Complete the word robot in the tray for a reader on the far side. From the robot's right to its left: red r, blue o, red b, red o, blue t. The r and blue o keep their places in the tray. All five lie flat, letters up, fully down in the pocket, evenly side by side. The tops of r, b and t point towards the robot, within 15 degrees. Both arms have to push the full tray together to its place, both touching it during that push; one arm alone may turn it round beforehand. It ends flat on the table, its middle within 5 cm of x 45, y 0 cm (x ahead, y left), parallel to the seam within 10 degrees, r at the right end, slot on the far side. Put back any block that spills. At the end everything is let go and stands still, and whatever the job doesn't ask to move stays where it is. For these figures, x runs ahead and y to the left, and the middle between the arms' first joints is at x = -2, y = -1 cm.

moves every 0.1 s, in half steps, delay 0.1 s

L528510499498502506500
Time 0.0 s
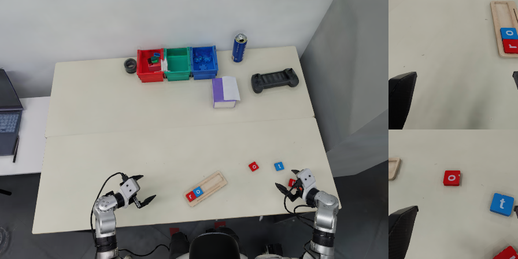C567 R580755312445555563580512559083e590732238 L456754303571551549557500418083e435734233

L556522496494506510500
L570528493492508512500
L572530493491508514500
L576532493491508516500
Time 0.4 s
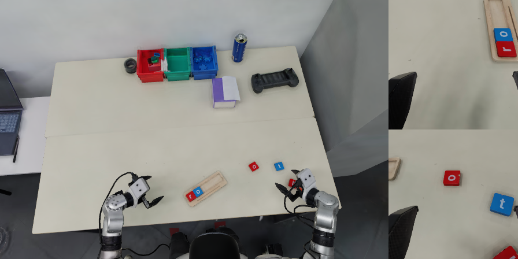C567 R580755312445555563580512559083e590732238 L465756303570555545554500416083e435735234

L572530493491508514500
L572532491491508516500
L572534493491508516500
L570534493491508516500
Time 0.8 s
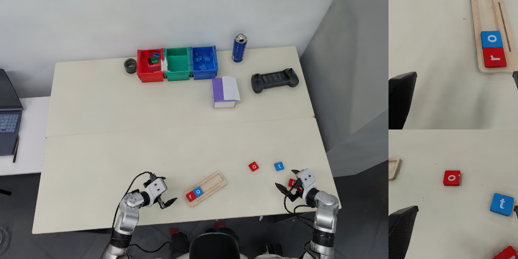C567 R580755312445555563580512559083e590732238 L476760302568561540551500414083e436736237

L570536491489508516500
L569536489489508516500
L563534488491508514500
L540526492494504512500
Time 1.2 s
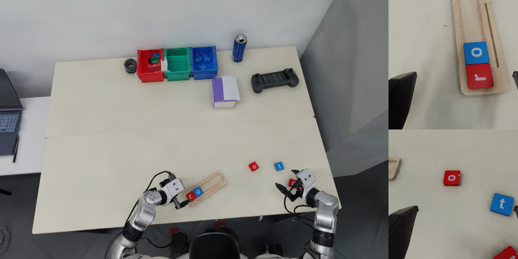C567 R580755312445555563580512559083e590732238 L489765301565568534546500411083e440739245

L530524493496504510500
L526522497498504510500
L528522497498504508500
L522520499498502508500
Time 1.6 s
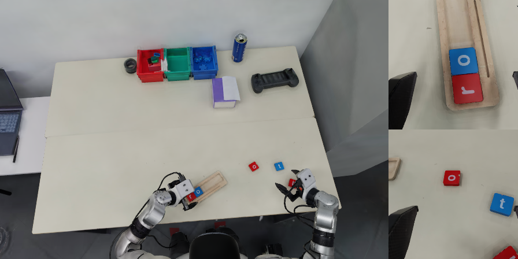C567 R580755312445555563580512559083e590732238 L496769300562573529543498410083e443741249

L516518501498502506500
L514514501500502506500
L514512503500502506500
L514512503
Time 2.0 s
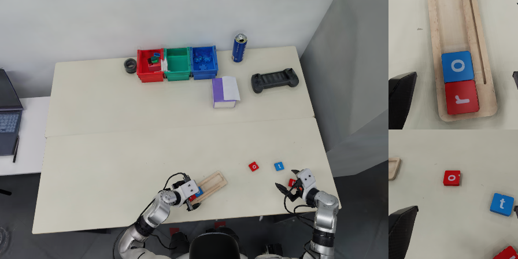C567 R580755312445555563580512559083e590732238 L499772299561575527543498410083e445742251

L514512503500502506500
L510508502
L506504502
hold
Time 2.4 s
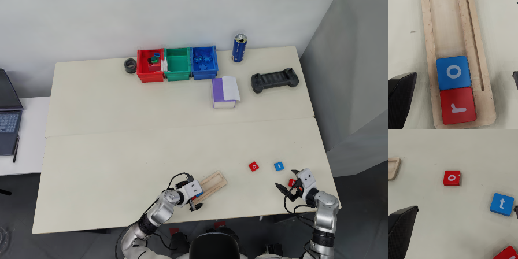C567 R580755312445555563580512559083e590732238 L501774299559576525542497409083e447743253

hold
L502498502
L502498502
hold
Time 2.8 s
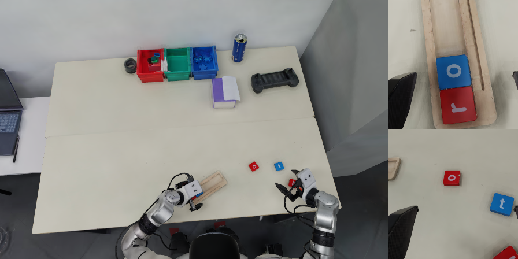C567 R580755312445555563580512559083e590732238 L501774299559577525542498409083e447743253

L502498502
hold
hold
hold
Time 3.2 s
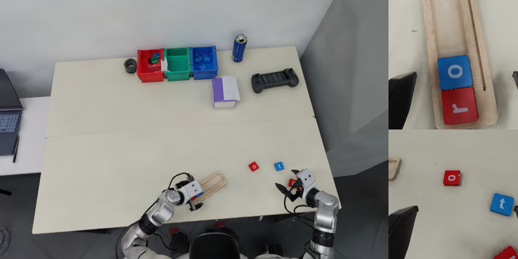C567 R580755312445555563580512559083e590732238 L501774300559577526542499409083e447743253

L502512502
L502526504
L500538506
L498542506
L498528504
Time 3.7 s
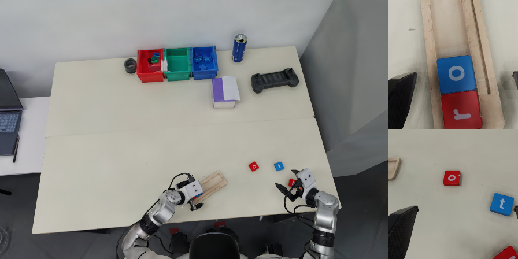C567 R580755312445555563580512559083e590732238 L502778300559576526541499409083e448743253

L498514500
L498506498500500500473
L498504498500500500473
L498504498500500500484
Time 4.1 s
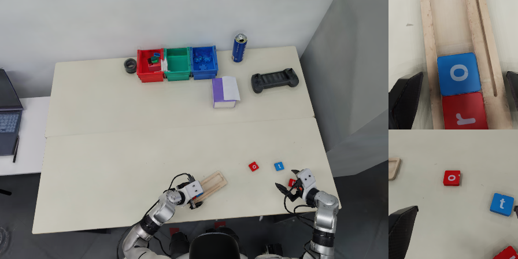C567 R580755312445555563580512559083e590732238 L502780301559576526541499409068e448744252

L498504498498500500492
L498504500498500500493
L498504498498500500493
L498504502498486500490
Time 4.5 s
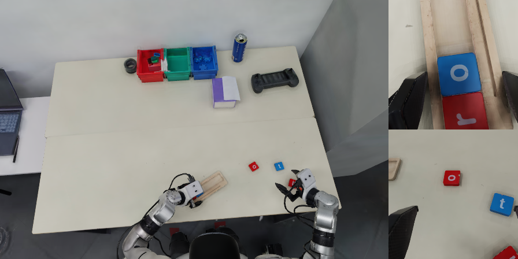C567 R580755312445555563580512559083e590732238 L502780301560576526541499409064e449745252

L498502506498472500490
L498502508498460502490
L496502510498458502490
L494504510498458502490
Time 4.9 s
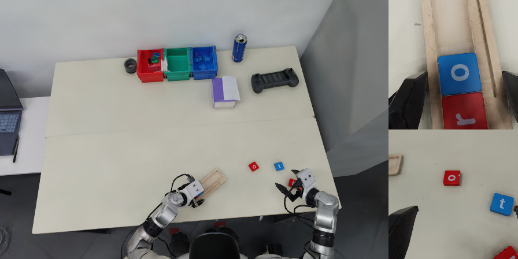C567 R580755312445555563580512559083e590732238 L502780302556576533552499414064e451747251

L494502510498460502490
R508510500498514498465 L494504510498460502490
R518520499494528496465 L492504512498460504490
R522524499492538494477 L494504506498472504520
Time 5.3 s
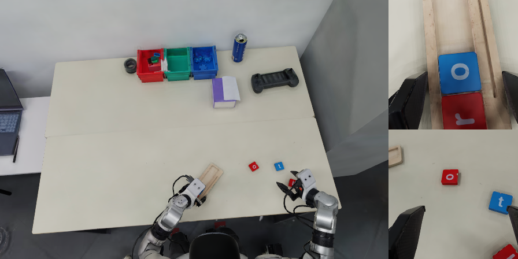C567 R581757311448556565582512555061e589733238 L503780304546576547573499431063e460752248

R524522499492540494495 L490504502498486504520
R522522499492538494500 L492470500500498502514
R520522497492536494500 L494438500
R516516497492528496500 L496430498
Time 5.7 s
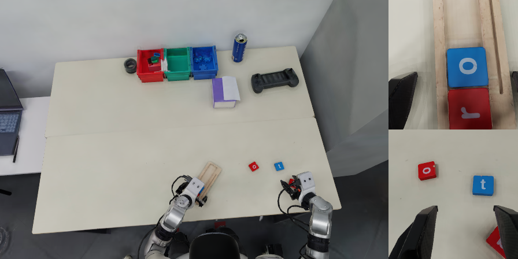C567 R584761311464560572592511537048e588736235 L501780305539578550579500439082e464754248

R516516497494526496500 L480444487500508492500e413446529
R518518499494528496500 L467452479499514486500
R512518498494524496500 L457460484503512484500
R514516499494526494500 L464458491509516480500
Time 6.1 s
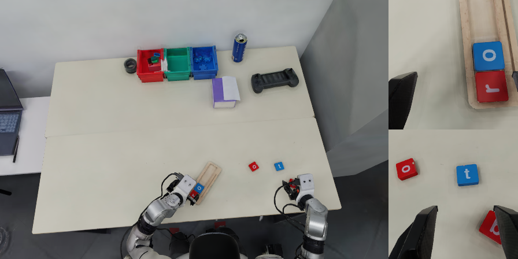C567 R588764311480564575598510517048e585740235 L492770305539577551578503437082e449744252

R516518499492528494500 L454460496513518480500e420436441
R514518499494526494500 L446460504517516485500
R518518497492526494500 L450456508519516483500
R518520495492528492500 L442454510519516481500
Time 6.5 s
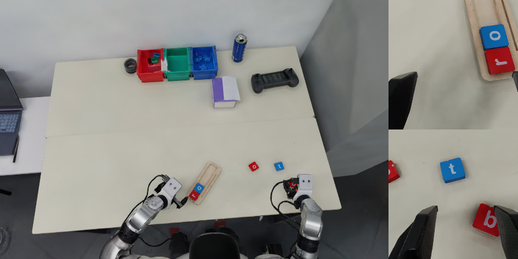C567 R590767311494567574600508501048e581744237 L483766302550571549572498430082e436734243

R514518497494526494500 L437458512519514487500
R514520497492526494500 L435454513521514487500
R514518499492526494500 L433454511519514487500
R512518496492524494500 L429458511518512489500
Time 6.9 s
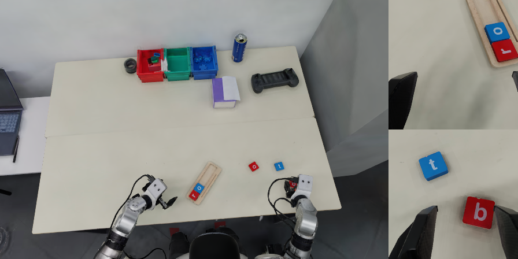C567 R593771310507569572599506484048e577748239 L473762302561563549565496424082e432728235

R508512496494514494500 L453466512514508495500
R506510498496512494500 L460472508512506496500
R502508502498510494500 L464476505510506496500
R498510502498510496500e492504502 L460478504510504496500
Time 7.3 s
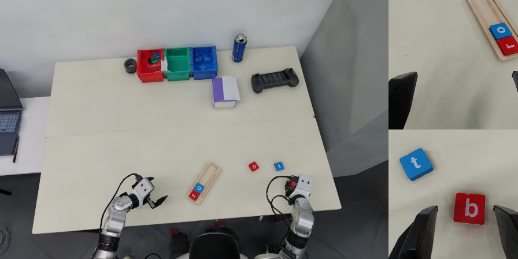C567 R595773310517571568596503473048e574750242 L465758303567556549561497420082e431726232

R498506502498508496500e498502502 L466480505508504496500
R492504506498504498500 L470482505506502498500
R494506504498504498500 L474482505506502498500
R492506504498502500500 L476482505506502498500
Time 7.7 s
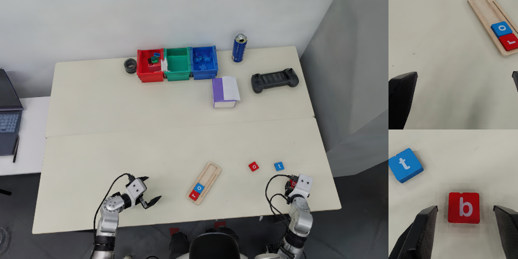C567 R596774309523571566594500467048e572751242 L461756302569553548558498419082e431726231

R492508502498502500500 L476482505508502498500
R494506502498504498500 L476482505506502498500
R494504502 L482484505506500498500
R494502504 L488488504
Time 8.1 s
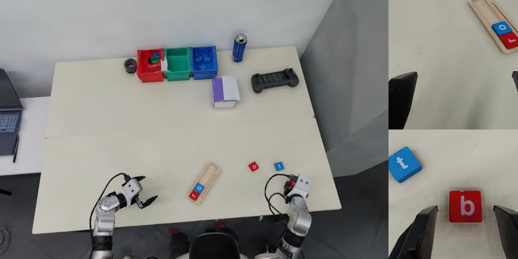C567 R596776309525572565593500464048e571751243 L458755303571552548557499418082e431725232

R494498504 L492488504
R492498504 L494490504
R492500504 L494490504
R494500504 L494490504
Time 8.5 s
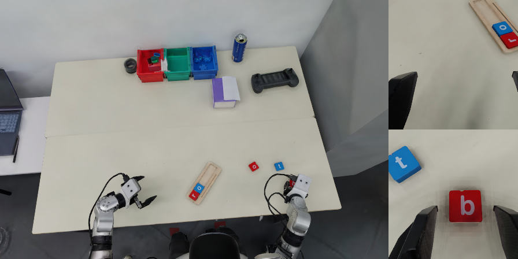C567 R595776309526572564593500463048e570751243 L457755303571551548557499418082e431725232

L496492504
L498496502
hold
hold
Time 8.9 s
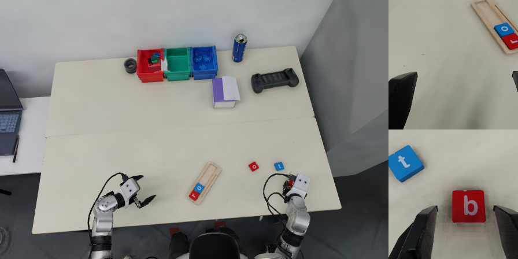C567 R595776310525572565593499464048e570751243 L456754303571551549557500418082e431725232

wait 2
R502508498
R504518498
R504528496
R504534494
R502524496
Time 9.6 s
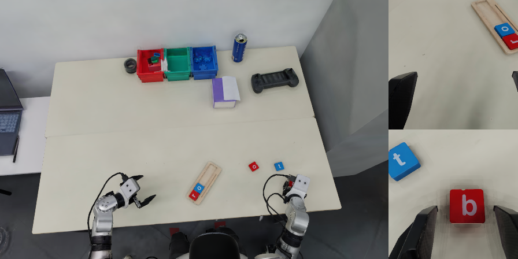C567 R595778310526571565593499464048e570752242 L456754303571551549557500418082e431725232

R502512496
R500506496
R500506496
R502504496498500502465
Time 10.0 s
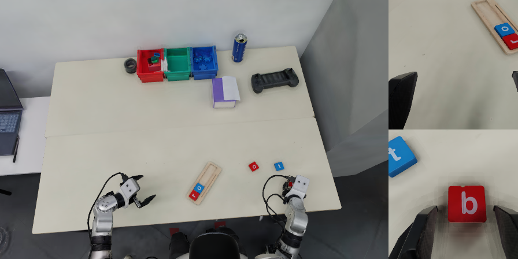C567 R596780310526571565593499464048e570752240 L456754303571551549557500418082e431725232

R502504496498500502465
R502504496498500500478
R502504496498500500484
R502502496498500500484
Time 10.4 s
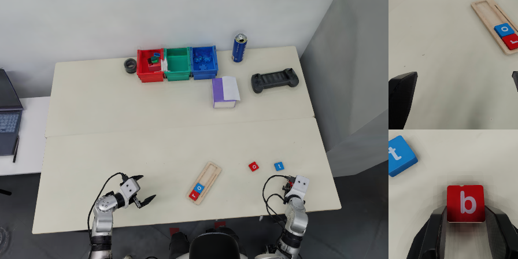C567 R596780310526571565593499464030e570752241 L456754303571551549557500418082e431725232

R500502496498500500484
R488474498
R476444499498496500490
R448442504498482500490
R428458505496470498490
R440480502496474498490
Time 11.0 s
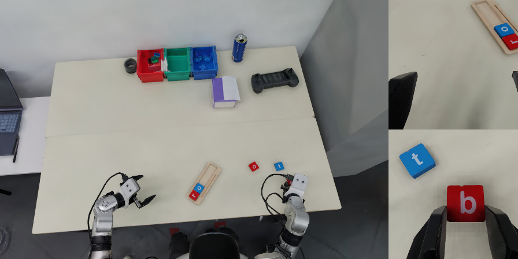C567 R591774309523573564595498469030e570751244 L456754303571551549557500418082e431725232

R428486507498468500490
R420494509496464500490
R430494507498468500490
R426496507496468500490
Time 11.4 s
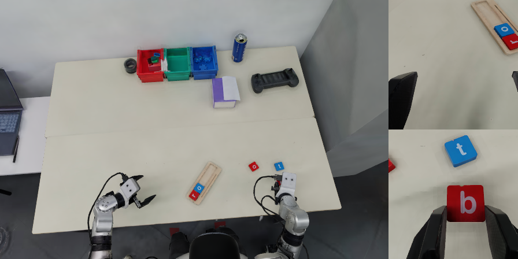C567 R580772309512575565599496486030e573750244 L456754303571551549557500418082e431725232

R420496507496466500490
R430496507498470500490
R428498505496470502490
R422494507496466500490
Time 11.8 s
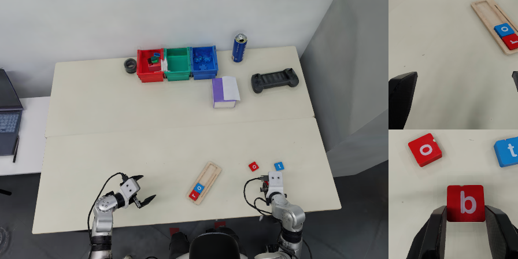C567 R569772310501577563600495504030e574748246 L456754303571551549557500418082e431725232

R432492507498470502490
R428498503496470500490
R424498505494468500490
R432496505496472500490
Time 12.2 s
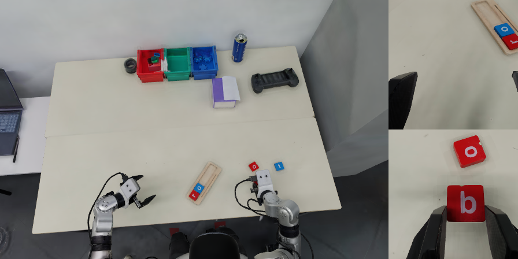C567 R557772311491579561597494522030e575747250 L456754303571551549557500418082e431725232

R432500501494470500490
R424498503494468502490e500480538
R432496503496472502490e505478534
R430498503494472502490
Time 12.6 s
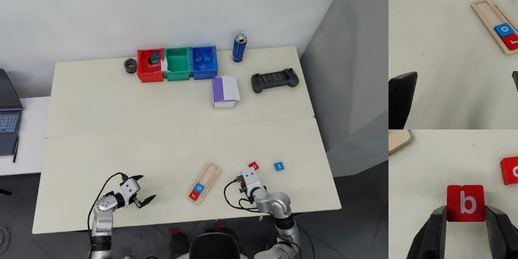C567 R546771311481581555591494540030e574744256 L456754303571551549557500418082e431725232

R420498503494468502490
R434496505496472502490
R434500499494470500490e492472540
R428498505494468500490e488464548
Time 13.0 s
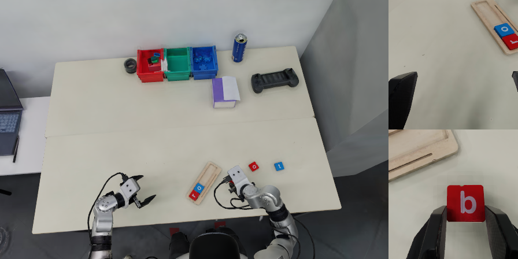C567 R534772311472583548583495556030e573741263 L456754303571551549557500418082e431725232

R434494505496474502490
R434500501494474502490
R438498504496476502490
R438492510498476500490e478464541
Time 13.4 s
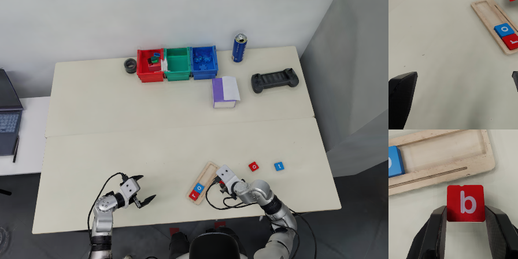C567 R524772311465585539572497569030e571737269 L456754303571551549557500418082e431725232

R456494508498484500490e491464532
R464500505498486502490
R464504501496486504490
R468500509500488504490
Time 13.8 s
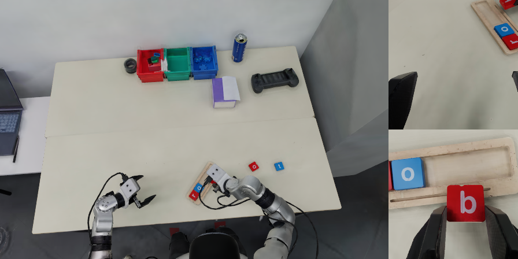C567 R517773311463587532564498577030e568732274 L456754303571551549557500418082e431725232

R469494513502490504490
R474494511504492504490
R473492513504492504490e491478516
R473492513504492504490e491478516
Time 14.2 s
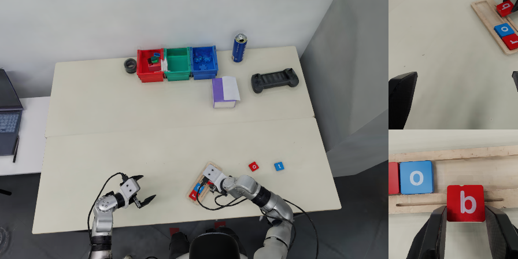C567 R514775311461587529559500581030e566731276 L456754303571551549557500418082e431725232

R474492511502492504490
R478492507500494504490
R482486511504496504490
R485484513506500504490
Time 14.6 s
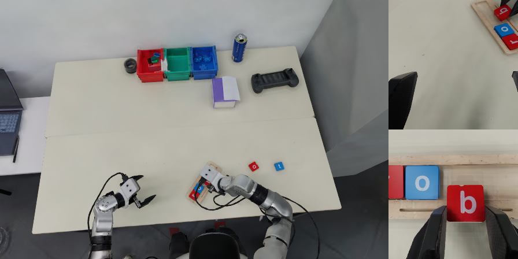C567 R512776311460588526555500584030e565729278 L456754303571551549557500418082e431725232

R485482513506500506490
R488482512506500506490
R488482512504500506490
R492484512
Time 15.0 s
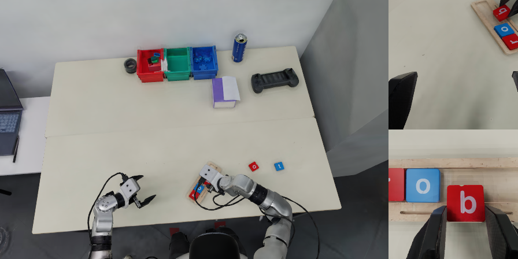C567 R511776311459587526555500584030e565729278 L456754303571551549557500418082e431725232

R494488508
R498494504
hold
hold
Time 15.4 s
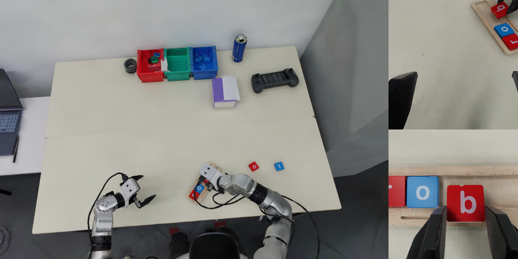C567 R510774312458587527555500584030e565728278 L456754303571551549557500418082e431725232

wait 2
R494504502
R488508504
R490510502
R498512500
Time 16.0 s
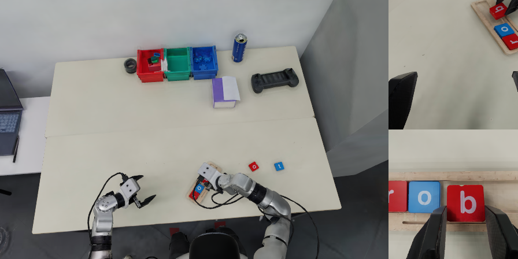C567 R509774313457586527555500584030e564728278 L456754303571551549557500418082e431725232

R502512500
R502516498
R500518494
R500520492
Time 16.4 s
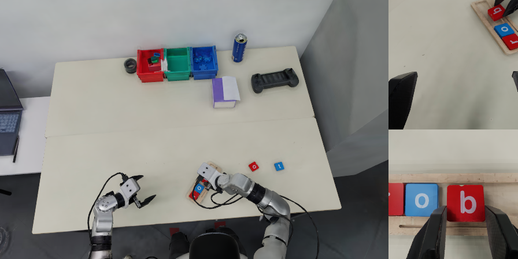C567 R508776313457586528555500584030e563729278 L456754303571551549557500418082e431725232

R498516492
R498514494
R496510494
R494510496
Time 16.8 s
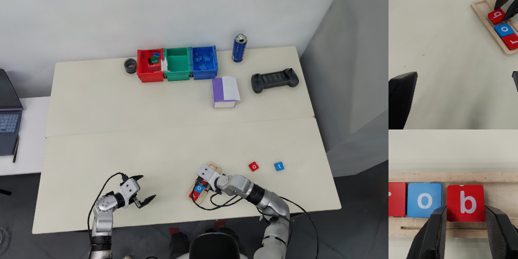C567 R508777312457586527554500584030e563730278 L456754303571551549557500418082e431725232

R492508496
R490508494
R492506496
R494506498
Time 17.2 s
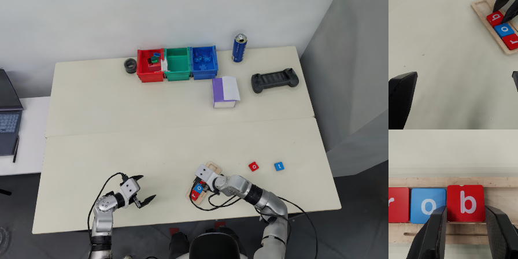C567 R506778312457586528555500584030e562730278 L456754303571551549557500418082e431725232

R498506498
R498504498
R500504498
R500504498
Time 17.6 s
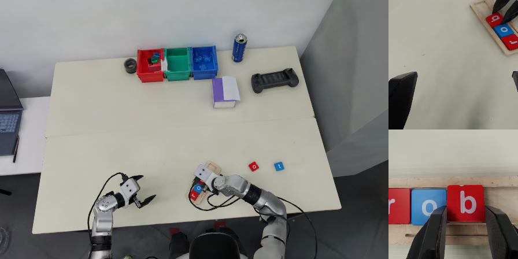C567 R505778312457586527555500584030e561730278 L456754303571551549557500418082e431725232

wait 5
R500500498500500498514
R500500498500500500510
R502500498500500500507
hold
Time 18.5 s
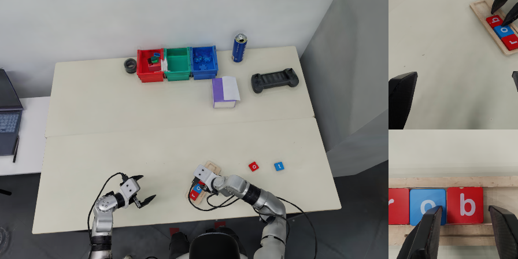C567 R505778312458586528555499584040e561730278 L456754303571551549557500418082e431725232

hold
hold
R526476507502504502508
R551452514504510504508
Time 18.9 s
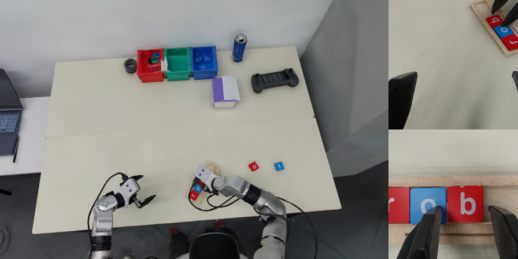C567 R506778312458586528555499584041e562730278 L456754303571551549557500418082e431725232

R571458521506514506505
R571476519508516508500
R567492521508516508500
R565490525510516510500
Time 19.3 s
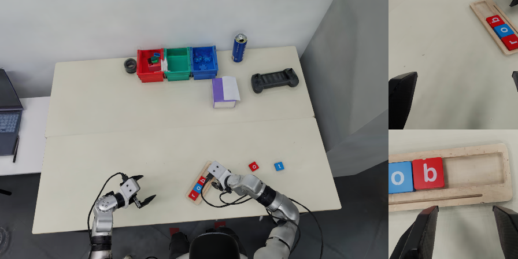C567 R517773314459585533561499579047e570728275 L456754303571551549557500418082e431725232

R569490529512518510500
R567492529512518508500
R567490529512518508500
R571490531512518508500
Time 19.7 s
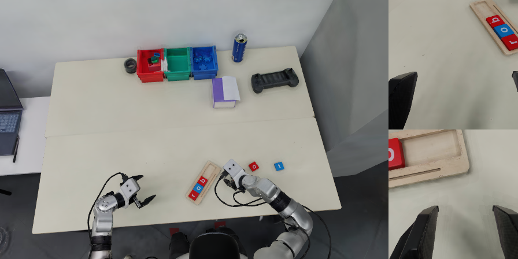C567 R530773317460582540570499572047e579727269 L456754303571551549557500418082e431725232

R573492529512518508500
R573492531512518508500
R573492531512518506500
R571492531512518506500
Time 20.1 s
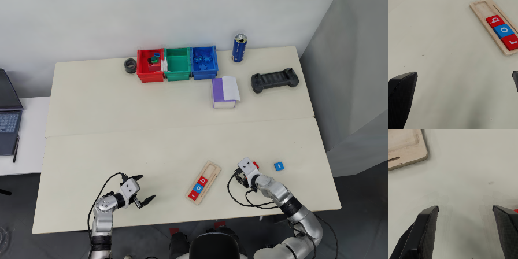C567 R544773321461578548577500563047e585725262 L456754303571551549557500418082e431725232

R551492524510512504500
R543498522508512504500
R539504518506510502500
R539510516506512502500
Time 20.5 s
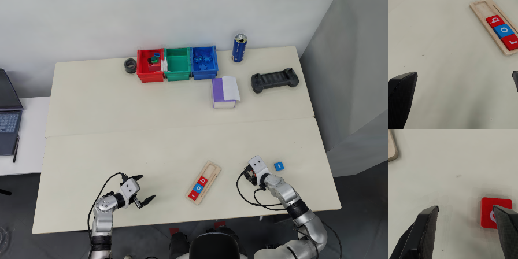C567 R551773324461575554582501558047e587724259 L456754303571551549557500418082e431725232

R535508513506510500500
R531504513506508500500
R526502511504506500500
R526504511504506500500
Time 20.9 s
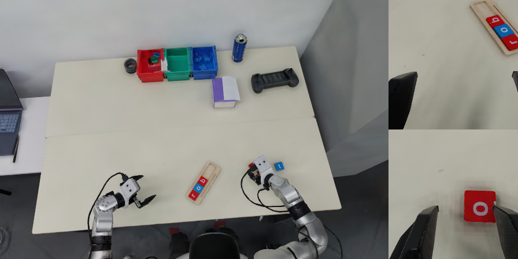C567 R556775325463573557584501554047e588725258 L456754303571551549557500418082e431725232

R526506509504506500500
R526506509504506500500
R518502507504506500500
R512500504
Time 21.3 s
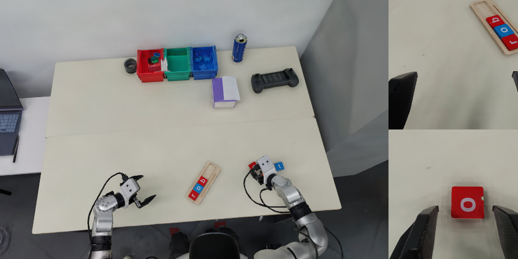C567 R558776326464572559585501552047e588726257 L456754303571551549557500418082e431725232

R510498504
R506498504
R506498504
R506498504
R506498502
R506500502
R504500500
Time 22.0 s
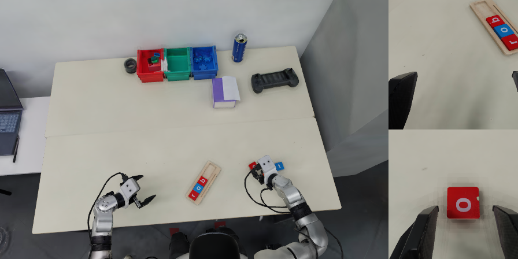C567 R559776327464572560586501551047e588726257 L456754303571551549557500418082e431725232

hold
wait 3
R498508500
R494518502
R492524502
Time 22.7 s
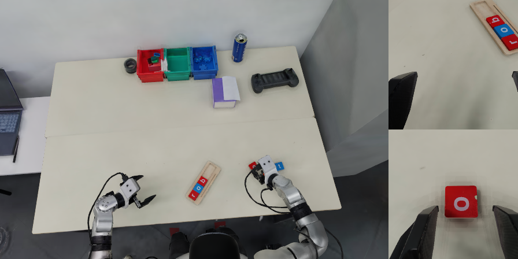C567 R559777327465571560586500551047e588726257 L456754303571551549557500418082e431725232

R494530500
R496520500
R498514500
R500506498
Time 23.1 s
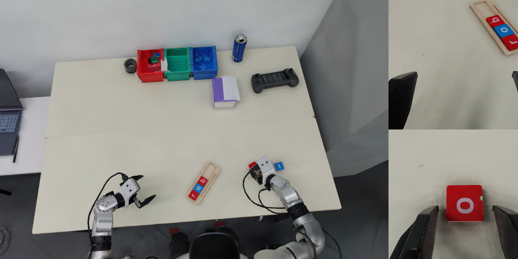C567 R559780327465571561586500550047e587728257 L456754303571551549557500418082e431725232

R498506498
R498504498498498500467
R498504498498498500467
R498504500498498500478
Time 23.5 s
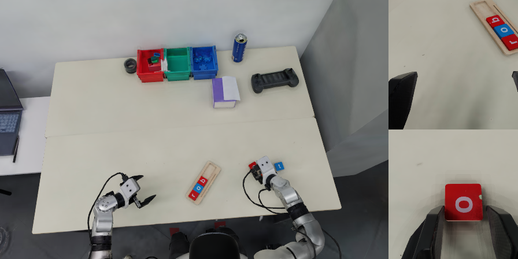C567 R559780327465571561586500550033e587728257 L456754303571551549557500418082e431725232

R498502500498500500484
R498502498500500500484
R498502498500500500484
R476470493496492498490
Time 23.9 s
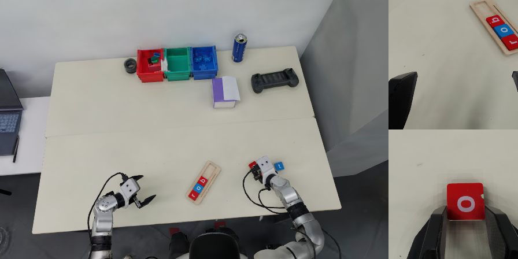C567 R559780327465572560586500551030e586728258 L456754303571551549557500418082e431725232

R456438490492486496490
R433442485492480494490
R421468483492478494490
R421490483490478492490
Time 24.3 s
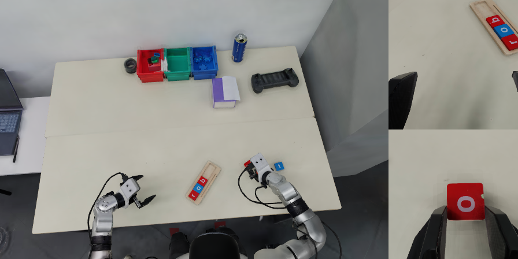C567 R551773326462575555581499558030e586725261 L456754303571551549557500418082e431725232

R419498483490478492490
R421498483490478490490
R423500481490478492490
R423500481490478492490
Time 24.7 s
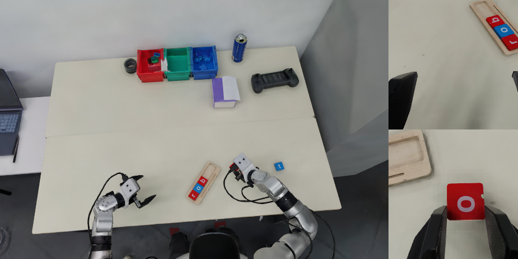C567 R536772324459579545573499569030e581725268 L456754303571551549557500418082e431725232

R425500483492480492490
R433500485492482492490
R454500490494488494490
R464504493496490494490
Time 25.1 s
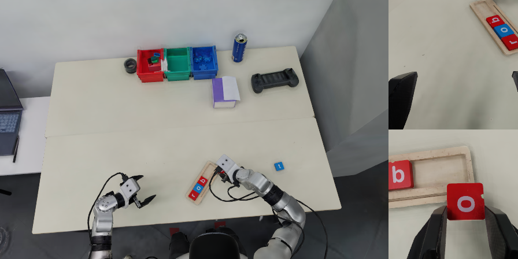C567 R523772321457583536563499578030e573726274 L456754303571551549557500418082e431725232

R466506497496490496490
R466506499498490496490
R474506501498492496490
R480504499498494496490
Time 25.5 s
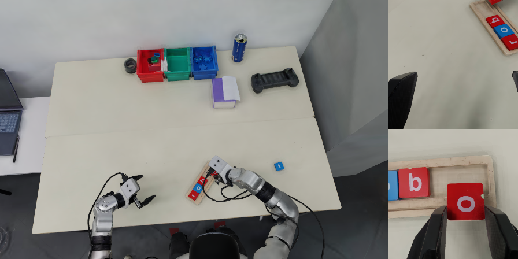C567 R517773319457585531559500581030e569726277 L456754303571551549557500418082e431725232

R480500501500494498490
R482500501500494498490
R480500501500494500490
R480498501500494500490
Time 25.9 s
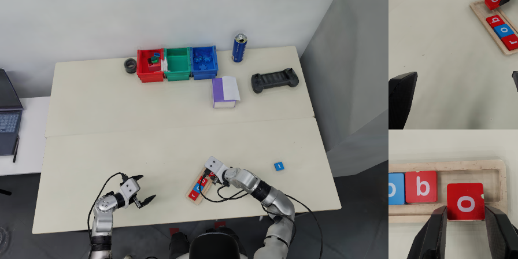C567 R515775319458587528556500583030e566726279 L456754303571551549557500418082e431725232

R484496503
R488494506
R492494506
R492492506
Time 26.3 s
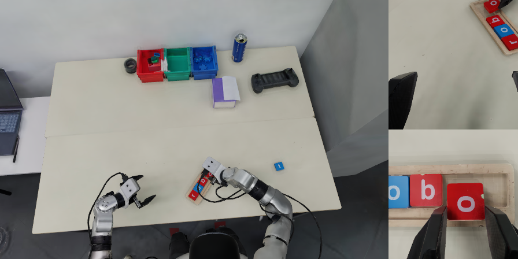C567 R513775318458587526555501584030e564726279 L456754303571551549557500418082e431725232

R494492506
R494492506
R494494504
R498496502
R498498502
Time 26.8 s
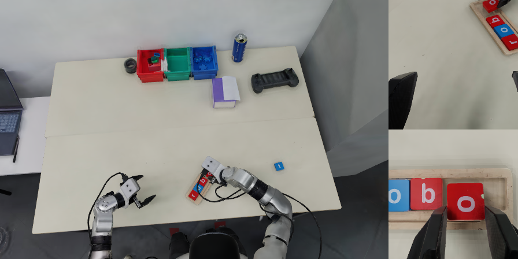C567 R513775319458587527554501584030e564725280 L456754303571551549557500418082e431725232

hold
R500508502
R502518502
R500518502
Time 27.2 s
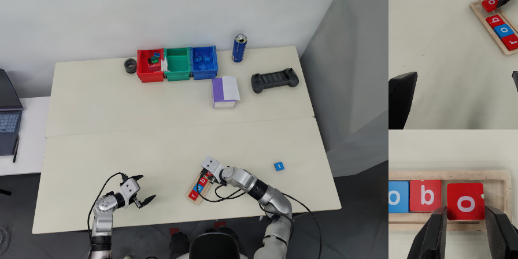C567 R512775319457586527554500584030e564726280 L456754303571551549557500418082e431725232

R500518498
R500516496
R500514494
R498510492
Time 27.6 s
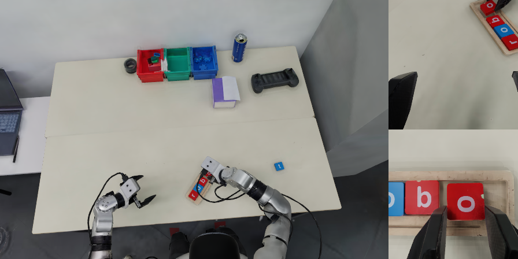C567 R512777320457586528554500584030e564726279 L456754303571551549557500418082e431725232

R496508494
R492506494
R490506494
R490506496
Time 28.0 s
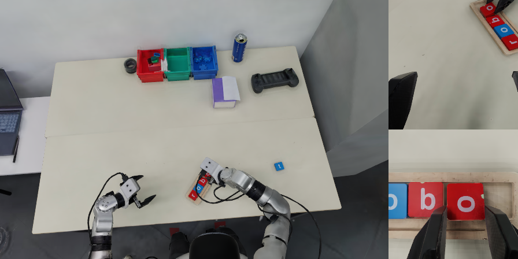C567 R511778319457586527554500584030e563727279 L456754303571551549557500418082e431725232

R492504496
R494504498
hold
hold
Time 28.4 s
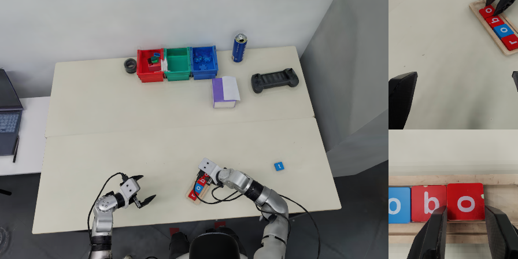C567 R509778319457586527554500584030e562728280 L456754303571551549557500418082e431725232

hold
hold
R500500498500502500514
R500500498500502500510
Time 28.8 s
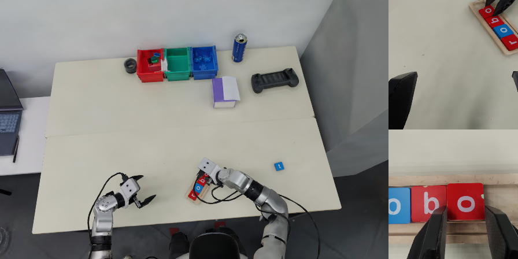C567 R509778319458586528554500584031e561728280 L456754303571551549557500418082e431725232

R498500498500500500507
R498502496
hold
hold
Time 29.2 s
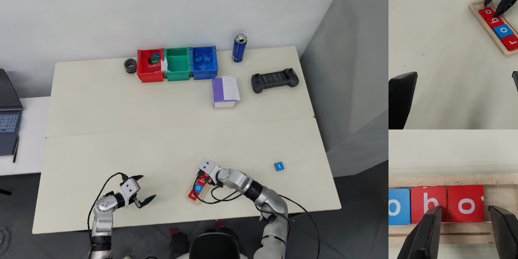C567 R509778319458586528554499584039e562728280 L456754303571551549557500418082e431725232

R526476503500504500508
R552452506502510500508
R574456509504516502505
R574474509506520506500
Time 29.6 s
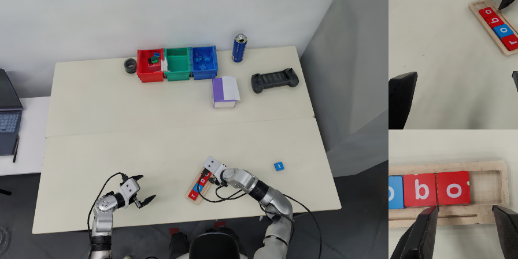C567 R515774319459586530558499582046e566726278 L456754303571551549557500418082e431725232

R570490509506520506500
R568490513508520508500
R569488515510522508500
R569492515510522506500
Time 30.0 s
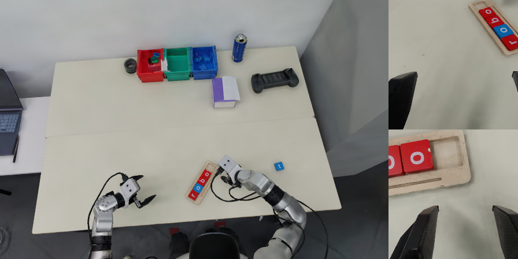C567 R527773320461585536566498575046e575726274 L456754303571551549557500418082e431725232

R567490515510522506500
R573490517510522506500
R573490517510522506500
R571490517510522506500
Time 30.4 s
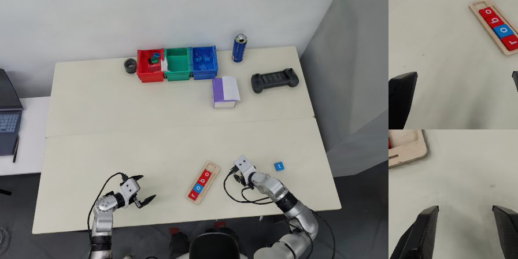C567 R542773321465582545577497564046e583725266 L456754303571551549557500418082e431725232

R575490517510522506500
R575490517510522506500
R579490519510524506500e519500467
R583492519510524506500e515502469
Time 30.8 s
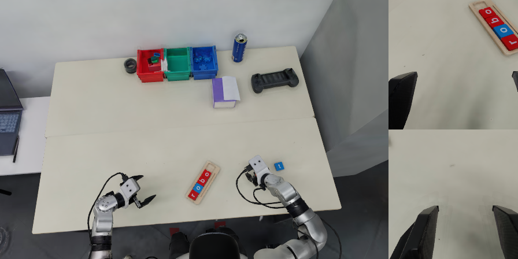C567 R554773323468579552584498554046e587723260 L456754303571551549557500418082e431725232

R583490519510524502500
R587488521512524502500
R585490517510524502500
R581492515508522502500
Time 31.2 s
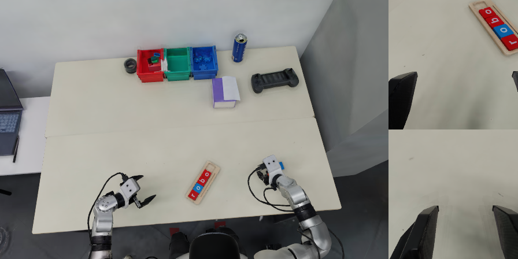C567 R567773324473576559590499543046e589724255 L456754303571551549557500418082e431725232

R560492512506516500500
R552500510506516500500
R548506508506514500500
R546508506504514500500
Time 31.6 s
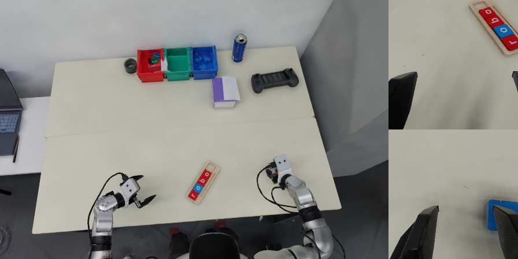C567 R575774326477574563594500534046e590723253 L456754303571551549557500418082e431725232

R536506505504510500500
R532506503502510500500
R530506503502508498500
R528506503502508498500
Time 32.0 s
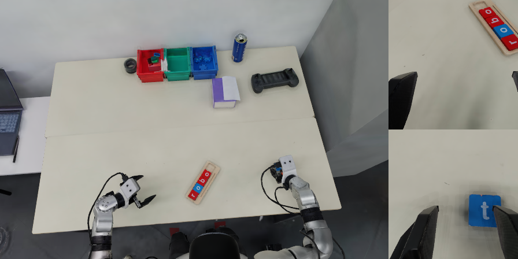C567 R579775327479573565595500530046e590724253 L456754303571551549557500418082e431725232

R528506501502508498500
R526508499502508500500
R522504499502506500500
R516500501
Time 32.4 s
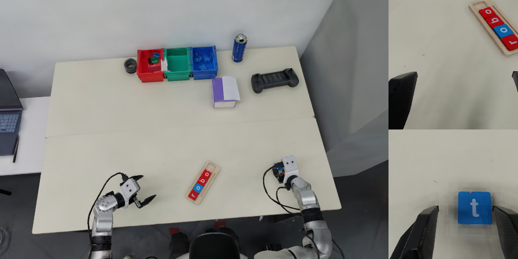C567 R582776327481572567596500526046e590725253 L456754303571551549557500418082e431725232

R514498501
R512500498
R510500500
R510498500
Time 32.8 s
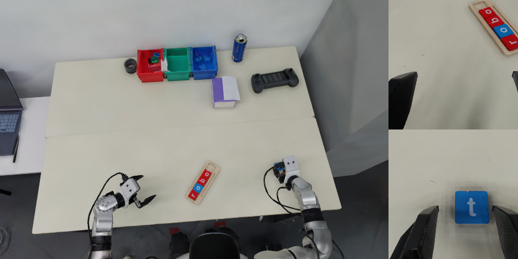C567 R583776327481572567597501526046e590725252 L456754303571551549557500418082e431725232

R510500498
R506498498
R506498500
R504498500
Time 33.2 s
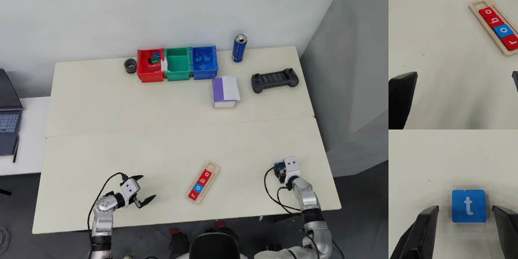C567 R584776327482572567597500525046e590725252 L456754303571551549557500418082e431725232

hold
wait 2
R500508500
R500518500
R502526500
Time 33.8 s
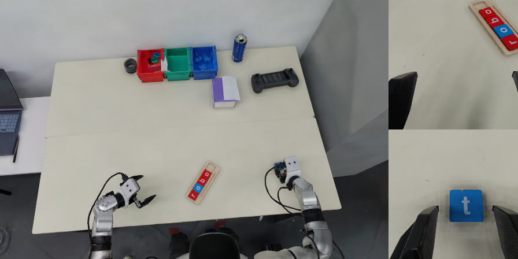C567 R584776327483572567597500525046e590725252 L456754303571551549557500418082e431725232

R500532498
R498522498
R498512500
R496504500
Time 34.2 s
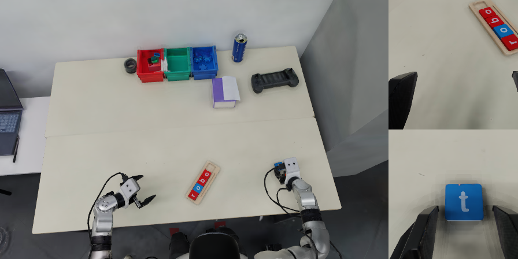C567 R585780327483572568597500525046e589727253 L456754303571551549557500418082e431725232

R496504500
R494504500500500500467
R494504500500500500467
R494502500500498500479
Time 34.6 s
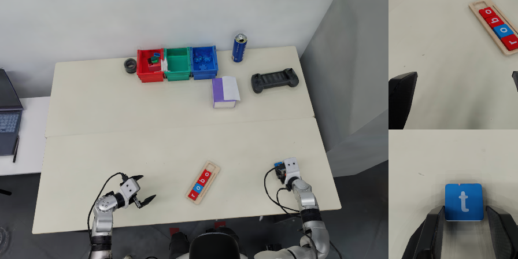C567 R585780327483572568597499525033e589727253 L456754303571551549557500418082e431725232

R496502500498498500484
R498502498498500500484
R500502498498500500484
R480470497498494500490
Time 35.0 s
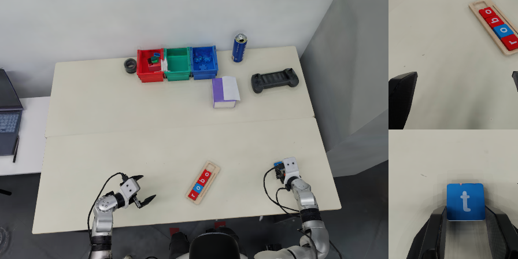C567 R584780327483572568597499525030e589727253 L456754303571551549557500418082e431725232

R458440496496488498490
R430444499496480498490
R414466501494476498490
R416488499492476496490
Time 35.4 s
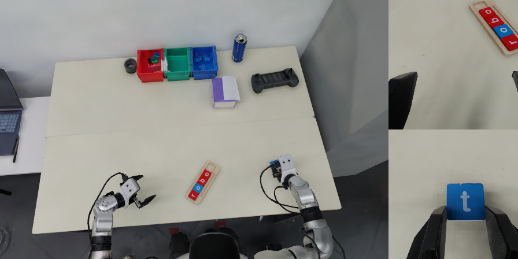C567 R577773327479573565594498533030e590724254 L456754303571551549557500418082e431725232

R416498495490476496490
R418502495492474494490
R420504495492476494490
R422502495492474494490
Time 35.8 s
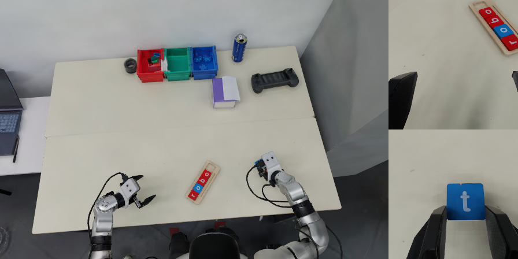C567 R561772327470576557588499547030e587724259 L456754303571551549557500418082e431725232

R420502495492474494490
R422502495492474492490
R420502495492474494490
R420502495492474492490
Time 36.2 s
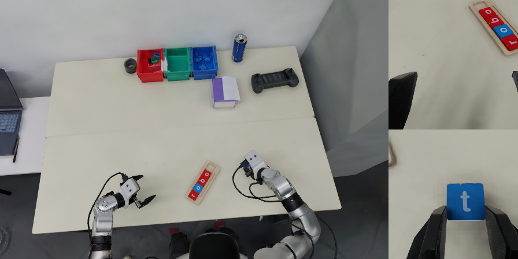C567 R547772327465580549580498560030e583725265 L456754303571551549557500418082e431725232

R424502495492476494490
R426504495492476492490
R428502497492476494490
R432502499494478494490
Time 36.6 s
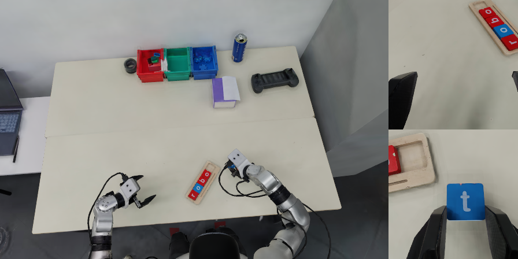C567 R533772326460583540569499572030e576725272 L456754303571551549557500418082e431725232

R454502500496484494490
R464506501496488494490
R468506501496488496490
R466508501496488498490
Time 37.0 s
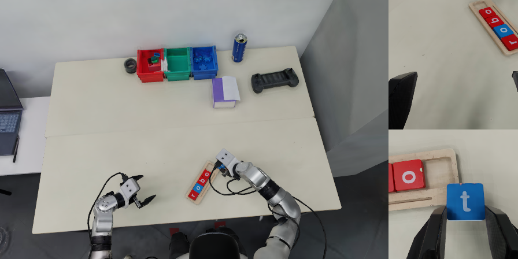C567 R524773326459585533562499579030e570725277 L456754303571551549557500418082e431725232

R474506503500490498490
R476502505500490498490
R478498505502492498490
R478498505502492498490
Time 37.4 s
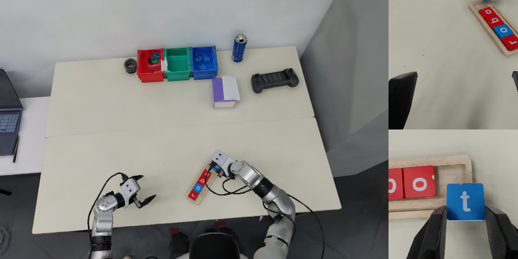C567 R520774325458586529558501582030e566724279 L456754303571551549557500418082e431725232

R480498503500492500490
R478498505500492500490
R484496505
R488496506
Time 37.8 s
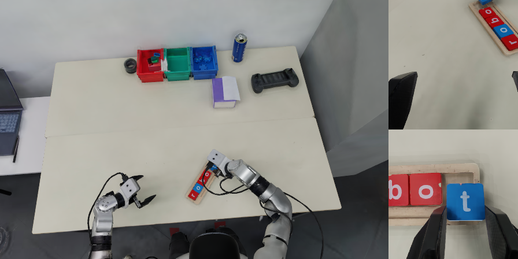C567 R517775325458587526554501584030e564724280 L456754303571551549557500418082e431725232

R494494506
R494492506
R492490506
R494490506
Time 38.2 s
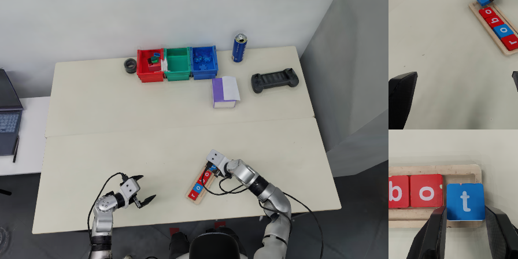C567 R517776325458587526554501584030e563724280 L456754303571551549557500418082e431725232

R496494504
R498498502
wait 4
R498504502500498500490
R498508502500496500490
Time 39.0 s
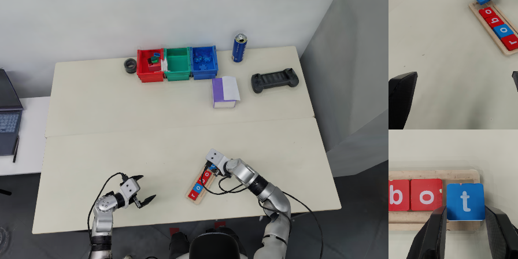C567 R516775326457586526553500585030e563724281 L456754303571551549557500418082e431725232

R500512500
R500512498
R496510494
R496510490
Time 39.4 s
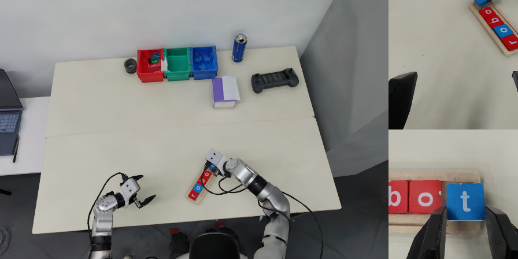C567 R515776326456586526551500586030e562724281 L456754303571551549557500418082e431725232

R498510492
R498508492
R498508494
R498510494
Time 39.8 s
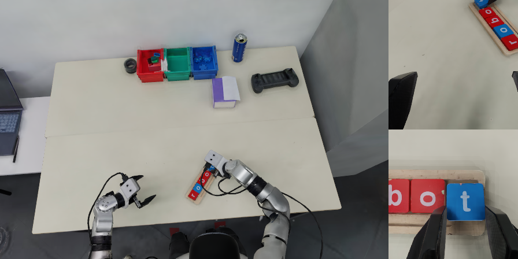C567 R515777326457586526551500586030e562725281 L456754303571551549557500418082e431725232

R494510496
R492510498
R494508500
R496506502
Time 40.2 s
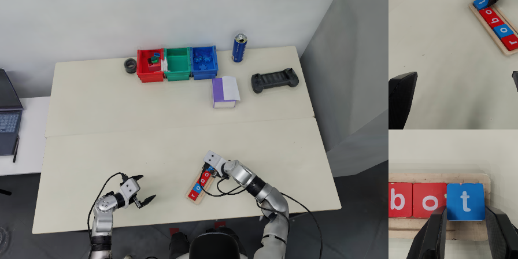C567 R514777325456586526551500586030e561725281 L456754303571551549557500418082e431725232

R496504502
R492502502
R496502500
hold
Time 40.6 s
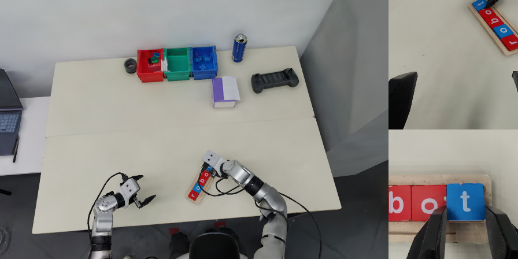C567 R513778326456586525551501586030e560725281 L456754303571551549557500418082e431725232

hold
hold
R502500500500500500514
R502500500500500500510
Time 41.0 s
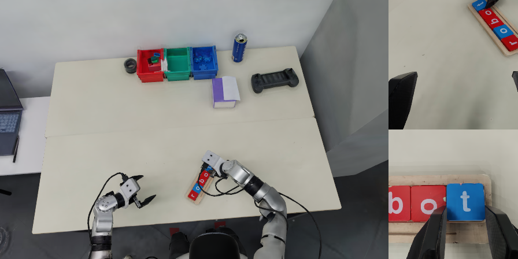C567 R513778326457586526551501586031e560726281 L456754303571551549557500418082e431725232

R500500500500500500507
hold
hold
hold
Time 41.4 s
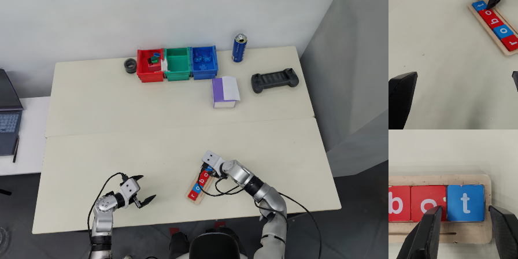C567 R513778326457586526551500586040e560726281 L456754303571551549557500418082e431725232

R500490500
R500476500
R500478500500514500540
R498488502500530502540
R494496502500538502530
R494498502500540502510
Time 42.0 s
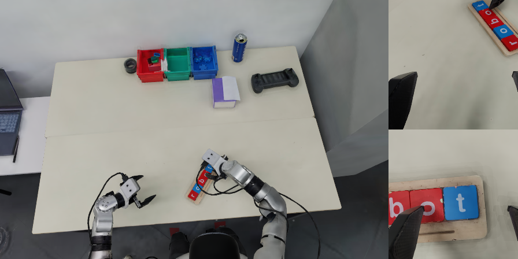C567 R513776326460586531560499580076e559726281 L456754303571551549557500418082e431725232

R494498502500542502500
R496498502498542502500
R494496500496542502500
R500498502496542500500
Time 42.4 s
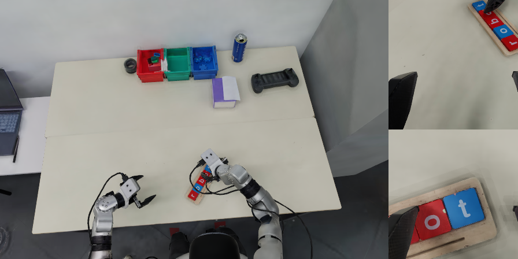C567 R512776327469586540578498563081e555732279 L456754303571551549557500418082e431725232

R498502496494542500500
R502502496494542498500
R500502494494542498500
R500502494494540498500
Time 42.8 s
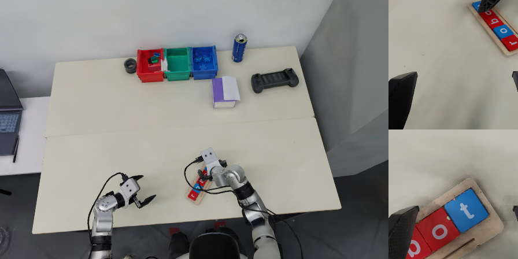C567 R511775327481587545591499541081e548737277 L456754303571551549557500418082e431725232

R500504494492540498500e474510491
R498504492492542500500e476506491
R492504488490540500500
R487502485492540502500
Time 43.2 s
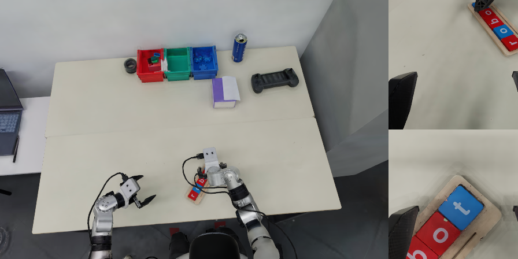C567 R513776327493589546598497520081e543738275 L456754303571551549557500418082e431725232

R495504486490540500500
R495502486490540502500
R495504484488540502500
R493502486488540502500
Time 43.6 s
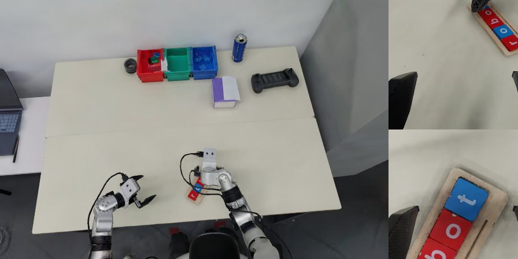C567 R511776324505591540600499492081e537739273 L456754303571551549557500418082e431725232

R495502486488540500500
R495500486490540500500
R494500490494524500500
R500500496498510498500
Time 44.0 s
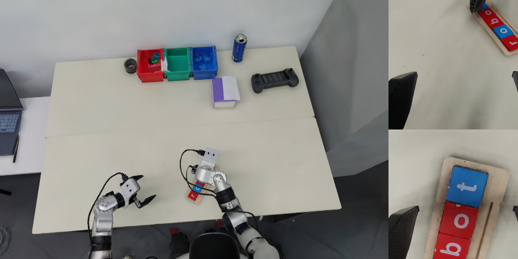C567 R510776321511594531595499469081e532738272 L456754303571551549557500418082e431725232

R508496504
R496496502
R494494502
R492494502504496498500
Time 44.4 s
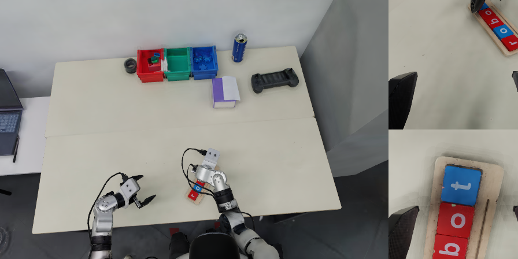C567 R511777322513595529593498464081e529738271 L456754303571551549557500418082e431725232

R494496500
R494496500
R496498500
hold
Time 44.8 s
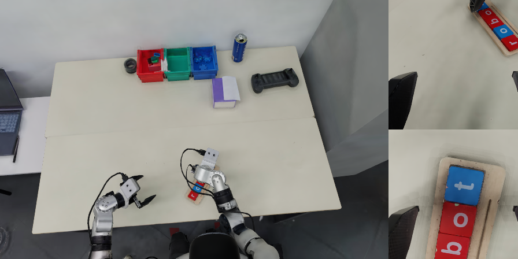C567 R511776322513594531594498466081e529738271 L456754303571551549557500418082e431725232

hold
hold
R500510498
R502520498
R502526500
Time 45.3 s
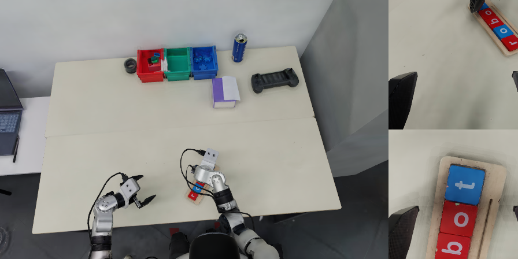C567 R510777322513594531594498466081e529738270 L456754303571551549557500418082e431725232

R502530500
R504520500
R504512498
R504504500498502498474
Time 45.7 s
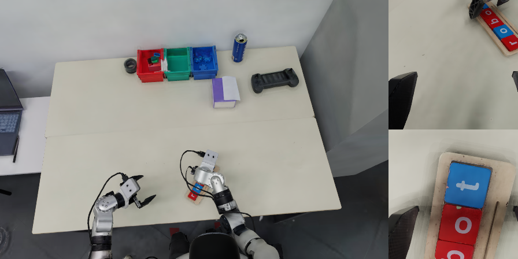C567 R510780321513594531594499466081e530739270 L456754303571551549557500418082e431725232

R504504500498502498474
R504502500500500500484
R504502500500500500492
R502502500500500500492
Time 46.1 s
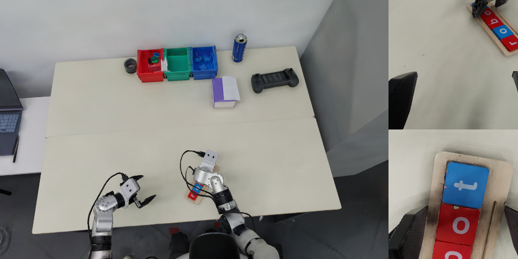C567 R510781321513594531594498465064e530739270 L456754303571551549557500418082e431725232

R502502500498500500492
R496502502500484500490
R492502502500468500490
R488502502500454500490
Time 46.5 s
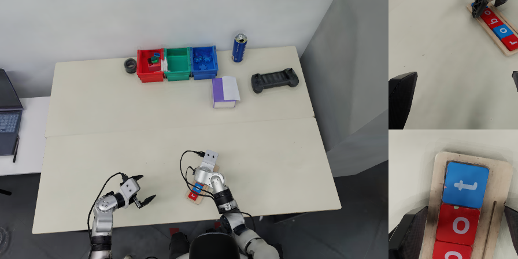C567 R510781322512594532595498469064e530739270 L456754303571551549557500418082e431725232

R484502499498450500490e506490512
R480502495498448500490e504488512
R482502493498450500490
R482502493498452500490
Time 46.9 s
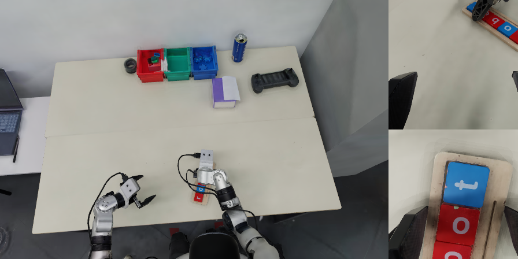C567 R508781323503594534600498497064e532737273 L456754303571551549557500418082e431725232

R482502493498452500490
R480502493498450500490
R482502491498450500490
R482502489498450498490
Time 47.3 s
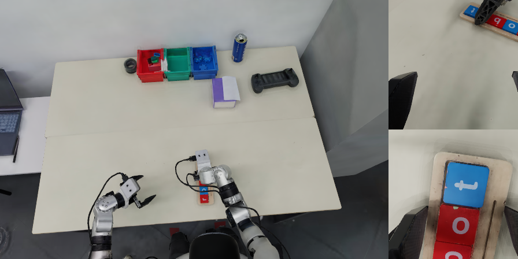C567 R506781322493594533597499525063e535735276 L456754303571551549557500418082e431725232

R482502489498452498490
R482502487498452498490
R484502487498452500490
R486502487498452500490
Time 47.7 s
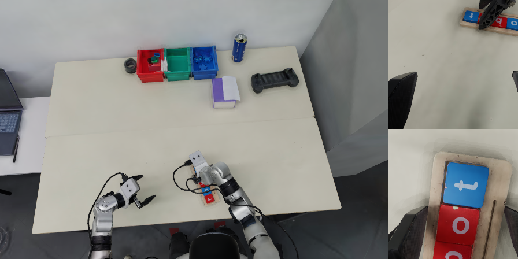C567 R503781321484594529586499552063e537731279 L456754303571551549557500418082e431725232

R485502485498452500490
R483502485498452500490
R483502485498452500490
R485502485498454502490
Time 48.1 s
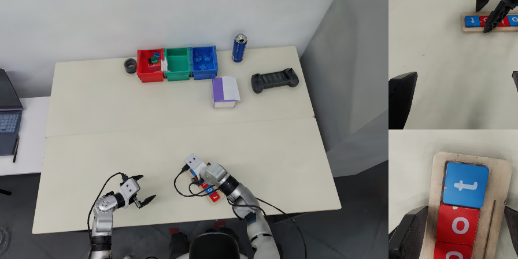C567 R501781319477595523567499574063e540727282 L456754303571551549557500418082e431725232

R485502485500454502490
R485502485500454502490
R485500485500452502490
R489500486498452502490
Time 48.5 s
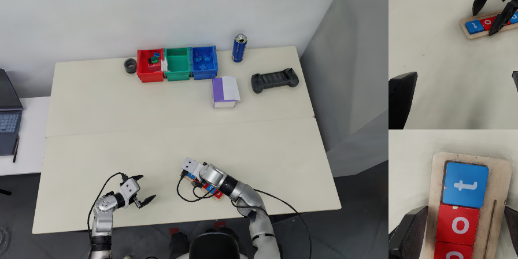C567 R499781317471594515544499590063e541724283 L456754303571551549557500418082e431725232

R489500486498454502490
R489500486498454502490
R489500486500454502490
R491498486500454502490
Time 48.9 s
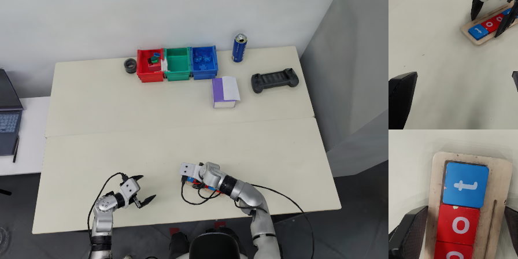C567 R497781315468595506517500599063e542721284 L456754303571551549557500418082e431725232

R493498486500454502490
R495498486498454502490
R494498488498454504490
R496498494500470502520
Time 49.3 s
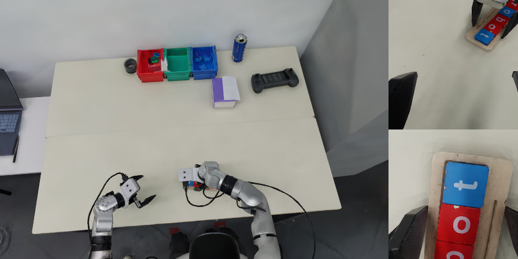C567 R496781312468595496488500599063e543720284 L456754303571551549557500418082e431725232

R496498498500486502520
R496496504500498504514
R496494506
R494492506
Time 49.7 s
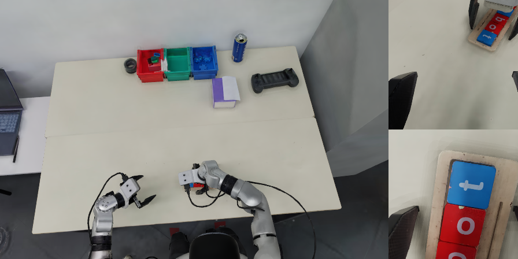C567 R496782311469595492477501597081e542720284 L456754303571551549557500418082e431725232

R496492508
R496494508
R496472504
R498452502
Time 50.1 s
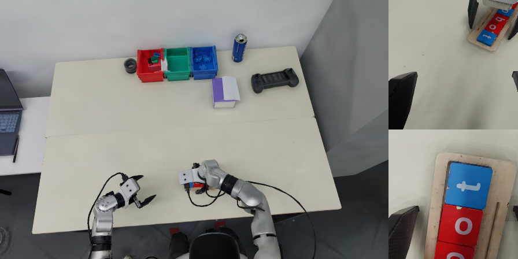C567 R496781311467594492478501598081e543719284 L456754303571551549557500418082e431725231

R512458492502516508460 L522512497498496504460
R523478483503530516460 L544524494494492506460
R531490477503538520460 L564532493492490508460
R527490473505538522460 L570534493490490508460
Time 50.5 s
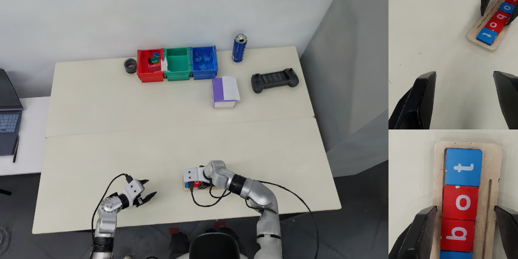C567 R501777311463593498491498600043e552718285 L460756303567554551560501420043e431726231

R525486477507538522462 L570536491490490508463
R527484477507540522478 L571538489490490508479
R527482481507540524500 L571538487490490508500
R529482483507540524500 L571540485488490508500
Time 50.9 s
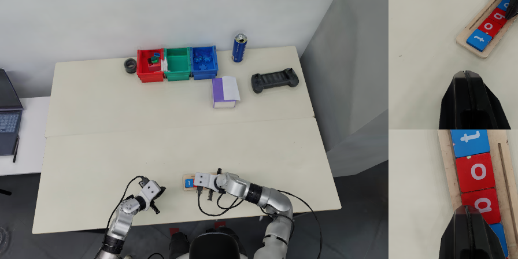C567 R507777307454588511516496599000e565724279 L471761302561559553565501424000e432728232

R527480485509538524500 L569542485486490507500
R527480485509538524500 L569542483486490507500
R514480491507524516500 L547532484490494508500
R512482494507522514500 L541532482490494508500
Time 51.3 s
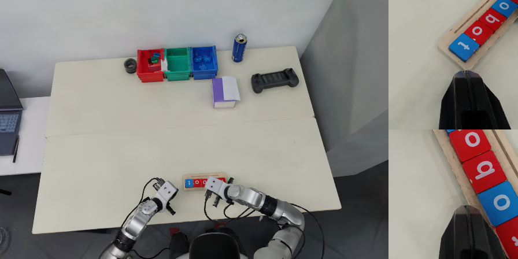C567 R514777303448582525540497592000e575731270 L482767301555564553570500429000e435734237

R514486493507522514500 L539530488492494508500
R521492487505524516500 L547528488492496504500
R508486496506514512500 L531522487494498504500
R502488498506512510500e507516474 L522520489494500504500
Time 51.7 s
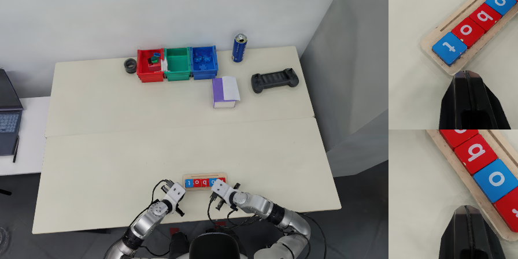C567 R518777301448578533551498586000e579733264 L488770301550568553573500432000e438739240

R502496496504512508500e505518474 L522518493496500504500
R506500494504512508500 L526518493
R506498500506510506500 L522518493496498502500
R502496498506510506500 L518516495
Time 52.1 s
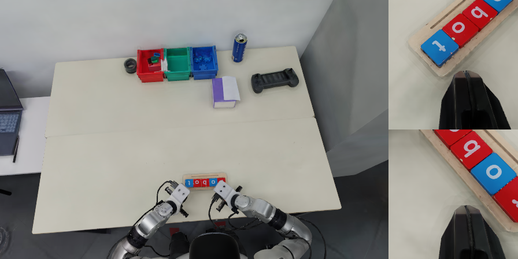C567 R519777301447575539558500581000e580736259 L491773300548570553574500433000e441742242

R504498498504510506500 L518514495496498502500
R504498496504508506500 L518516495
R500498494502506506500 L518512495
R500496498 L514508495
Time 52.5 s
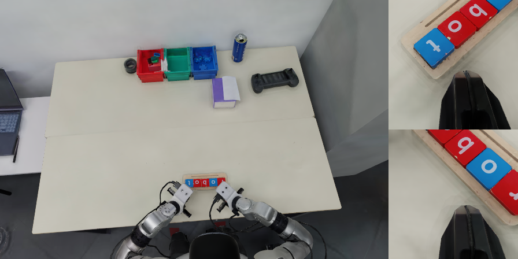C567 R520778300447573543563500578000e581737257 L493775300546572553576500435000e443744243

R498496498 L510504496
R496496496 L510502496
R496498494 L510502496
R496498494 L510502496
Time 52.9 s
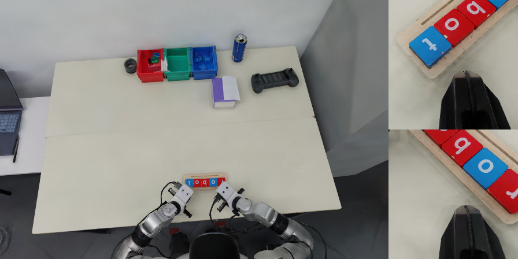C567 R520777301447572544564500577000e581737256 L493776299546572552576499435000e444744243

R498498496 L506502496
hold
hold
hold
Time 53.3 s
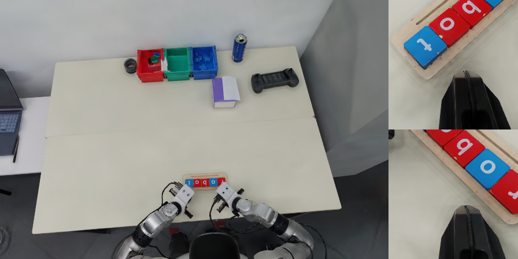C567 R520777300447572544564500577000e582738256 L494776299546572551575499434000e444744243

hold
R502506502 L510500506
R502512506 L517502515
R504518508 L512512512
R504524508 L500524504
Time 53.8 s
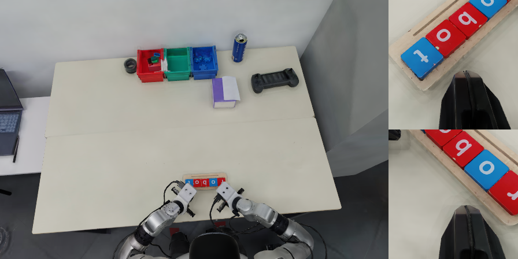C567 R520778301447572545564500577000e582738255 L497776300548571552575499433000e445745244

R500516506 L496526500
R500510502 L496526500
R498504502 L496518502
R498504504 L496510504
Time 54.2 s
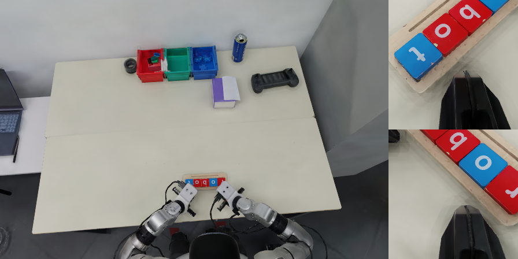C567 R520780302447572545564500577000e581738256 L497779301547571552575499434000e446745244

R500504510 L496506510
R497502518 L495504518
R496500538500502500500 L497502532500496502500
R498502552500504500500 L498502542498494502500
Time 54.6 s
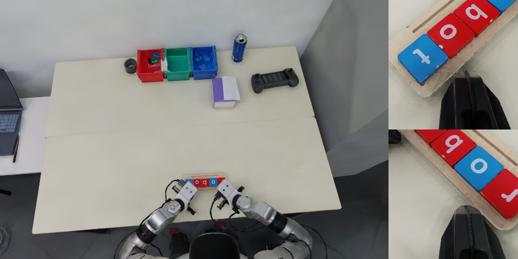C567 R520780304447572545564500577000e580738257 L497780303546572552575500434000e446745246

R500504562500506500500 L496504548498492502500
R500504562500508500500 L490508548496492502500
R498504562500508498500 L488508548496492502500
R496504560500508498500 L490504552498492500500
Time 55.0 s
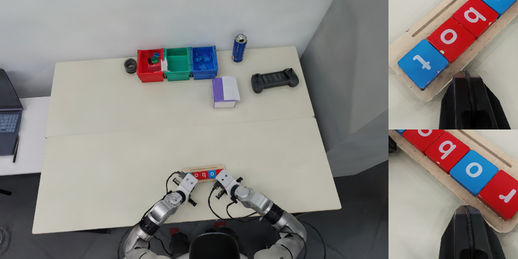C567 R519780314448571547567500574000e576738262 L497780311544572554577500437000e449745252

R496504560498508498500 L488504554498492500500
R496504560498508498500 L486504553500492500500
R496502560500508498500 L486504555500492502500
R496504558500508498500 L486502557500492500500
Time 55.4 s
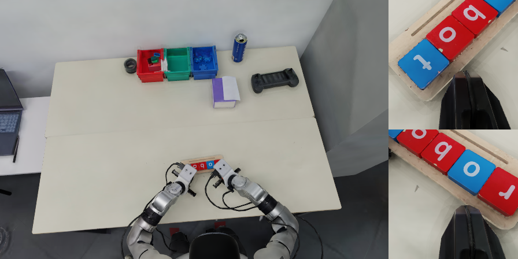C567 R518780324450572549570500571000e571737268 L495780320542572555580500440000e452743258

R496502556500508498500 L486500559498492500500
R494502556500508498500 L484502559498490500500
R494502552500508498500 L484502555498492500500
R494500546500506498500 L484502549500492500500
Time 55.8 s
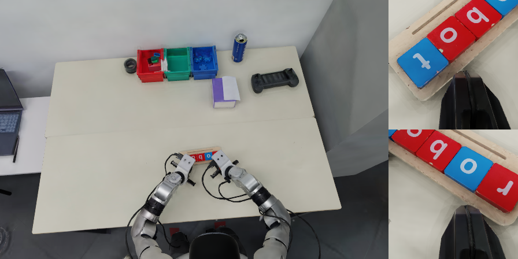C567 R516781333452572551573501568000e565736273 L494781330540572557583499444000e455741264

R496498540 L486500541500494502500
R497496526 L491498526
R497496520502502498500 L491498522
R495496518 L493498522500498500500
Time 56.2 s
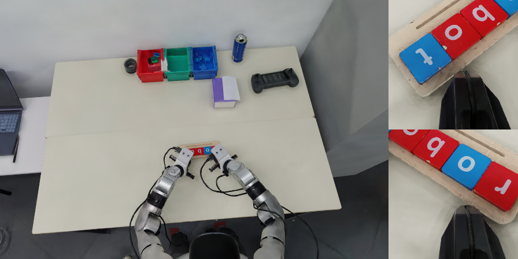C567 R516781339454572552575501566000e560734277 L492781336538572558584499446000e458738268

R493496520 L493498524
R495496520502502498500 L495498520500496500500
R495496518 L493498520
R495496516 L493498520
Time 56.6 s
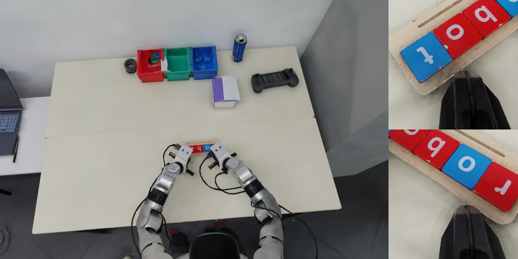C567 R516781341455572553576501565000e557733278 L492781339537572558585499447000e460737270

R497494516 L493498518
R498496510 L496498512
R498496508 L496498506
R496494504 L498498502
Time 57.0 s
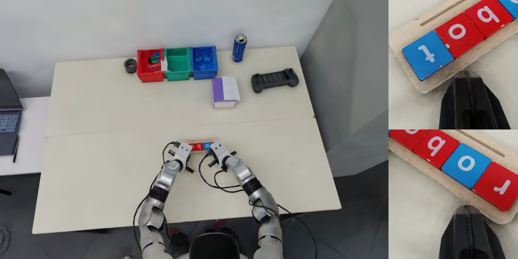C567 R516781343455572553577501564000e556732279 L491781342537572559585499448000e461736271

R496496504
R496494502
R496494502
R496496502
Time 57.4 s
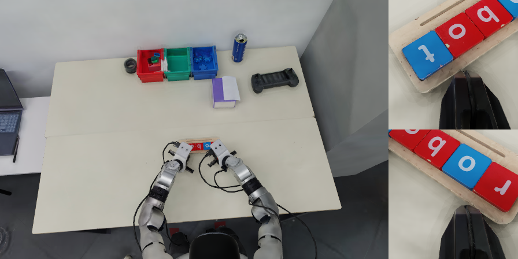C567 R515781343455572553577500564000e555732279 L491781342537572559585499448000e461736271

R498496502
R498496502
hold
hold
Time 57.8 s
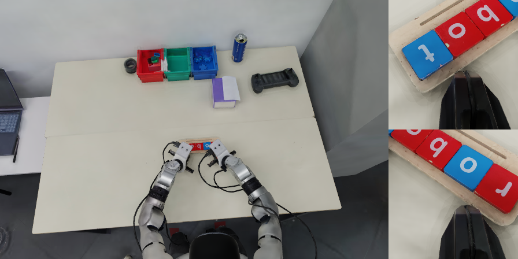C567 R515781343455572553576500565000e556732279 L491781342537573558585499448000e461736271

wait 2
R507486482 L495486482
R514476463 L492474462
R530452447 L480450445
R536436441 L474428441
R552424442500500504540 L458416440502500496540
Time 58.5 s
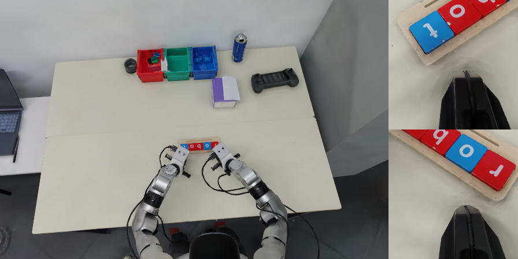C567 R519777339457573554576498565000e562733276 L488779336535574558586501448000e456737268

R556424442498500504540 L454416438502500494540
R536448461498500504540 L472442459502502494540
R513474480500498504540 L491468482502502494540
R498496494498500506540 L506488496502500494539
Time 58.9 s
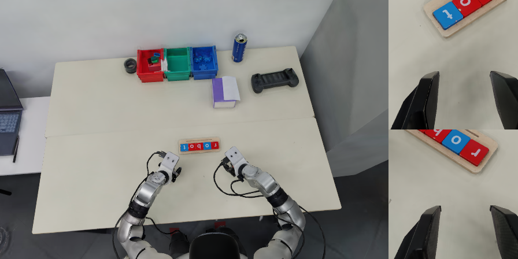C567 R528765330457572554576498565049e575730271 L479766327535573559585501448051e446735261

R504502498498502504525 L502496498500498496524
R504500500500502504509 L502496500500500496508
L502498498
hold
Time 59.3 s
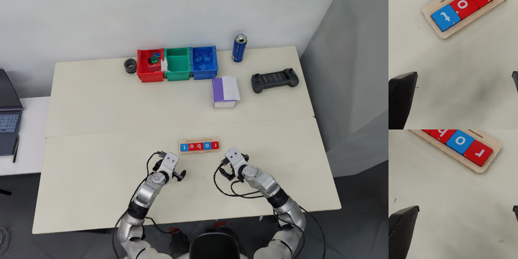C567 R528765330456572553576499565081e575730271 L479765326536573559585500448082e445735260

hold
hold
hold
hold
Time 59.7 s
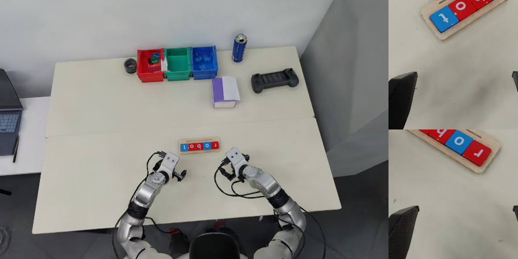C567 R529765330455572553576500565081e575730270 L480765326536572559585499448082e445735260

hold
hold
hold
hold
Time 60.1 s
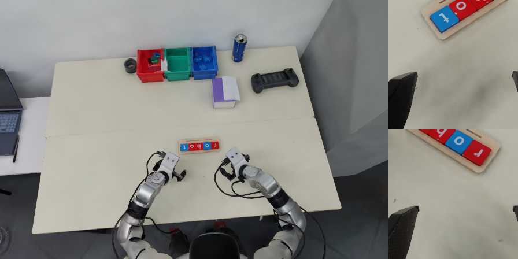C567 R529765330455572553576500565081e576730270 L480765326536572559585499448082e445735260

hold
hold
hold
hold
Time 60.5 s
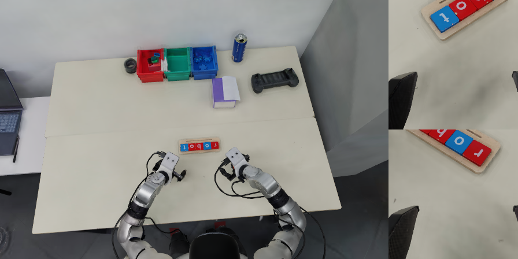C567 R529765330455572553576500565081e576730270 L480765326536572559585499448082e445735260

hold
hold
hold
hold
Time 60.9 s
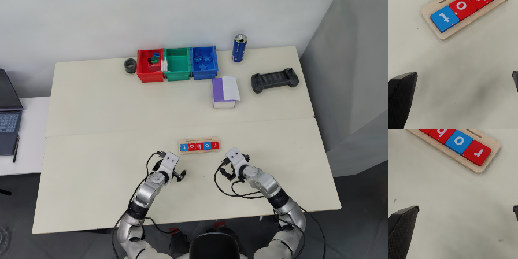C567 R529765330455572553576500565081e576730270 L480765326536572559585499448082e445735260

done
